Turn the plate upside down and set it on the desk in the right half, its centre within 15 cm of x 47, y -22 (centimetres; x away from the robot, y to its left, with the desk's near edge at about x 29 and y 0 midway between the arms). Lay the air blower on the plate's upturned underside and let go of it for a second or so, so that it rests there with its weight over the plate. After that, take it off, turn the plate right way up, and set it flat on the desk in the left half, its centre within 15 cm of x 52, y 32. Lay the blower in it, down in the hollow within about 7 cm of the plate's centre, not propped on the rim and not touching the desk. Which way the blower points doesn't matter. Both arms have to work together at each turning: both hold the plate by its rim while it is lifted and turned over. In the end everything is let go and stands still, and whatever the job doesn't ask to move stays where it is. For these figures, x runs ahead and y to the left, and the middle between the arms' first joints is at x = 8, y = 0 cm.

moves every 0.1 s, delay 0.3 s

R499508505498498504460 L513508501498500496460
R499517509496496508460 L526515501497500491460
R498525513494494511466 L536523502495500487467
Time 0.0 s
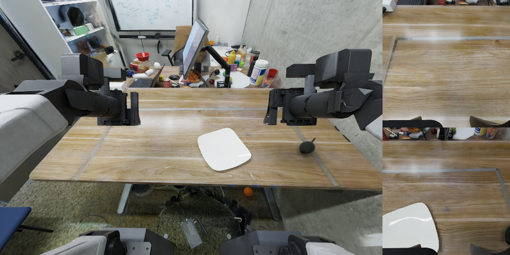C547 R567580332502566575600500498074 L440582334501569572600499499073

R497525512494495510488 L530524501495500489488
R493529512493493511507 L531534499492500488508
R491529512493492513500 L535541499490500486500
R493534514492491514500 L542545499488501483500
R494530510492493511500 L534540499489501487500
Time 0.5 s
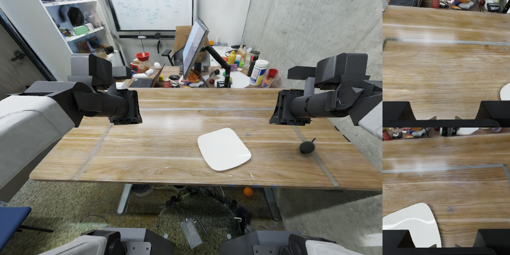C547 R567584335493568573600509501026 L448583335508567574599490499028

R493529509493492512500 L533539499489500486500
R492527510493491514500 L536538499490500484500
R493530512493491515500 L540542498489501483500
R493533513492490517500 L543546497487501481500
R491532512492489518500 L544546497487501479500
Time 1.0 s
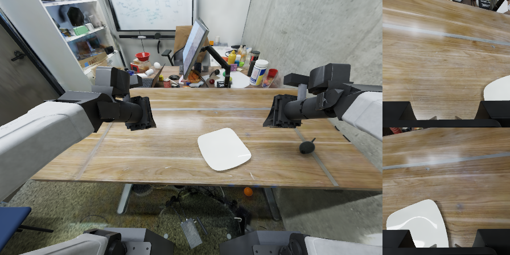C547 R566593339478571567597524506026 L460590336519569570597474499027

R492526512493490516500 L539540498489501481500
R492526511493490517500 L540540497489501480500
R491528509492489519500 L542539498489502478500
R492525505493491517500 L535535496489502481500
R491530502490490519500 L535538495488502480500
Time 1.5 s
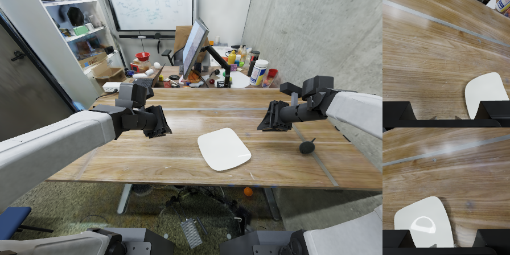C547 R565603345460571557590542511026 L474601337534569564589454502027

R489531500489489521500 L537537495488502477500
R489533501487488524500 L539541495487503474500
R489535497485488525500 L539542493486503473500
R488533493484488526500 L535538493487503472500
R487528490485488525500 L532531493489503473500
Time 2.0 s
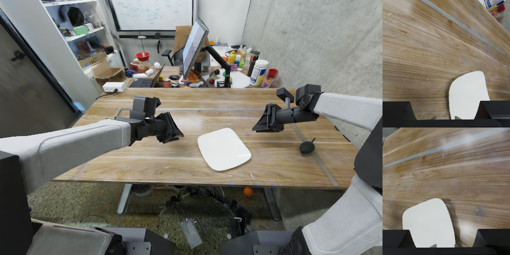C547 R564613351440564547578561516026 L486611339552563558574433506027

R488519488488491521500 L524521493492503479500
R489516486488492520500 L519518492492503481500
R490513486489493519500 L516516492492503482500
R492514489489493518500 L514521490491502483500
R492514486489495515500 L509523488490502487500
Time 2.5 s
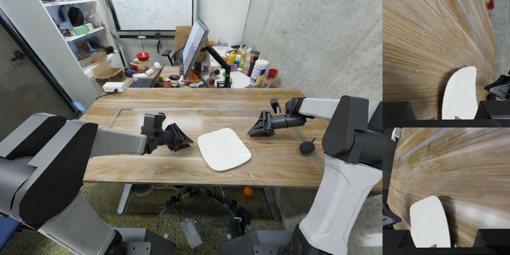C547 R562622352421553531559579516026 L496621340568551552553416512027

R493513485490496512500 L506522487491502491500
R494511486491498510500 L505519489493502493500
R495512489492499508500 L505521489494502495500
R495515491493499507500 L504525487493501496500
R496516492493499507500 L502526486492501497500
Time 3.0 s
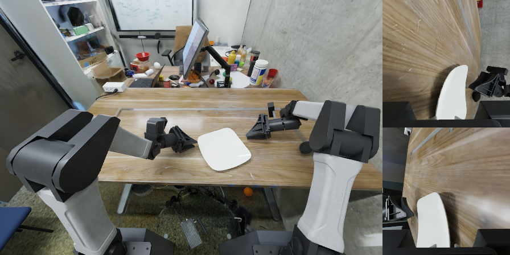C547 R561625352413544523548586517026 L500623341576541550540409514027

R496514492493499506500 L501524485492502498500
R496511492494500505500 L501521485492502499500
R496509492494500505500 L501520485492502500500
R497508492494500505500 L500520485492502500500
R497508492494500505500 L500521485492502500500
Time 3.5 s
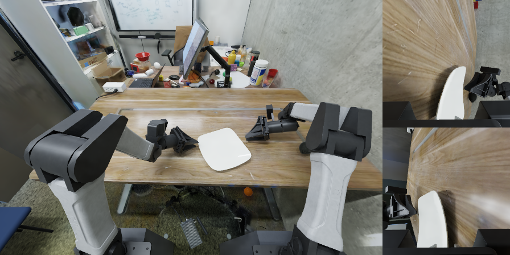C547 R560628352412542522546588516026 L501625342577538551536408514027

R497509492494500504500 L500519486493501500500
R498508493494501504500 L500513490495501500500
R499505495496501502500 L501504495
R499503497497501502500 L502499500
R500502497 L501498501
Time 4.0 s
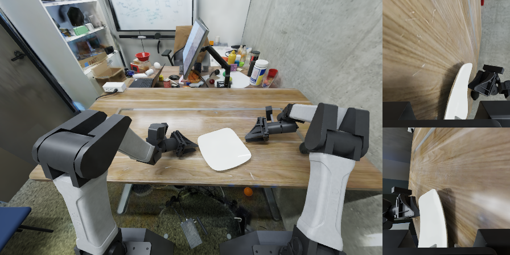C547 R560629351411540520543589513026 L501630338578541547536409520027

R499502497
R499502497
R499502498
hold
hold
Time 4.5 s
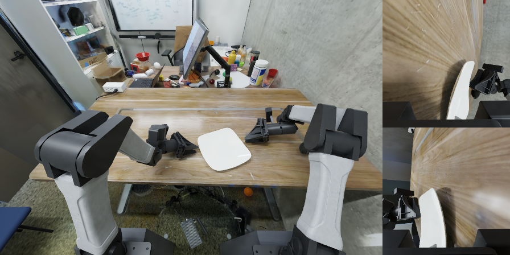C547 R560629350410539520542590512026 L501630338578541547536409519027

hold
R499503499500499499500 L502501500
R498505499 L504502499
R494506498500498499500 L509502498500501500500
R491506499500497499500 L512503496499502501500
R487505500501496499500 L514503496499502501500
R484503501502495499500 L514501498500502501500
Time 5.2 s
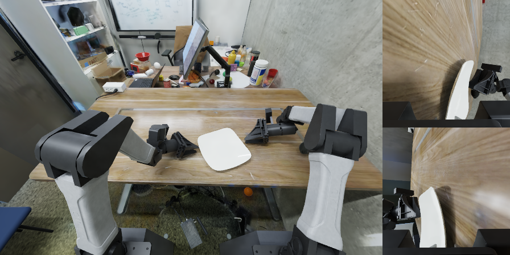C547 R559630349410539520541590511026 L502629338579540546536408519027

R485502501502495499500 L510501502
R486502501502495499500 L508500504
R489502501502496499500 L508499506500499501500
R489501501502496499500 L509498507
R490500502503497499500 L507499508
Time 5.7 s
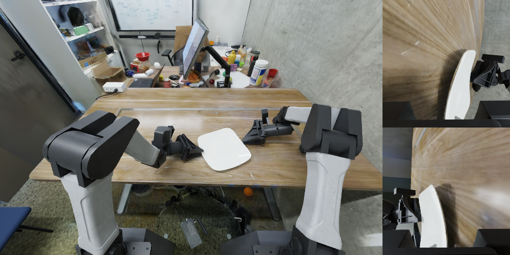C547 R555631349409539516541591511026 L507631334581541541537409518027

R489500501503496499500 L507500508501499501500
R489500501503496499500 L507501508
R490500502503496499500 L506500508
R492500502503497499495 L504498508501498501495
R495500502503498499495 L502499510501497501495
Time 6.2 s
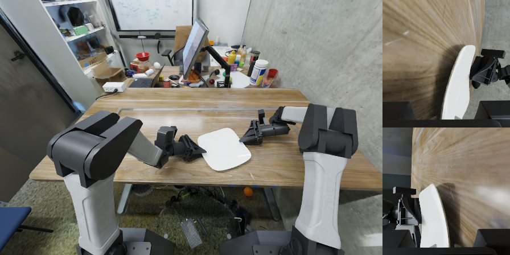C547 R553631348409539513540591512026 L510631333583541539537409517027

R497500503503498499495 L501499511501497501495
R497500503503498499495 L501499511501497501495
R497500503503498499495 L500498511502497501495
R497499503503499499500 L500498509501497501500
R497499503503499499500 L500498506
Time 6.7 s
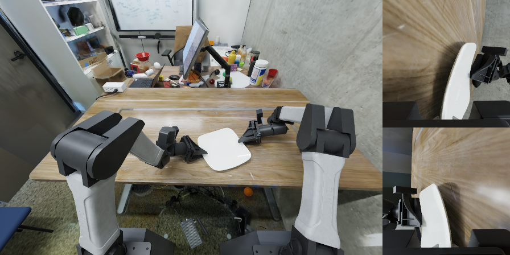C547 R551631348409539512540591512014 L511631332583541538537409517014

R498498503 L500498504
R498498501
R500497501
R500497501501500499495 L500499499500500500495
R501497501500500499495 L500499499500500500495
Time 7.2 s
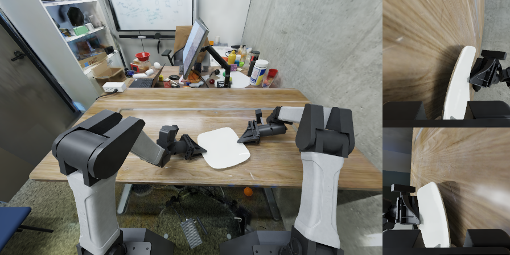C547 R551632348409539512540590514015 L511630335581541541537409517014

R501497501500500499495 L500499499500500500495
R500497500500500500495 L500499499500500500495
R501497500500500500495 L500499499500500500495
R501496500500500500495
R501496500500500500495
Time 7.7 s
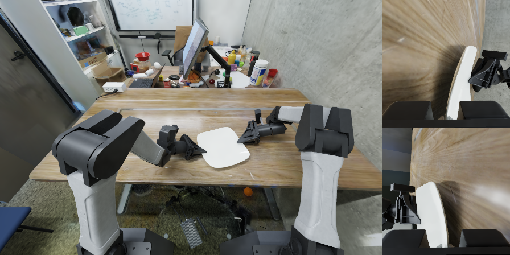C547 R551632348409539512541590515006 L511631335581541541538409517005

R501496500500500500495
R501497500500500500507 L500499500501500500507
R501497500 L500499499
R501498500
hold
hold
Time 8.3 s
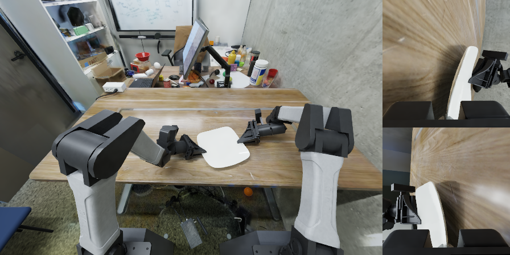C547 R551632348409539512541590514006 L511631335581541541538409518005

hold
R501486498502503500500 L500486502503505500500
R502474495504505501500 L499474504505509500500
R503470492507508502500 L498469508509516500500
R503470492511510503500 L498469512513521500500
R499476492513510504500 L496474512515524499500
R497482492513510504500 L495480509516524499500
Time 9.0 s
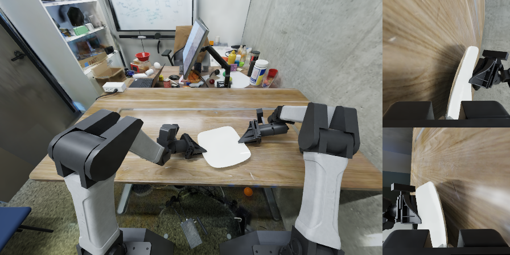C547 R552627347409539516542590514006 L512627335583541537539409513005

R496485494514509503500 L496483508517524499500
R497485496516508502500 L497486507517524498500
R498483498519507500500 L498486507518523497500
R498482499521507499500 L499485505519523496500
R499481500522506498500 L499484503520522496500
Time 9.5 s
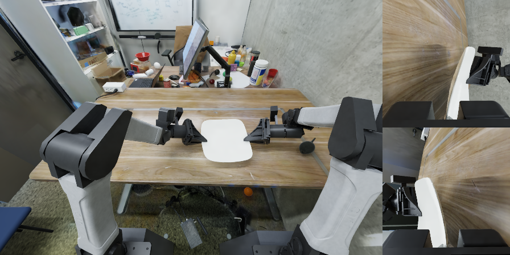C547 R553617341412533533542588522006 L511616341592534522538409482005

R500479501523505496500 L499484503520521496500
R501479503524504494500 L499484502521519496500
R501478503524503492500 L499486501521519496500
R502479504525502490500 L499488498521517497500
R502480505525501488500 L499489498521515498500
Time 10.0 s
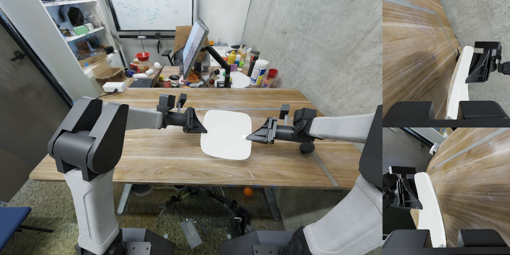C547 R552609338416527547547580538006 L512606347596527511529419449004

R503482506525500486500 L499491496522513499500
R503483506525499484500 L499491496523511500500
R504485507525498483500 L500488497525509501500
R504487506526498483500 L501484498527508501500
R504488506525498483500 L501481500529507500500
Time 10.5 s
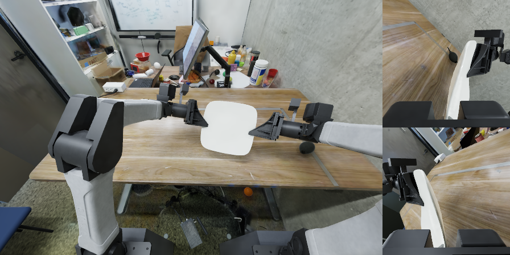C547 R553600338419524553555561556004 L512601348597524504519437424005

R504490506525498482500 L501481502530507500500
R503493506525497482500 L501484503531506501500
R503497506524497482500 L501488503531506502500
R504501505524498481500 L501492503530505502500
R503503505523498481500 L501496502530505503500
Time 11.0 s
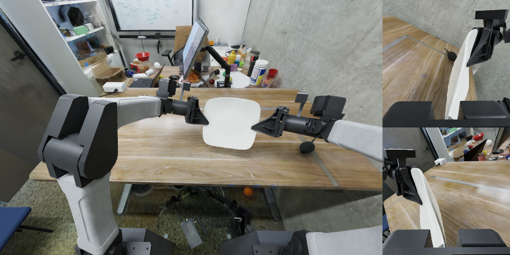C547 R554593340421523557561533572005 L513596349597523503511466407004

R504504506524498480500 L501500501529505503500
R504504508524497480500 L501502502530506503500
R504505508525497479500 L501504503531506503500
R504506508525497479500 L501505504532506503500
R504508507525497478500 L502506504532506503500
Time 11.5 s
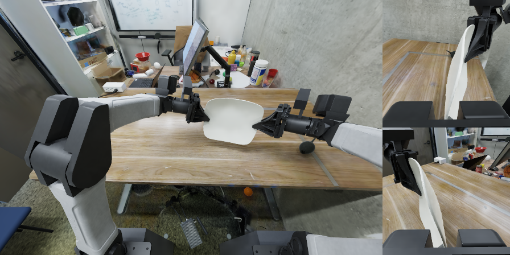C547 R554593340423525559562503579005 L513594350597524505505499400004

R505508508526497478500 L502505504533506503500
R505509508526497478500 L503505505534506503500
R505509508526496478500 L503506505535507503500
R504510509527496477500 L503507505535507502500
R504509509528495477500 L503507505536507502500
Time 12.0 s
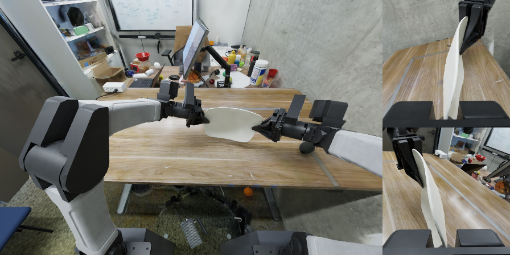C547 R555596340425527561555474579004 L514598350596527506498527404004

R503510508528495477507 L503509504536508502500
R504508509528495477500 L505508504536508502500
R504508510529495477500 L505508504536508502500
R504508510529494477500 L505511503535508502500
R504511510529494476500 L505514502534509503500
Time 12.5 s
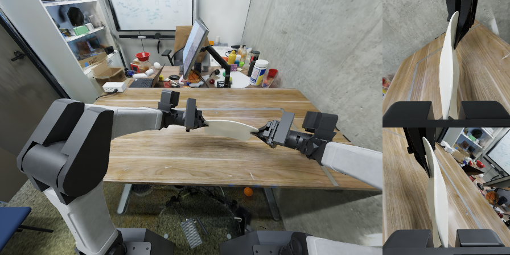C547 R555604340428530563538442572004 L513604351595529509490559420005

R504514511529494476500 L505518501533509503500
R504520510528494476507 L505525501532509504507
R504524509528494475500 L505534499530509504500
R505526508528495475507 L506540498529510504500
R504524508528495475500 L505540497528509504500
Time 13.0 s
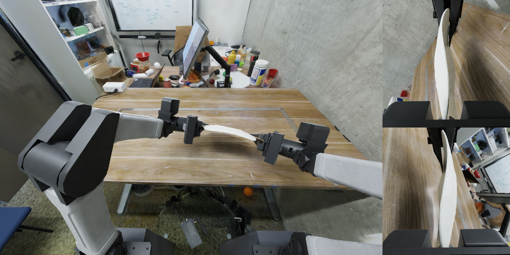C547 R555610341429529564516419556007 L514607353595529514482583448007

R504513508525496480507 L505530497524508503507
R504506508524497481500 L504524497522507502500
R503504507521497484507 L505522497520507502500
R502506505519497485500 L504524496517506503507
R501506503517498487500 L503526494515506503500
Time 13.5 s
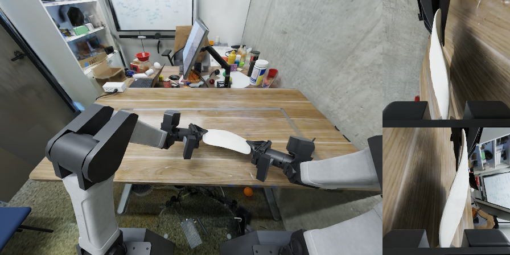C547 R556621342431531565495408539010 L514617354595529515476593472009

R501504502516498488507 L503525493513506503500
R501501501513498491500 L503522493510505502500
R500500501510499493500 L502520492507504502500
R499500500508499495500 L502520491505504502500
R499503499507500496515 L502523491503504502518
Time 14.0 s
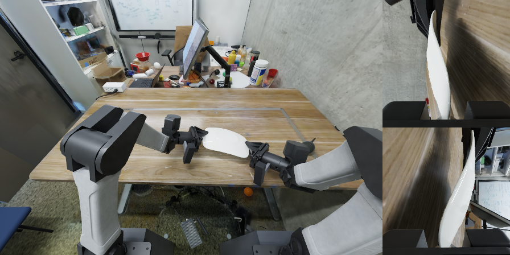C547 R557625343432531567483405527012 L514621355595528516474596487010

R499506499506500497515 L502527491502504503518
R499506498505500497509 L502526491501504502511
R500506497503500498500 L500521493500503501500
R499504496 L499516494
R499505495 L500514494
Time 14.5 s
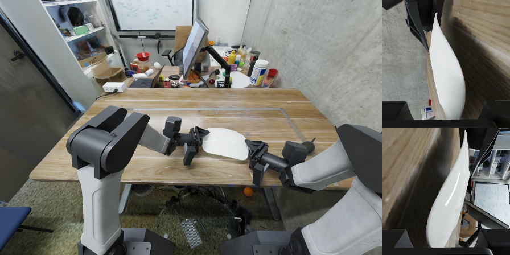C547 R557625344432529568480404522027 L515623354594529516472596491028

R499505495 L500514494
R499505495 L500513494
R500505496 L499512494
R500503498 L500507495
L500502497
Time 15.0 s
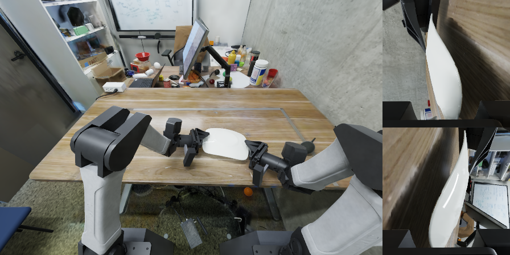C547 R557625343432529568479404520027 L515626354594529516472596491026

R501498501
hold
L499502499
L499502500
L499502500
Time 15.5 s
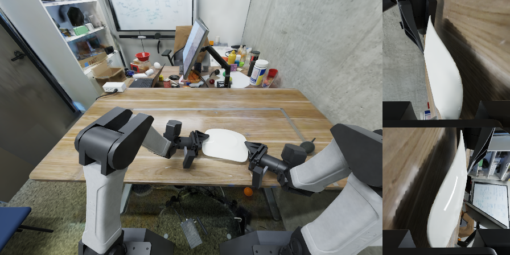C547 R557626343433529568479404520027 L515627353595529514472596492026

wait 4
R505501500500502500506 L495501503500498501506
R509501500500503500506 L492501506500497501506
R518501501500506500500 L485501510500495501500
R526499502500508500500 L479501515500494501500
R534500501500510500500 L471500520500492501500
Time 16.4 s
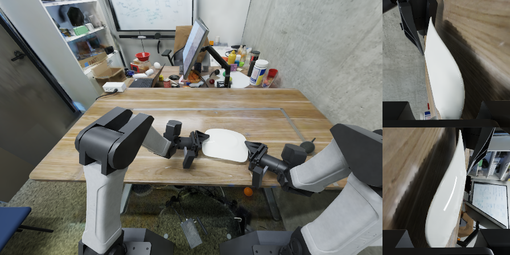C547 R557626343433529568479404519031 L515627352595529513472596492030

R536500500500511500500 L468500522500491501500
R530490499499510503500 L474491516496492500500
R523481498498510505500 L481483509491494500500
R518478498497513510500 L487481504484493499500
R516479498496517515500 L490475503479492498500
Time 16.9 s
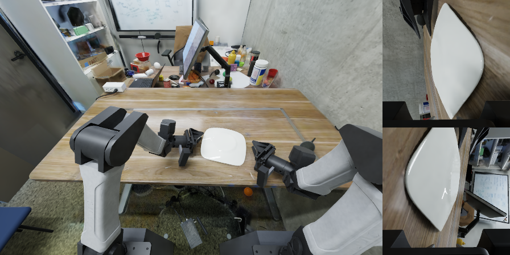C547 R567626343440529575481404521033 L507627357594529520473596490032

R518487498495521518500 L491470505477490497500
R519488498495523520500 L491472507475489497500
R522482501497524519500 L490474508474488497500
R522477502499524519500 L489475508473488497500
R524477502500524519500 L488476506472487497500
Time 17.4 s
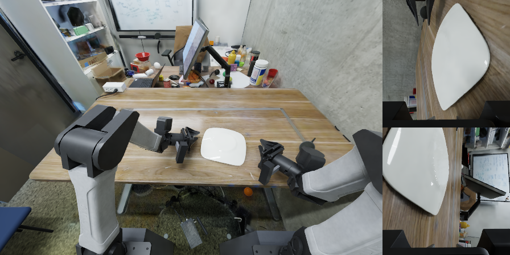C547 R574623341453526584499404529033 L503626357592533520475590465032

R523481500499524520500 L488476506472487498500
R524485499498524521540 L489476505472487498506
R524487498497524521540 L489476505473487498506
R525489497497524521527 L489476504473487498500
R524494496495524522506 L488477503473487498500
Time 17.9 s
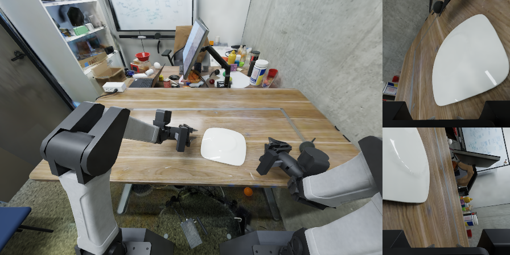C547 R580617341472521594526408528046 L501624357591537518484573434033

R524499495494524522500 L489476503473487498500
R525500495494524523500 L489476502473487498500
R526499497494524522500 L490478501472487498500
R526497498495524522500 L490480500472488498500
R526496499496524522500 L491483499471488498500
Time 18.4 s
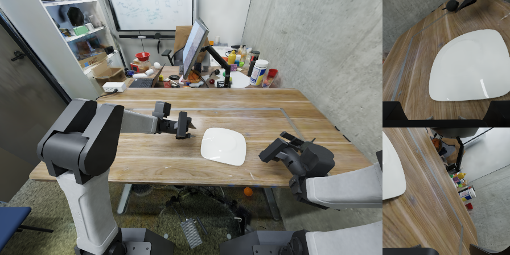C547 R589614340495520598551417520074 L499622357590541517495547412037

R525497497496524522500 L491487498470488498500
R525499496495524522500 L492492496468488498500
R525499496495524522500 L493497495467489498500
R525498495496524521500 L493499495467489497500
R524499494496525521500 L494498495467489497500
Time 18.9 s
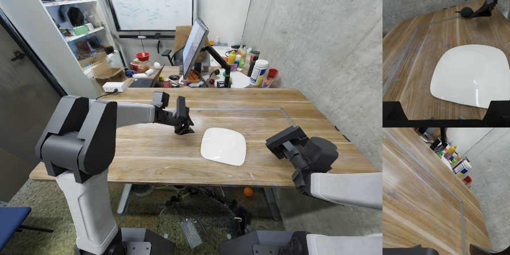C547 R597614339516526595572431507074 L497616358589543516508519402037

R524500492496525521500 L495496495468489497500
R525499492496525521500 L496494496468489498500
R525499492496526521500 L496493496476491498500
R524501491496525522500 L496493497484494499500
R522504491495525522500 L496494497490496500500
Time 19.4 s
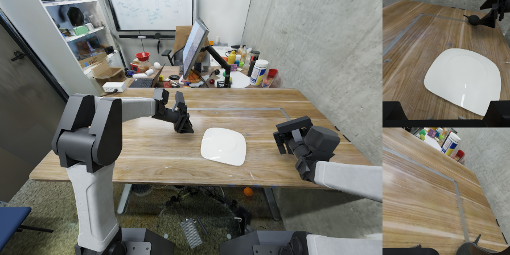C547 R605614339534536587585449489074 L496617358589544510519484403037

R520509490494525522500 L497493500494497500500
R518513489493525523500 L497493502496498500500
R516514488493525523500 L497493503497498500500
R515512488493525522500 L497494503
R514511489494525522500 L498497501
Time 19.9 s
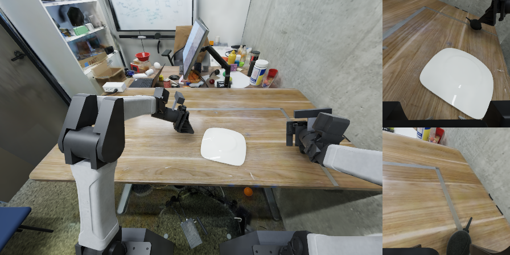C547 R613612339547547575588467465074 L496617356589545508523472407037

R512510489494525522500
R510510489494524521500
R506509488495519517500
R504509489495519517500
R504509489494521518500
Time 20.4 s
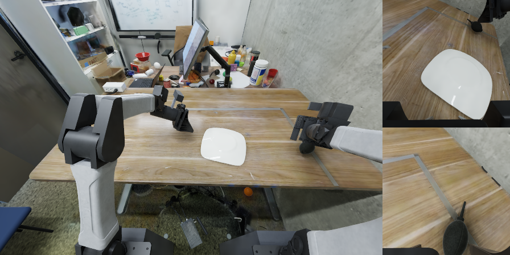C547 R619615339552562558581485444074 L495616357589545508524470408037

R506508492494524519500
R505506492495525520500
R502505489495519515500
R499504488496513510500
R497503488497508507500
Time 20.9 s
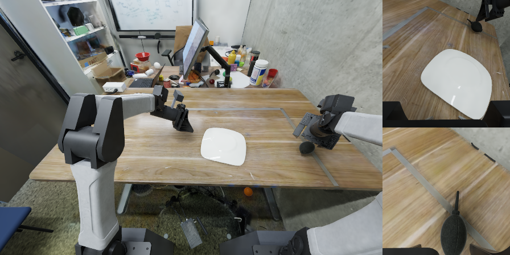C547 R622617339551574544569496427074 L495616357589545508524470408037

R498501491497506504500
R500499494498505503500
R501498495499504502500
R502498497499503502500
R502498498
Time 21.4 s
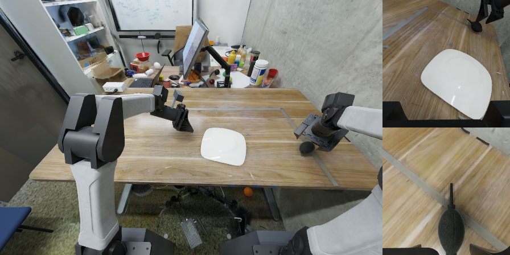C547 R621619337549579537562499422074 L495616357589545508524470408037

R502499500
hold
hold
hold
hold
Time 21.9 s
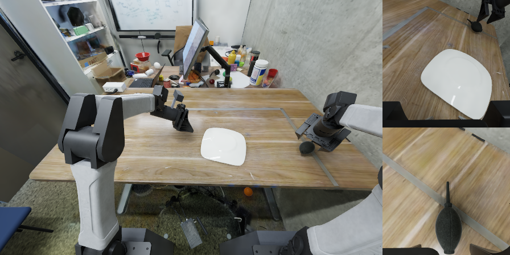C547 R621618336548580535560499420074 L495616357589545508524470408037

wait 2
R503505499
R506512497
R511520501
R514528506
R513532509
R512530511501497499500
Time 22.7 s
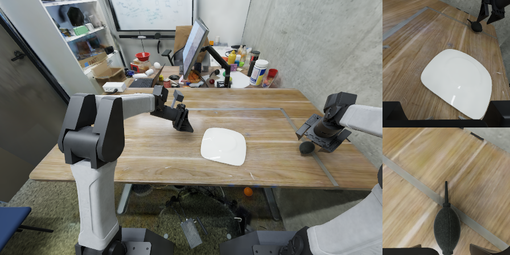C547 R623620336549580534558499419074 L495616357589545508524470408037

R511522512502496499500
R509515513504496499500
R506508511504496499495
R503502510504496499495
R501499509504496499490
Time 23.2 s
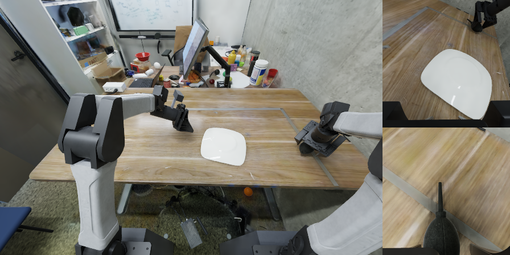C547 R628631337549582531557497418074 L495616357589545508524470408037

R500499508503496499490
R499499507503496499490
R499499506503496499490
R499500505502497500490
R498501503501498500490
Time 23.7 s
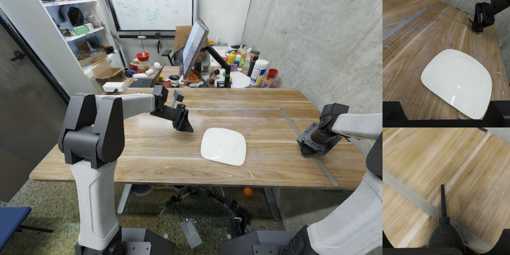C547 R629632338549581532558498418056 L495616357589545509524470408037

R498502500500499501490
R498502499500499501490
R498502498500500501490
R499502498499500500495
R499502497499501500495
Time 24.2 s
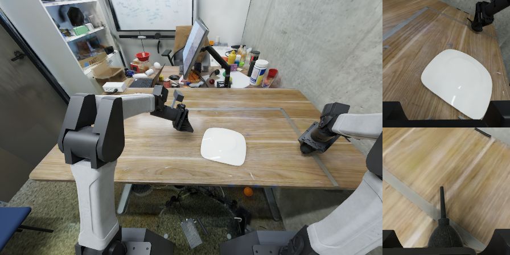C547 R630631340549580536560499420042 L495616357589545509524470408037

R499492498499501500495
R499483498499500500505
R499470499
R499456499
R500457501
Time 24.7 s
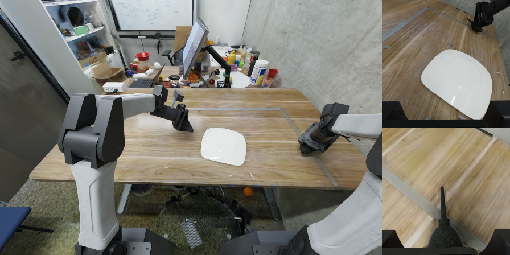C547 R629632340548580536560499420041 L495616357589545509524470408037

R500462501
R500471500
R499478499
R500479500
R501478502
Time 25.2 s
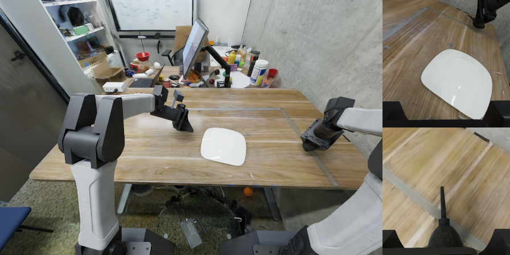C547 R629626340547581534560499420041 L495616357589545509524470408037

R501479503503500498500
R502482504503500498500
R501490502
hold
R499505498
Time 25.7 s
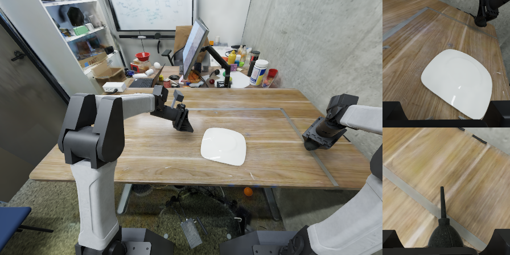C547 R629621340548580535560499420041 L495616357589545509524470408037

R499505498
R500505499
R500505499
R500504499
R500504499
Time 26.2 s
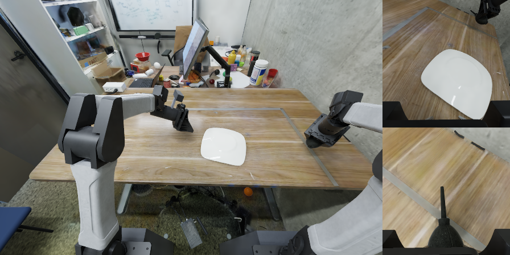C547 R629620340548580536560499420041 L495616357589545509524470408037

R500504499
R500504499
R500504499
R488495501500493500500
R476486502500484500500
R464482503500480501500
R453478504501477501500
R454479504501479501500
R452486502500481501500
R452492500499482501500
R449495498498482502500
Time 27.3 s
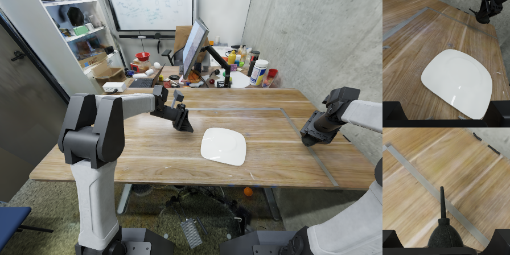C547 R619614342541579545575499433042 L495616357589545509524470408037

R462496497499487502500
R464494498500488501500
R462495498500488501500
R455495499500487501500
R462496499500489501500
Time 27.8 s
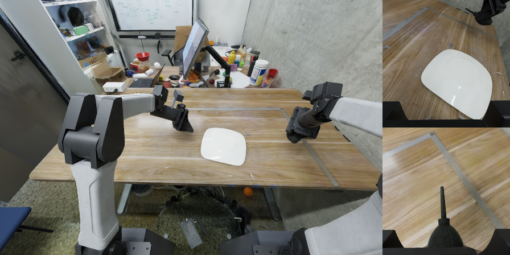C547 R603612344531580551586499449042 L495616357589545509524470408037

R463496498500489501500
R462497497500489501500
R456497497500488501500
R464497497500490501500
R464497497500490501500
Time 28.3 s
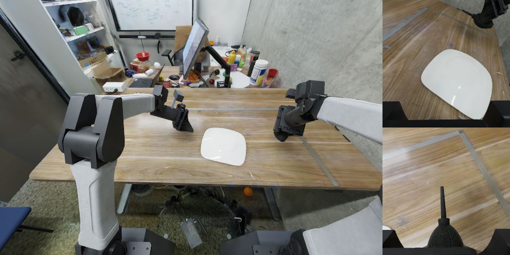C547 R589611345524580555593498462042 L495616357589545509524470408037

R463498497500489501500
R457499497500488501500
R465499496500490501500
R466499497500490501500
R465499497500489501500
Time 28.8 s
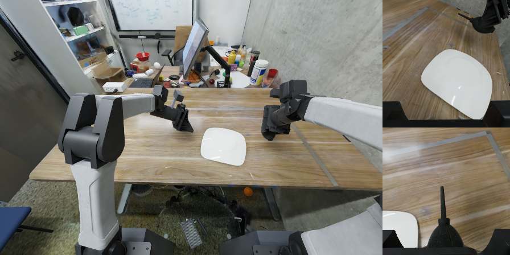C547 R574610347515580558597499477042 L495616357589545509524470408037

R458500498500486501500
R465500498500488501500
R464501500500487501500
R463503501500486501500
R461504503500485501500
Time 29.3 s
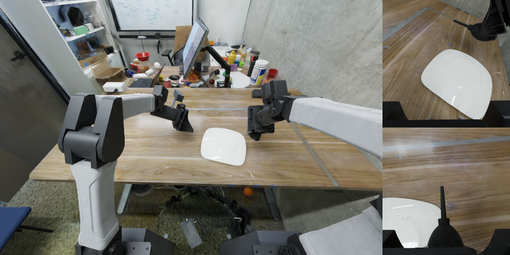C547 R560611347507580560600499491042 L495616357589545509524470408037

R455508505500480501500
R454511508500477501500
R459516510501479501500
R462518513503482502500
R473519513504489503500
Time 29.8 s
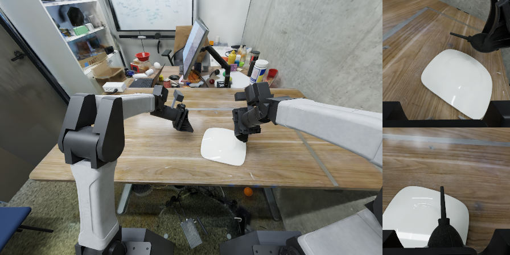C547 R545613345494582557599498513042 L495616357589545509524470408037

R482521511504493503500
R490521508503497502500
R493522504
R494517503501498501532
R494512503501498501532
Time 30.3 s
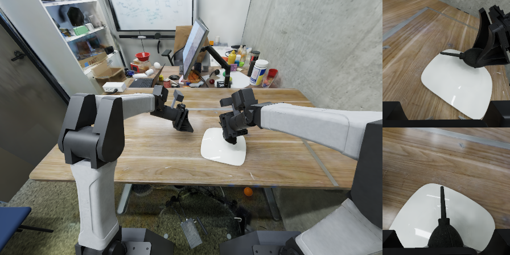C547 R537619347485581557596499526042 L495616357589545509524470408037

R494508503501498501521
R495509502
R495509500
R495510499
R496496496
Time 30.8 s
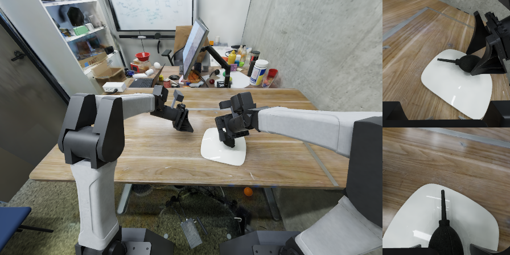C547 R536621348485580558596499527074 L495616357589545509524470408037

R498480494
R504469482
R508460470
R507461475
R505472482
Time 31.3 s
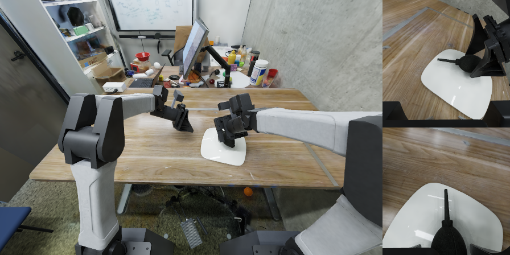C547 R536623347484581556596499528074 L495616357589545509524470408037

R504489487
R503500488496500499500
R503500489496500499500
R503499490497500500500
R502498492
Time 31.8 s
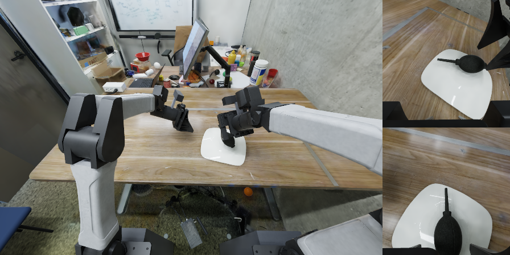C547 R537613343483579559596499528074 L495616357589545509524470408037

R502496495
R501494498
R501494500
R501496502
R501498502
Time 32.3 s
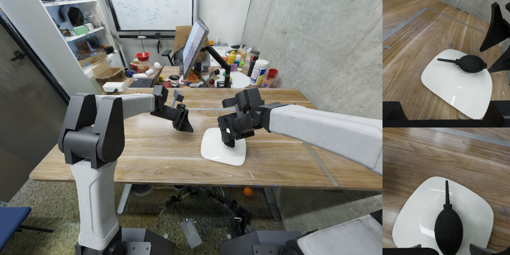C547 R537614340483581556596500528074 L495616357589545509524470408037

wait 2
R503505501500499500500
R507510502500497500500
R505518508
R501522517
R496524525503499500500
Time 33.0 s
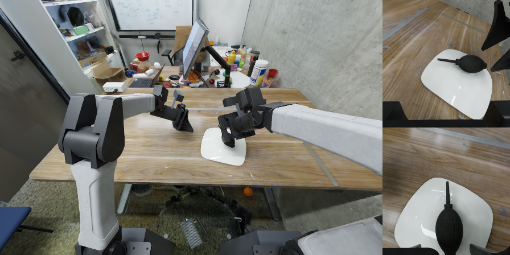C547 R537614339482581556595501530074 L495616357589545509524470408037

R493528526
R494525523
R495520521
R496512518503500500495
R497508515503500500495
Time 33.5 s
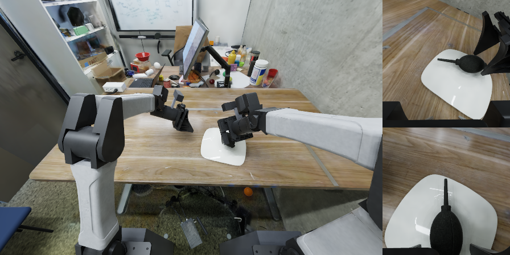C547 R538621343482582555595501531074 L495616357589545509524470408037

R498505513502500500490
R498505512502500500490
R498505511502500500490
R498505510502500500490
R499504509502500500490
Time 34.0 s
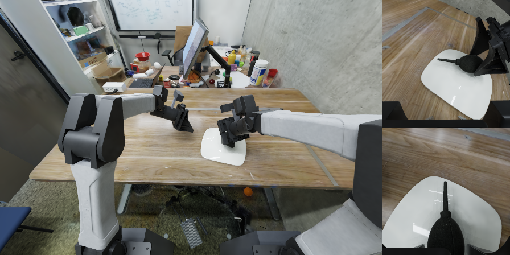C547 R537623345482581556595501531054 L495616357589545509524470408037

R499501507501500500490
R499501505501500500490
R500500503500500500490
R500500500500500500490
R501500499499500499495
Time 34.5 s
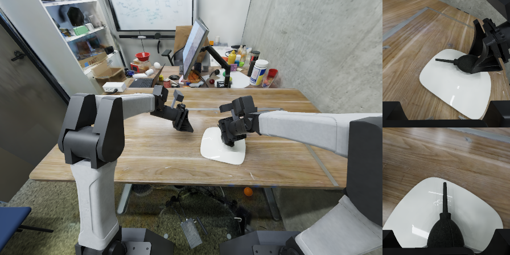C547 R537624347481580557595500531043 L495616357589545509524470408037

R500500499500500499495
R501491499500500499495
R502482499499501500505
R502469499
R501459498
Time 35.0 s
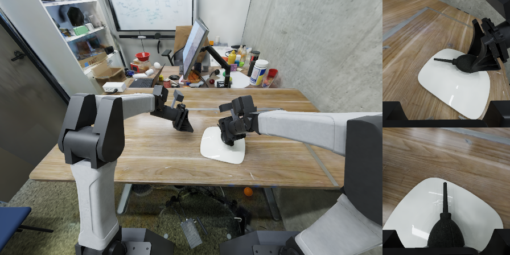C547 R536624348481580557595500531041 L495616357589545509524470408037

R501467495
R502477491
R503486489
R503486490
R502485493
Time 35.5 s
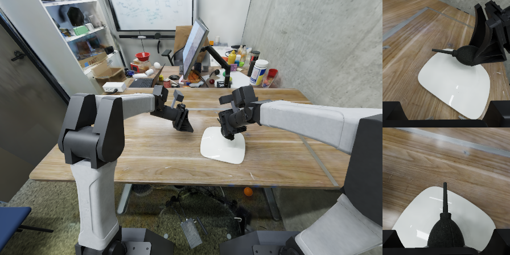C547 R536617350481580557595500531041 L495616357589545509524470408037

R501484495
R501484497
R500488498
R500494500
hold
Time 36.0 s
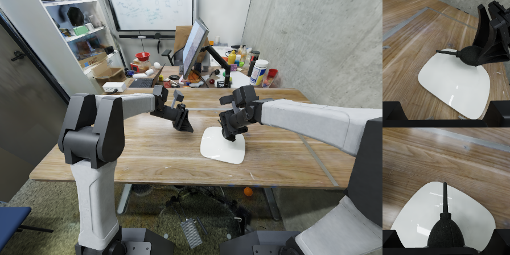C547 R536615348482581556595500531041 L495616357589545509524470408037

hold
hold
R491497495500492500500 L499500501
R481493490500484500500 L497499501
R471492483500478500500 L495500502500499500500
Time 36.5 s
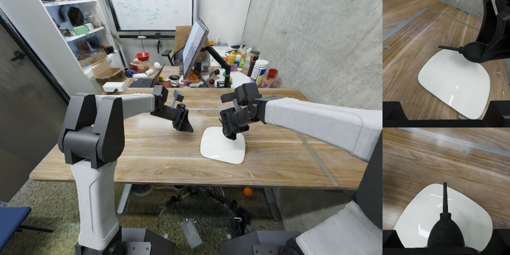C547 R536613348481580556595500531041 L495616357589545509524470408037

R460490477501475500500 L493500503
R463490479501478501500 L493499504500498500500
R464493478501479501500 L490500505
R465498477500481500500 L489500505500497500500
R463499475500481500500 L488500506500497500500
R458501471499480500500 L487500506500497500500
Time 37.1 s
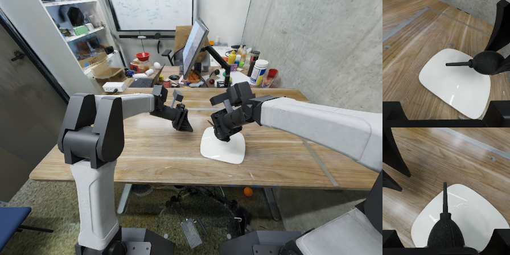C547 R524610341468580551585500553041 L495616357589545509525470408037

R459501471499480500500 L487500506500497500500
R461502471499480500500 L487500506500497500500
R473502480500485500500 L490500504
R473503480500485500500 L489500505500497500500
R470504480500484500500 L488500505500497500500
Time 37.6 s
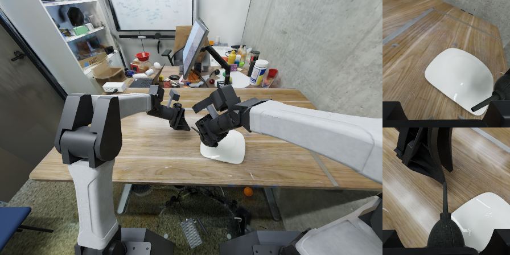C547 R509610332458580542571500570041 L491616359588545512528470409037

R465506477500482500500 L487500506500497500500
R460510474499478501500 L485500506500496500500
R460515475499477500500 L484500507500496500500
R469517483499481500500 L486500505500497500500
R472528485499480499500 L486500505501497500500
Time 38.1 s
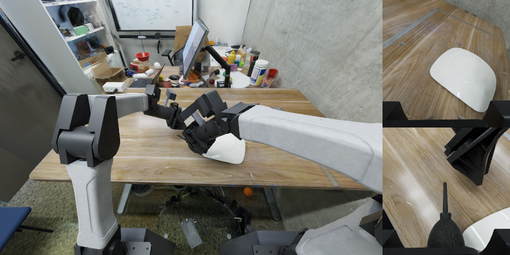C547 R497609323450580534556500583041 L487616361588545515531470410037

R473534487499479500500 L487500505500497500500
R478531492500482500500 L489500504
R482534493500487501500 L490500504500498500500
R488535496500492501500 L491500503
R490537496500494501500 L492500503500498500500
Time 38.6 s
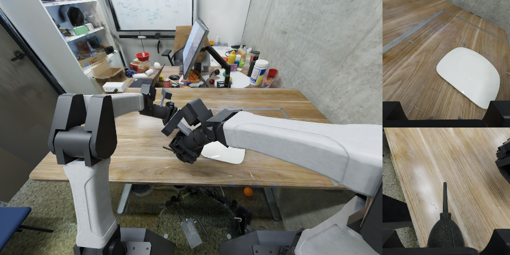C547 R487614317445581521537501593041 L483616362587545518534470411037

R493537495499495499500 L493500503
R495536494498496499500 L493500502
R496532495499496499500 L494500502
R497531495499497499500 L494500502
R497530495499497499500 L494500502
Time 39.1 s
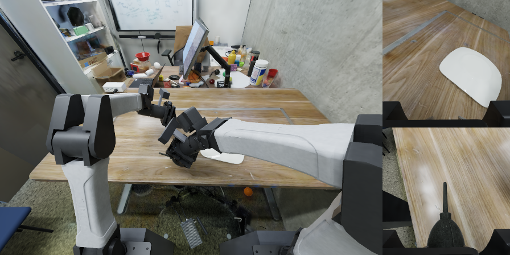C547 R485620317443580520533500595041 L481616363587545520536470412037

R498530495498497499500 L495500502
R499531495498497499500 L495500501
R500531494498497499500 L496501501
R500528494498497499533 L496501500
R500525494498497498533 L497501500
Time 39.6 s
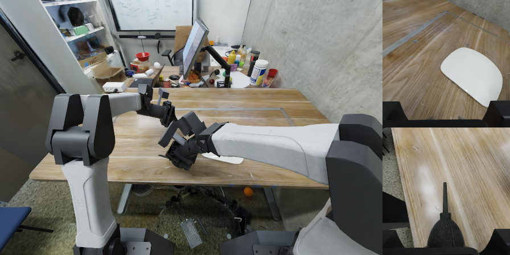C547 R484624317442579520532500595041 L481615363587545520536470412037

R500522494498497499522 L498502499
R500522494498497498500 L499502498
R501522493497497498500 L500502498
R501523493497497498500 L500501498
R502520492497497498500
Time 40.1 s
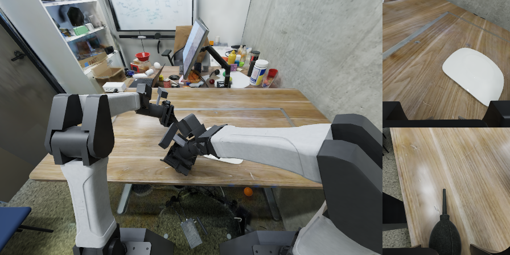C547 R484625317442579521532499595074 L480615364587545521537471412037

R502513494498498498500
R499504497
R498498501
R499498501
hold
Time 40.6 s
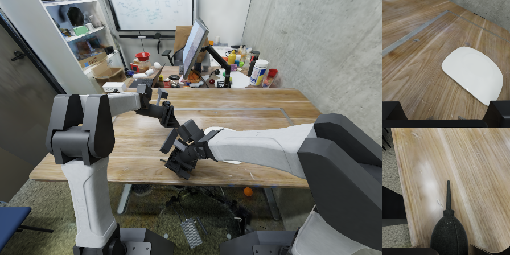C547 R484631315443581517530501595074 L480616364587546520537470412037

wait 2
R503486500
R506473499
R513460499498502502500
R518447500497504504500
R521446505494509509500
R524453508490514512500
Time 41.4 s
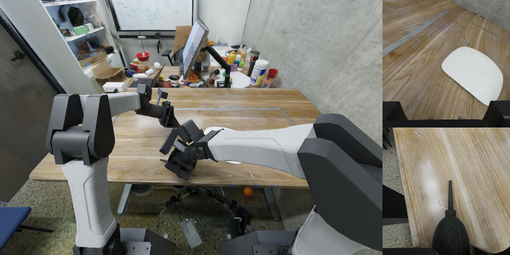C547 R485631314444582515529503596074 L479616364587546520537470412037

R529467507486517513500
R532475505482517513500
R535479503481517513500
R539481501480517514500
R541484500480516514495
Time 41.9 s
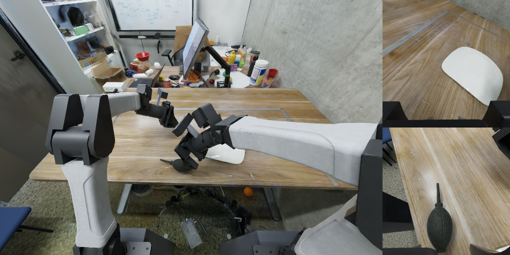C547 R494617320436575517542515589074 L479616364587545520537470412037

R541486500480515514495
R528487496485511511490
R527489496485510511490 L509500499494498499500
R530491498484511511490 L517500498487496498500
R527493498485509510490 L519500498486496498500
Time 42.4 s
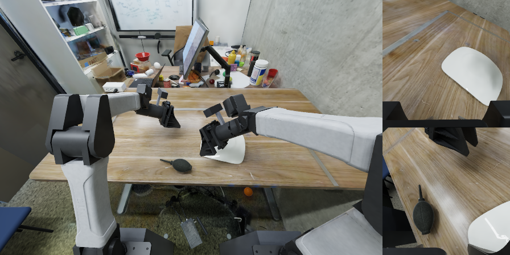C547 R511613327429567519556539573064 L480616364587545520536470412037

R534496503484511509490 L522503496482496498500
R533499504483511510491 L526506492478496498500
R527498504485510509490 L524507491479496499500
R531497509486511510500 L523508490478496499500
R532495512486511511500 L523508490476495499500
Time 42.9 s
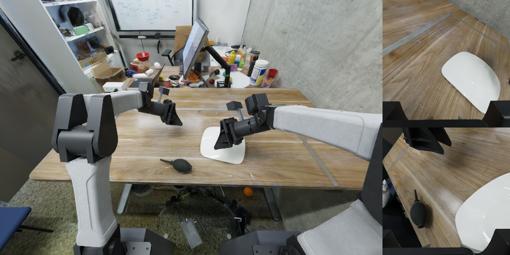C547 R522612329424562520559553561042 L483614365587545520539461417037

R527494511488510510500 L520508492479495499500
R531497511487511511500 L521509490477495499500
R532498510486511512500 L522510489475495498500
R526497510488509510500 L519508492479496499500
R529500511487511510500 L520509490477496498500
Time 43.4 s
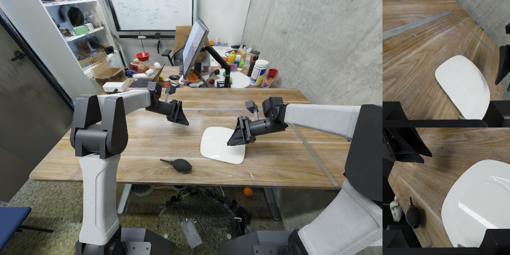C547 R536615334420556524560569541036 L490615364588546513541441431037

R530500511485512512500 L521509489474496498500
R523499509488510510500 L518508490479497498500
R525502509486512511500 L518510489477496498500
R526503509484513512500 L519511488474496497500
R527506513482515514500 L520513490472495497500
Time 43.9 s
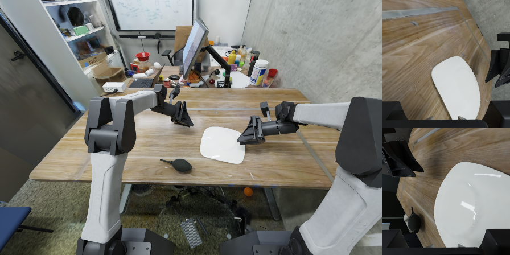C547 R549618340417549528555580523036 L496618365589546508543426448037

R527509513482516514500 L520514490472495497500
R519504508485513511500 L517511488476497498500
R512503509488511510500 L515509490478497498500
R510502511492509508500 L514507492481497498500
R510505512493509507500 L513508492482497498500
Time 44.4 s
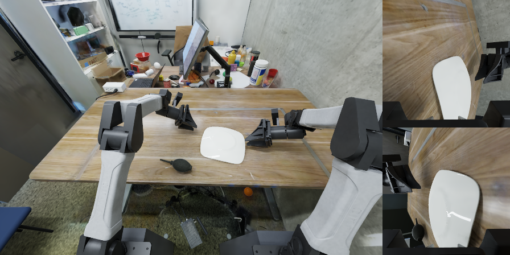C547 R558624342416543533545589498036 L500623363590543502542414472037

R511506510493508506500 L512509491484498498500
R510506509495506504500 L512510492488499499500
R507506507497504503500 L512510494491500499500
R506506506498503502500 L512510495494500499500
R505506507499503501500 L512511495495501499500
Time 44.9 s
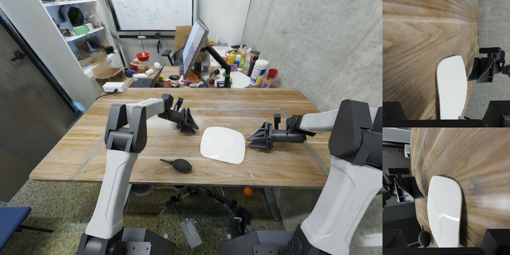C547 R560626344416540536538592487036 L502625362591541498541409490037

R505505506499503501500 L511511496497501500500
R505504505 L510510496
R504503503498502501500 L509508497
R504502502497502501500 L509507498
R504501501497502501500 L508506498
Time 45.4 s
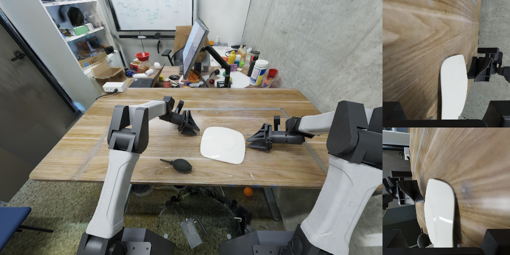C547 R560628345416540538538592488036 L503627361591540496540409495037

R504501501497502501500 L508506498
R504500501498502501500 L507506498
R504500502498502501500 L505505498
R503500502 L502504499
R502499502 L499502500
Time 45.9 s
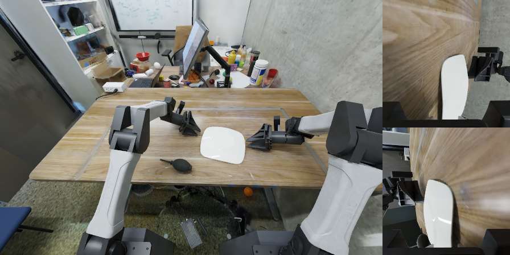C547 R561629345416540538538592487036 L504628361591540496540409494037

R501499502 L498502500
R501498502 L498502499
R500498501 L498502499
R500499501 L498502499
L498502499
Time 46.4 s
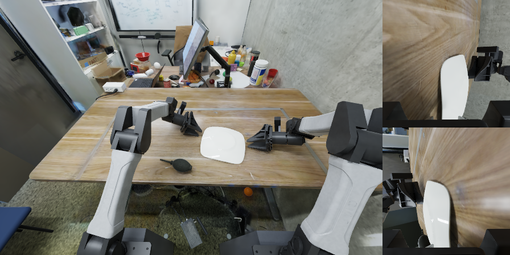C547 R561629346417540538537592484036 L506628361592540495540408494037

L498502499
L499502499
L499502498
L499502499
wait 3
R498501500
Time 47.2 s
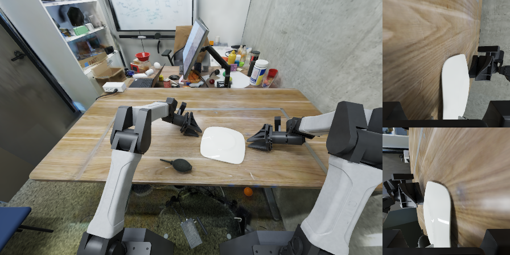C547 R561629346417540538537592485036 L506629360591540495540408495037

R496502500500498500500
R490502499500497500500 L505499497500501500500
R485502498500496500500 L511498494499502500500
R481502497499494500500 L514498491500503500500
R478502497499494500500 L518498489500504500500
R483502497499495501500 L516498490500504500500
R487502496499496501500 L514497492500503500500
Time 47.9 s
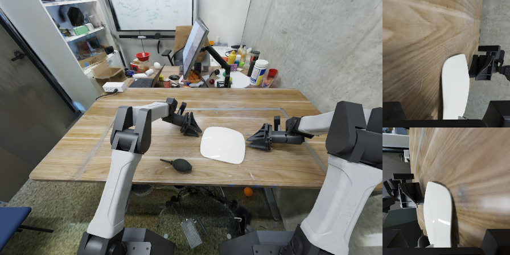C547 R559629346416540537537592486036 L507629360591540494540408494037

R489502496499497500500 L511497494500502500500
R488502496499497500500 L509497495500502500500
R487502496499496500500 L509497495
R487503496499496500500 L510497494500502500500
R488502496499496500500 L511497494500503500500
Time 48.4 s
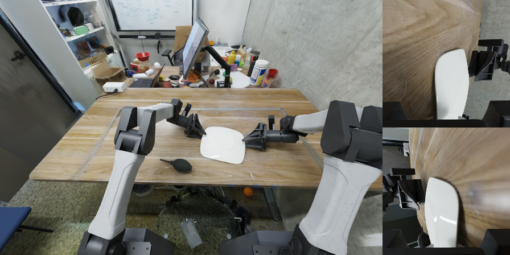C547 R555629346414540533538592488036 L511629357591540490540408493037

R488502496499496500500 L512497493
R488502496499497500495 L511497493500503500495
R490502496499497501495 L511497493500503500495
R492502496 L511496493500503499495
R493502496 L509495495
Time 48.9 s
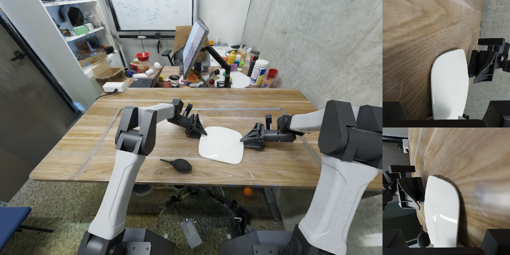C547 R553629346414540531538592489033 L512629356591541490540409493035

R493502496 L507494497
R493502496 L505494498
R494501497 L504495498
R495501497 L503495500
R497500497499499501495 L502495501501500499495
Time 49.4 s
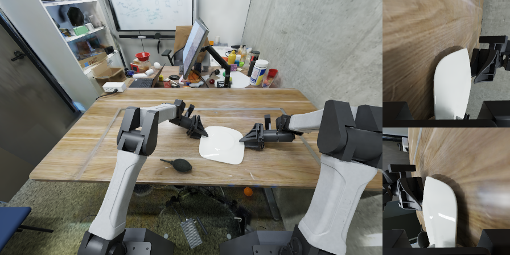C547 R552629346414540531538592489031 L514630355590541488540409493030

R499499498499500500495 L501495501501500499495
R499499498499500500495 L501495501501500499495
R499498498499500501495 L501496501501500499495
R499498498499500501495 L501496501501500500495
R499498498499500501495 L501497501501500500507
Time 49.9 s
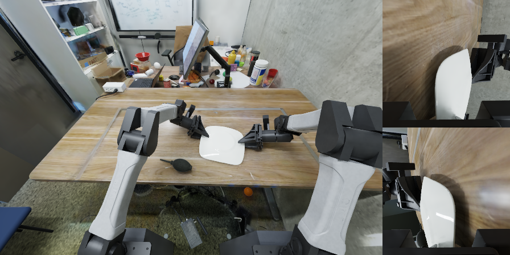C547 R551630345413540530539592490026 L515630354591540487540409493027

R499498498499500501495 L501497501
R499498498499500501495 L501497501
R499498498499500501507 L501497501
R499499498 L500497501
R499499499 L500498501
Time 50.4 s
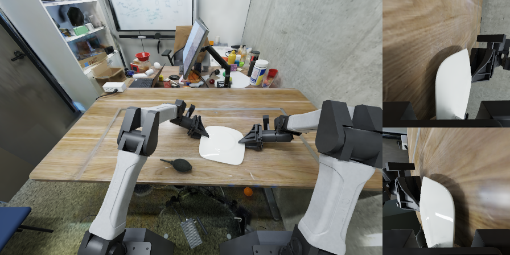C547 R551630345413540530539592489022 L515629354591540487539408493026

L500498501
L500498501
L500498501
L500498501
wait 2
R499487500504498500500 L500487501504501497500
R498475500509497501500 L500474501508502495500
R496466501515495502500 L498465501513504492500
R494458503521493502500 L497458501517504489500
R492456505525492501500 L494457500519505487500
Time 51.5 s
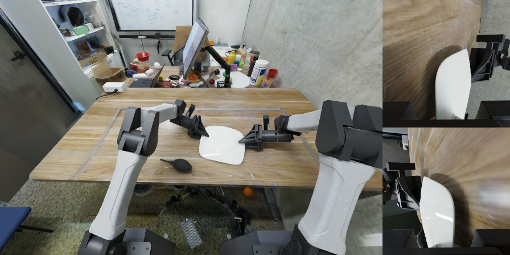C547 R551630345413539529538592489022 L515629354591540487539408492026

R490460506526491501506 L492462499520505486506
R487465507527490500500 L490469499521505486500
R485468509527490499500 L488474498521504486506
R484468511529491497506 L486475499522504487500
R484465513530491497500 L486473499523504488500
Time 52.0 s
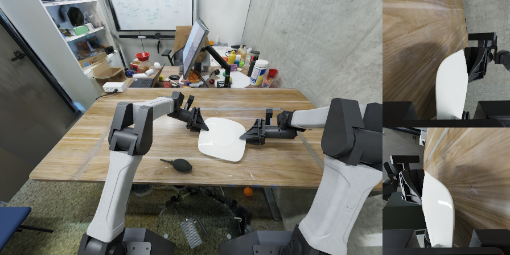C547 R549619345409529529533594510020 L513616355594533491530409472023

R483464515532491496500 L484472500525504489506
R482466516532490496506 L483474499525503490500
R480468517532490495500 L481477499525503492500
R479469519533490494500 L480479499525502493500
R478469519533490493500 L478481498525502495500
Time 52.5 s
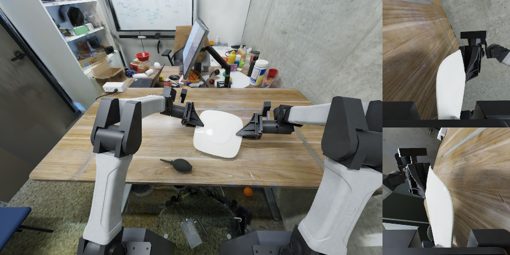C547 R543612345406522526530589534018 L507609356597525497521415452021

R477469520533490493500 L477481497525502496500
R477469521534490493506 L477483498525502497500
R477469521534491493500 L476485496524502498500
R476471521533491493500 L475489494522501499500
R475471521533491494500 L474491493521501500500
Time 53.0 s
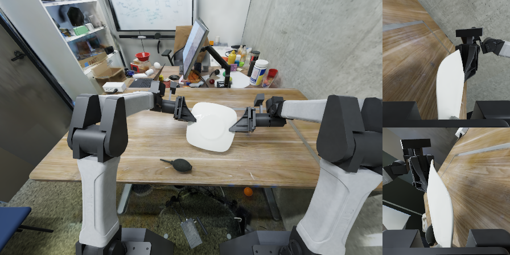C547 R534607348404519519527576559016 L498601358597522504519430431021

R474471522533491494500 L473494493520500500500
R474472523533491494500 L472497493519500501506
R474474524533491495506 L472500493519499502500
R473476524533491496500 L472503494518499503500
R472481523531490497500 L471507494518498504500
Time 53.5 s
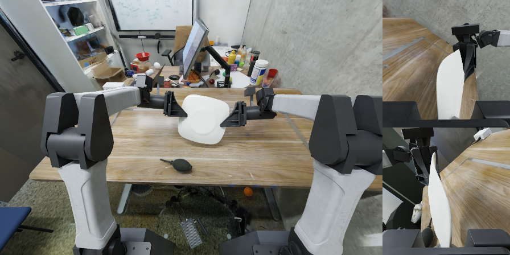C547 R524602351402519511520558579015 L488594359597520511519452414021

R472485523530490497500 L471510495517498505500
R470488523529490498506 L469514495517497506500
R469490520528491498500 L469515495517496506500
R468492519527491498500 L469516495517496508500
R467491521528491497500 L468515497518495509500
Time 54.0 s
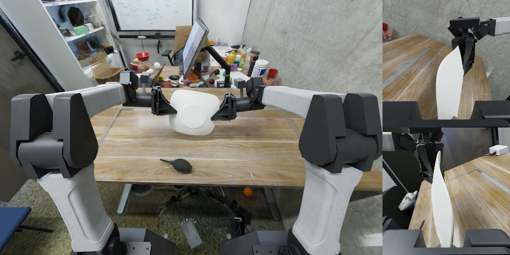C547 R513597357402520504510530595013 L477590359597518518522476405020

R467490524530491497500 L468515499519494511500
R467492523530492496500 L467517498518494512500
R467495521529492496500 L468519500517493514500
R467497520528492496500 L469519501517494515506
R466499519528492495506 L468522501517493516500
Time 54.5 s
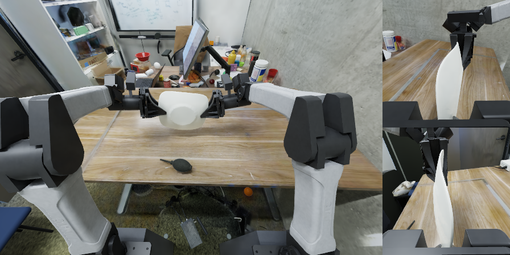C547 R502597361403522498499506600012 L466590358594519527528499404019

R466499518527492495500 L467522501517493517500
R466500516527491496500 L467522501517493517500
R466500516527491496500 L467520503518494518500
R467501515527491497500 L468519504519495518500
R468503515527491497500 L469518504520496518500
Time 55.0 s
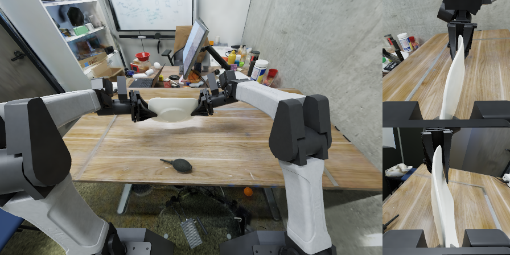C547 R491599366404529495488479597012 L455593358589526538533521408019

R469505514526491498500 L470517504521496517506
R469506515526491499500 L470515504521497517500
R470507515527492500506 L471514504522497516500
R471507516528492500500 L471512506523498517506
R471507518529492502500 L472512506524498517500
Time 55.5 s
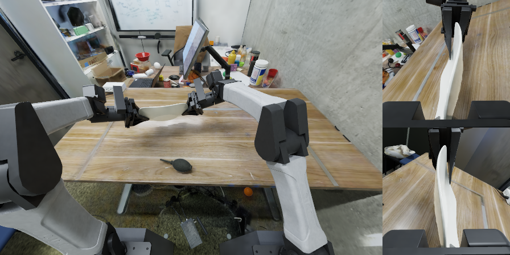C547 R481602369406534492477456587010 L446600358581534547532542415016

R471508520530492503506 L472511506525498517500
R472508521530493503500 L472511506525498518500
R473507520531494504500 L472510506525498518506
R474506521532494504506 L474509506526498518500
R476509520532495505500 L475510505525498519500
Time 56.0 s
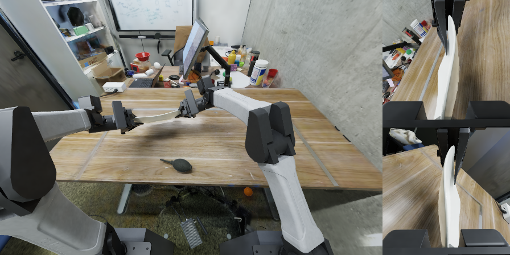C547 R472608370407536490468438572007 L438607359574537556525562426013

R478512519531495505500 L476511505525498519506
R480515518531495505500 L477512505524498519500
R481517518532496505500 L479517504524498520500
R483521518532497505506 L481522504523498520506
R486524516530499504500 L483528503521499518500
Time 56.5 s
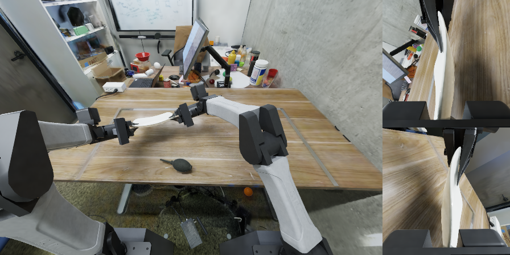C547 R465614373407535492466420549006 L431612360566536566513581443010

R488522515528499504500 L485528502519499517500
R489517514525500504500 L486521502518499515506
R491508513521500503500 L488510502515499512500
R492505512519501503506 L489506501514499511500
R494505510517501503500 L491506500513499510506
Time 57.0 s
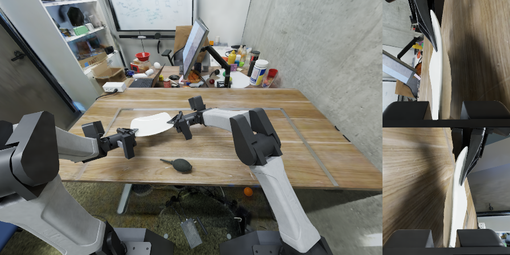C547 R462623374406533497467409526004 L428622360560535572498591458007

R494510508516501502500 L491510498511499509500
R495514507514501501500 L491514496510498509500
R495516506513501501500 L491514496509498509500
R496515506513501501500 L492513495509498509500
R496513506511502501500 L492509496508499508500
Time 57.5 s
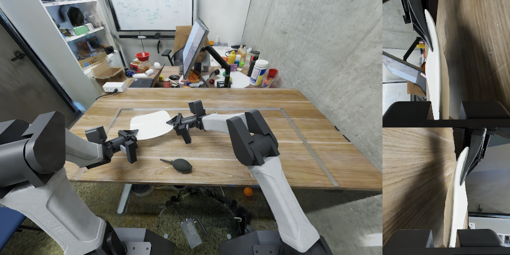C547 R461625376405530500470406513004 L427624362558531575491594468005

R496510505510502501500 L492506496507498507500
R497507506508502501500 L493504496506499506500
R497506505507502500500 L493504495505498505500
R497507505506502500500 L493505495504498505500
R497508504506502499500 L493506494504498504500
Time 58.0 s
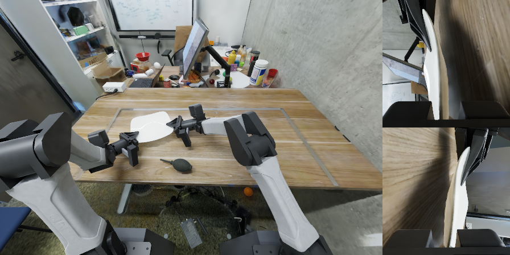C547 R460627376404529502471404507004 L427626362557530577487595472005

R498508504504502499500 L495506495503499503500
R500506505503502499500 L497504496
R502502506502503499500
R504499507502503499500 L500497500
R504499507 L501497500
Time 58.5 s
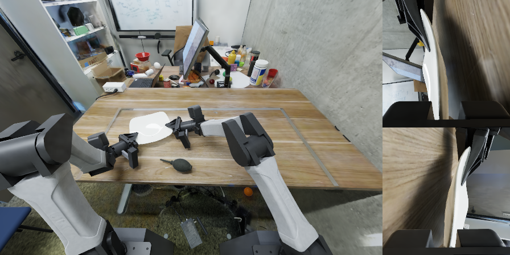C547 R458629375404528502472404503004 L425628361554530578484595474005

R504500506
R504500505
R504500505
R504501505
R504500505
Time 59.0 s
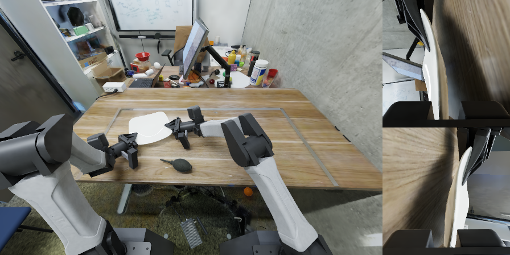C547 R458629376404528502472404501004 L425628361554529579484596476005

R504500505
R504500505
R504500504
R503500504
R502500503
R501500502
R501500502
R501499502
R502499502
R501499502
R501499502
R501499502
R501499502
R501498502
R501499502500501500526 L501499500500501500526
R501499502500501500526 L501499500500501500526
R499495498500498502516 L499500500500499501516
R497496493500495503500 L496501501
R497496491500494504500 L496501501
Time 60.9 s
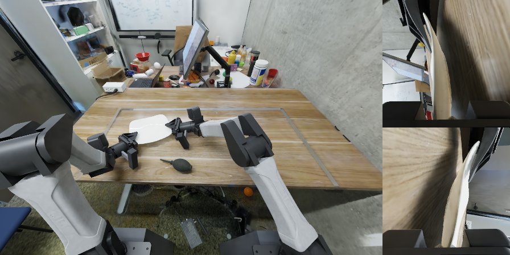C547 R459630378405531508469405503030 L426627360556528578484596476033

R497496491500494504500 L496501502
R497496492500495503500 L496501501
R497497492500495503500 L496501501
R503497497500496503500 L488501500499496501500
R509497502500498502500 L481500499499495501500
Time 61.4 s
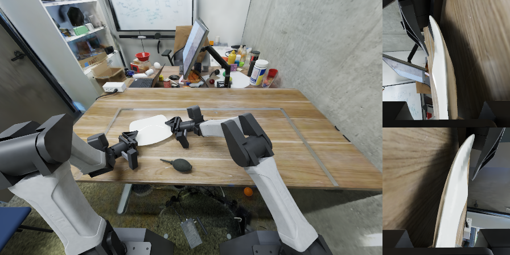C547 R459630378405532508469405503030 L426627360556528578484596477030

R520498512501502502500 L469500496499492500500
R529499520501505501500 L457500494499489500500
R523499515501504501500 L463501494499490499500
R524500515501504501500 L464502492499490499500
R523500514501504501500 L463502491499490499500
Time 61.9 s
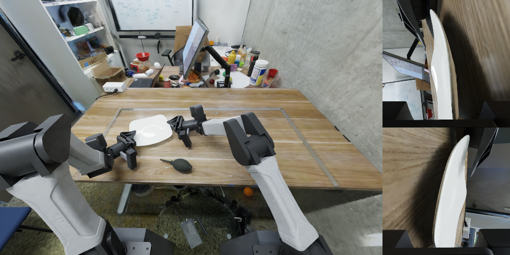C547 R465629381405530509471405504030 L420627360551529581484596476030

R520500512501503501500 L463502491499490499500
R517495510503503501500 L473487492499493499500
R515489510505502502500 L487472494499496499500
R508488506506501502500 L496472496
R505479505507500502500 L505474503491501494500
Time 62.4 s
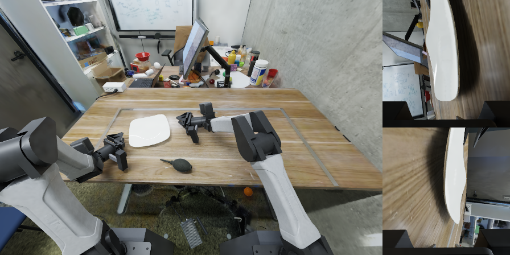C547 R476629389406529516471404506030 L406626357540529587487596475030

R503471504507500502500 L513485509482503488500
R503462503508500503500 L525489513474504485500
R503453504509500503500 L536487513472505484500
R503445505509500503500 L544497505469505484540
R502440505510500503500 L545509497466504483540
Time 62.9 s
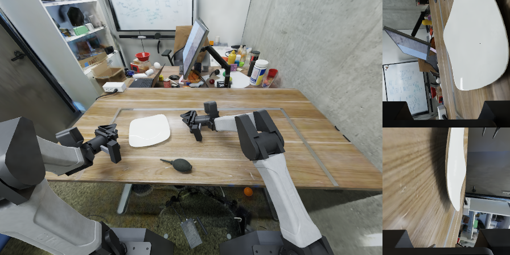C547 R480628392406528519472404506030 L407609360542529586486596474030

R500446503509500503500 L533518491469501486531
R498458501507499502500 L533518487469501488509
R497469499505499502500 L536513486469501490500
R497476499504499501500 L531507489474500492500
R497477499503499501500 L534505487475501493500
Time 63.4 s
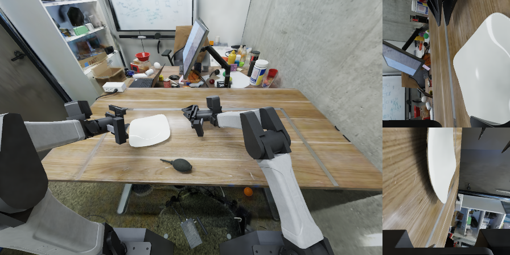C547 R482617394406525522474403500030 L423603364554544572493588452073

R497477499503499501500 L535509482473501494500
R497477499503499501500 L529509482475500495500
R497477499504499501500 L532509480475501496500
R497479499504499501500 L533513476473501497500
R497486499503499501500 L529514476475500497500
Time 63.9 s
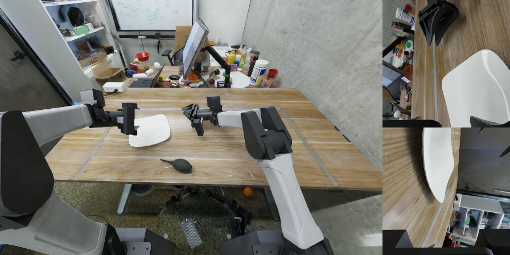C547 R482617394406525522474403500030 L436602363560554559494576436073

R497495499 L531516473474501498500
R498503500 L531520470473500499500
R499505500 L530519470474500500500
R500505501 L531520468474500501500
R500504501 L530521465474500503500
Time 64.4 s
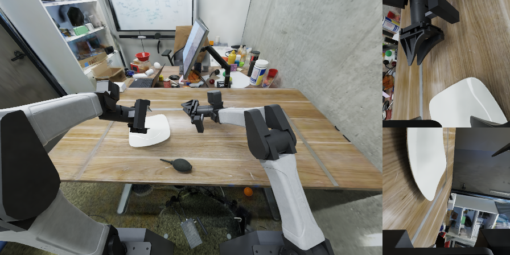C547 R481610394405523523475403497030 L450602357564564543491562422073

R500504501 L529520464474500503500
R499505500 L528520462475501504500
R500505500 L526520461475500505500
R500506500 L525520460476500506500
R500506500 L522520458476500508500
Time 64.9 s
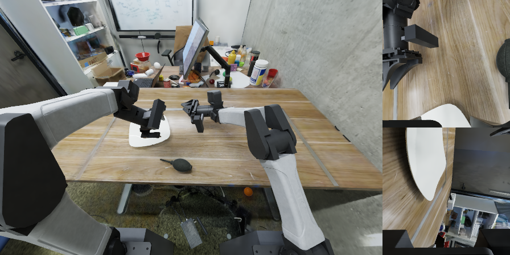C547 R481610394405523523476403496030 L466605346564573523483543411073

R500506500 L518520458476500508500
R500506500 L512520461478500508500
R500506500 L507518468480499507500
R500505500 L501518471482498508500
R500505500 L498519474483498508500
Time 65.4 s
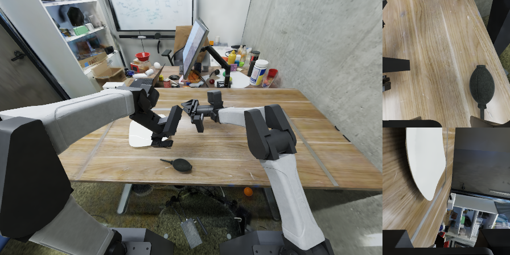C547 R481610394405523523476403496030 L477609332560580505475524406073

R500505500 L496519475483499508500
R500505500 L495520477484499507500
R500505500 L495519478485499507500
R500505500 L495518479486499506500
R500504500 L496518479486500506500
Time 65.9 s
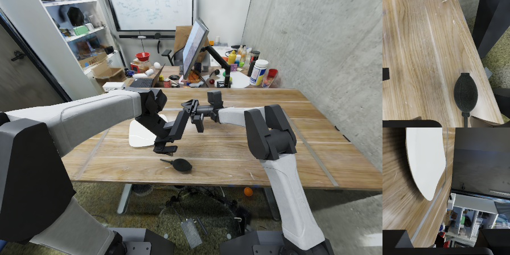C547 R481610394405523523476403497030 L478611326556583496473514405073

L496519478485500506500
L495519478485499506500
L495518481487499506500
L495516483488499505500
L495515484488499505500
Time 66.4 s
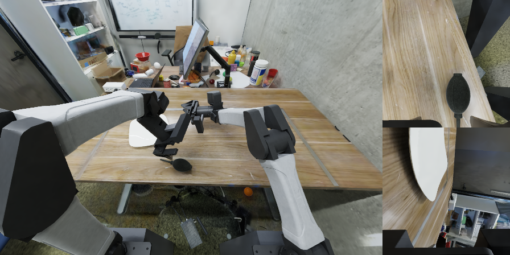C547 R481611394405523523475403497030 L478613323554584492471509405073

L496515485488498504500
L496515485489498504500
L496515486489498504500
L497512488491499504500
L497508491493499503500
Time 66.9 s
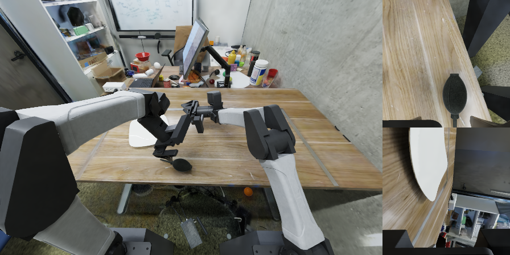C547 R481611394405523523475403497030 L478614322553584490471507405073

L498503495497499501500
hold
hold
L500498502
L500498502
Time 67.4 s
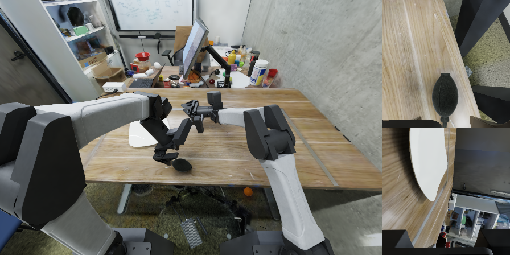C547 R481611394405523523475403497030 L477617319550585483472497404073

L500498502
L500498502
L500498502
L501498502
L501498502
L501498501
L506507500
L511516499
L516524498
L520526501
L521525504503500499500
L519525506503500499500
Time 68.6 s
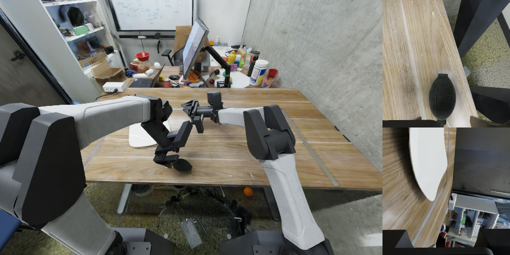C547 R481611394405523523475403497030 L478621316549585481472495404073

L516524506
L513521506
L510515506502499499495
L507510506502500499495
L505507505501500500490
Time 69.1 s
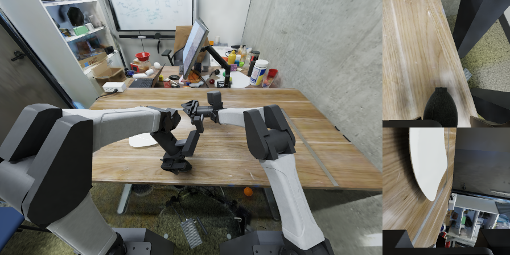C547 R481611394405523523475403497030 L484628315549585481471496404073

L504506504501500500490
L504506503501500500490
L504506503500500500490
L503506502500500500490
L501505501500500500490
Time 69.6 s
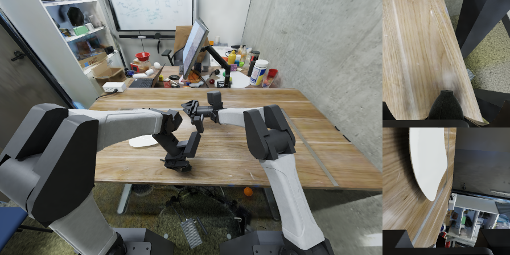C547 R481611394405523523475403497030 L485629316550585483471498404054

L501503501500500500490
L501503501500501500495
L501502501500501500490
L501502501500501500495
L501501501500501500495
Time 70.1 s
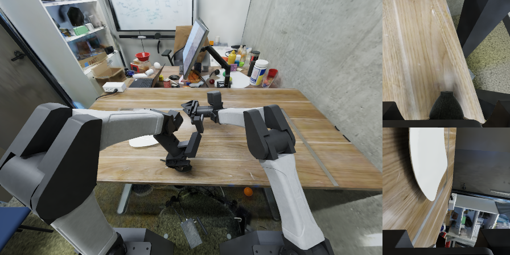C547 R481611394405523523475403497030 L485630316550585483472498404041

L501492500500500500495
L501483500500500500505
L500470500
L500457501
L499461500
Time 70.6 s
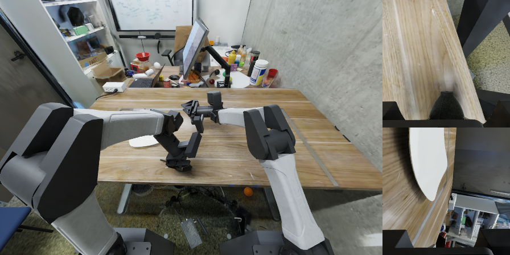C547 R481611394405523523475403497030 L485630316550585483472497404041

L498469498
L496478493
L496480493
L497479496
L498479497
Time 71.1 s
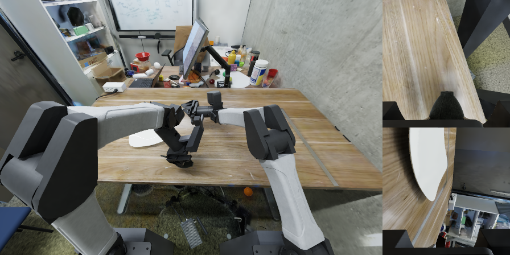C547 R481611394405523523475403497030 L486625318549585482471497404041

L498480499
L499483501503500499500
L499491501
hold
L499503500
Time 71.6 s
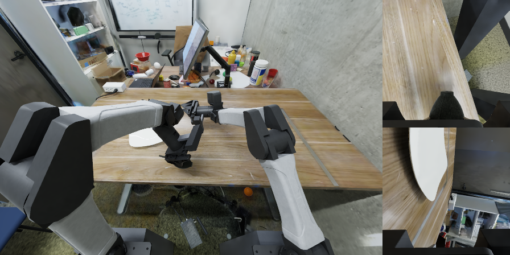C547 R481611394405523523475403497030 L486620317550585483471497404041

L499503500
L499503501
L499503501
L499503500
L500502500
L500502500
L500502500
L500502501
L493496510500492500500
L487489519500483500500
L480486530500479500500
L475484539501476500500
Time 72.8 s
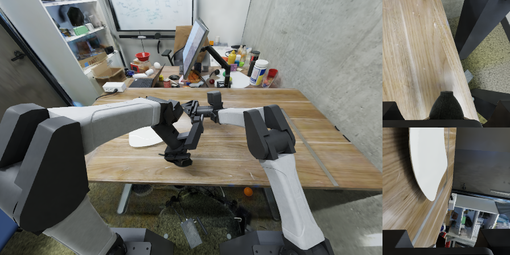C547 R481611394405523523475403497030 L486619317550585483471498404041

L477487537501479500500
L477494533499481500500
L476501533497483500500
L474502536497482500500
L480502528498487500500
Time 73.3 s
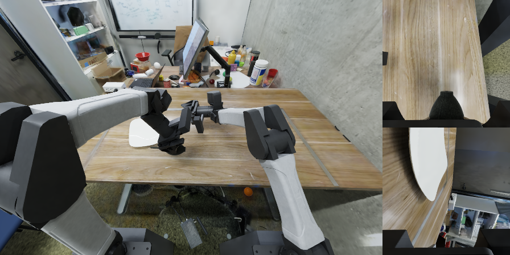C547 R481611394405523523475403497030 L477613329552585499497500400041

L480501526498487500500
L479502528498487500500
L474502535498484500500
L477504527497487500500
L478505526497487500500
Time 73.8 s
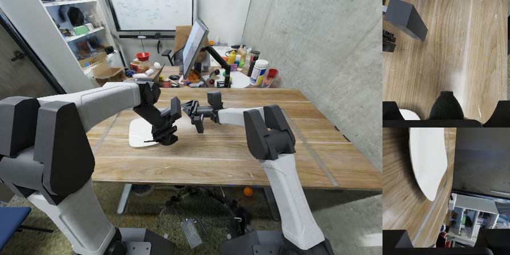C547 R481611394405523523475403497030 L469612341552585508514500401041

L478505527497486500500
L474505533497484500500
L478506525497486500500
L477508524496485500500
L477510526496483500500
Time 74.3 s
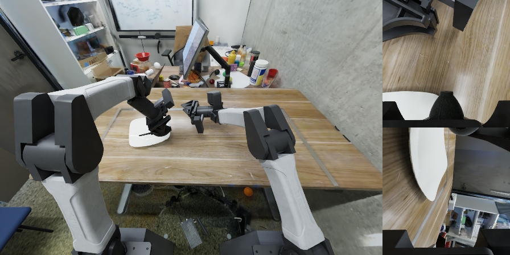C547 R481611394405523523475403497030 L460612354550585517531501405041

L476510531497482499500
L472514532497478499500
L471517533498475499500
L475525532499477500500
L480531531500481500500
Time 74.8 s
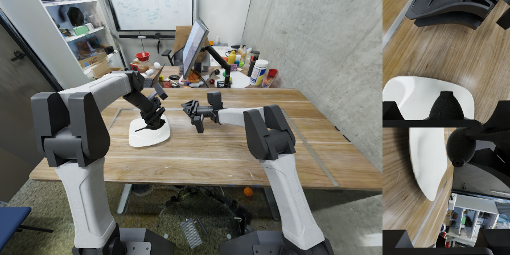C547 R481611394405523523475403497030 L451614364545586525550499413041

L487532524501487500500
L491531519502492499500
L494525514503495499500
L495525509502497499500
L496523504500498499534
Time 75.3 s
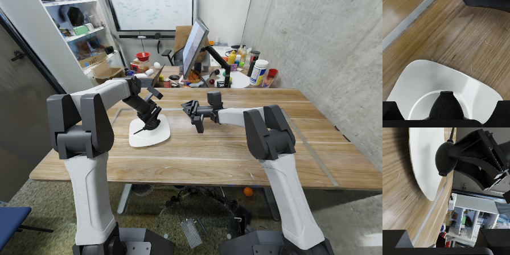C547 R481611394405523523475403497030 L444622371539587531565497424041

L496519503499498500534
L496517502499498499523
L496517501
L496517500498498499500
L497517499497498499500
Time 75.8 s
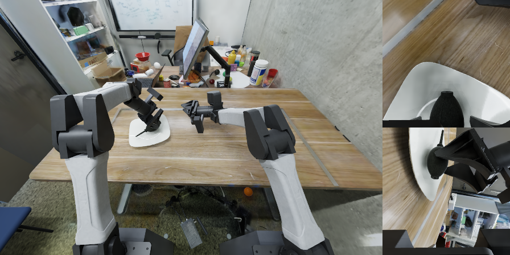C547 R481611394405523523475403497030 L444625374539585535567500425075

L497516498497498499500
L498500498
L499483498
L498465498
L497451496
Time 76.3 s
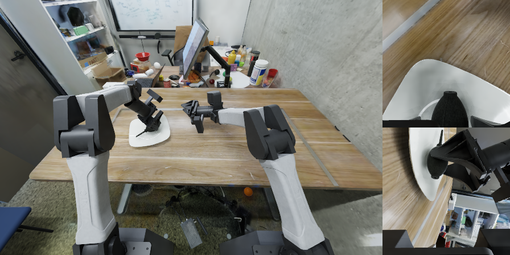C547 R481611394405523523475403497030 L443629374539586533568498427075

L491445492
L487444485
L487453479
L489458480
L494459484504504500500
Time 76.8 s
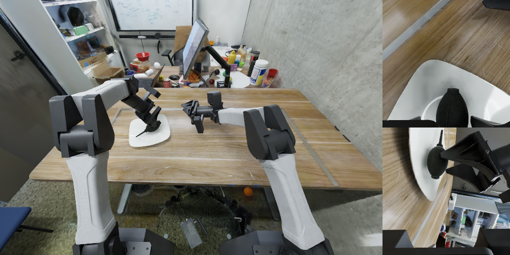C547 R481611394405523523475403497030 L440622374538586533570497428075

L498462487505504500500
L499466487504504500500
L499471486503504499500
L498473485502504499500
L499474485502504499500
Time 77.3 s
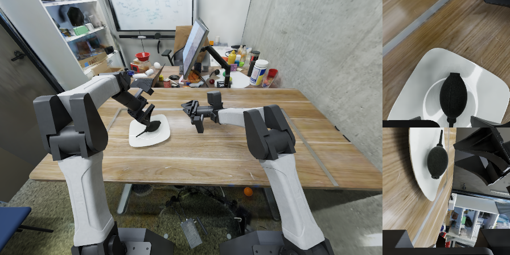C547 R481611394405523523475403497030 L435616370537587533571497429075

L502473487503504499500
L504472490504504499500
L506473492504504498500
L506473493504504498500
L506474493504504498500
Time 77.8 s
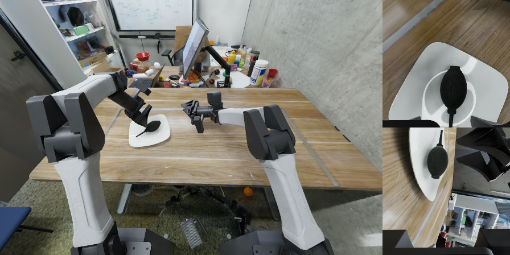C547 R481611394405523523475403497030 L433616368536587532570496429075

L506474493504503498500
L505476494503503499500
L504483495502502499500
L502493497
L501500500
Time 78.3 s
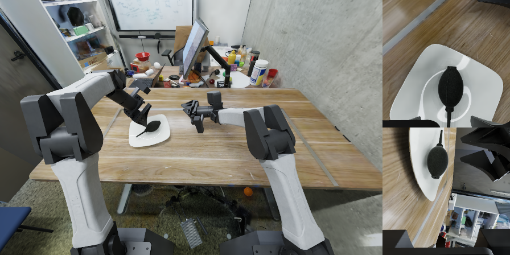C547 R481611394405523523475403497030 L434611367538586534569498428075

L500501502
L500501503
L500501504
L500501504
L499501504
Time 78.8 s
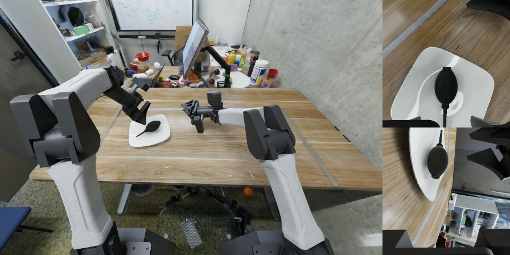C547 R481611394405523523475403497030 L434609365539586533568497427075

L500501503
L500502502
L500504502
L500504501
L500504501
L500504501
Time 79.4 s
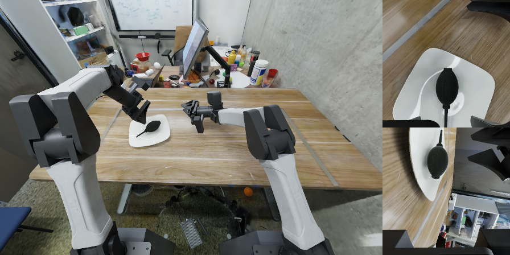C547 R481611394405523523475403497030 L434608366539586534568498427075

L500504501
L500504501
L500503501
L500503501
L500503501
L500502501
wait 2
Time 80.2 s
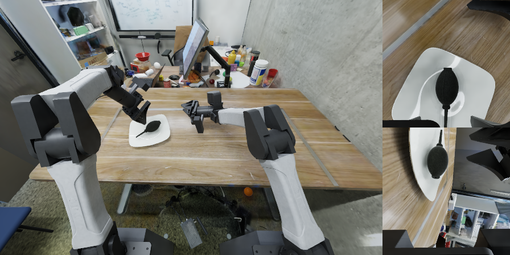C547 R481611394405523523475403497030 L434609366539586533568498427075

done
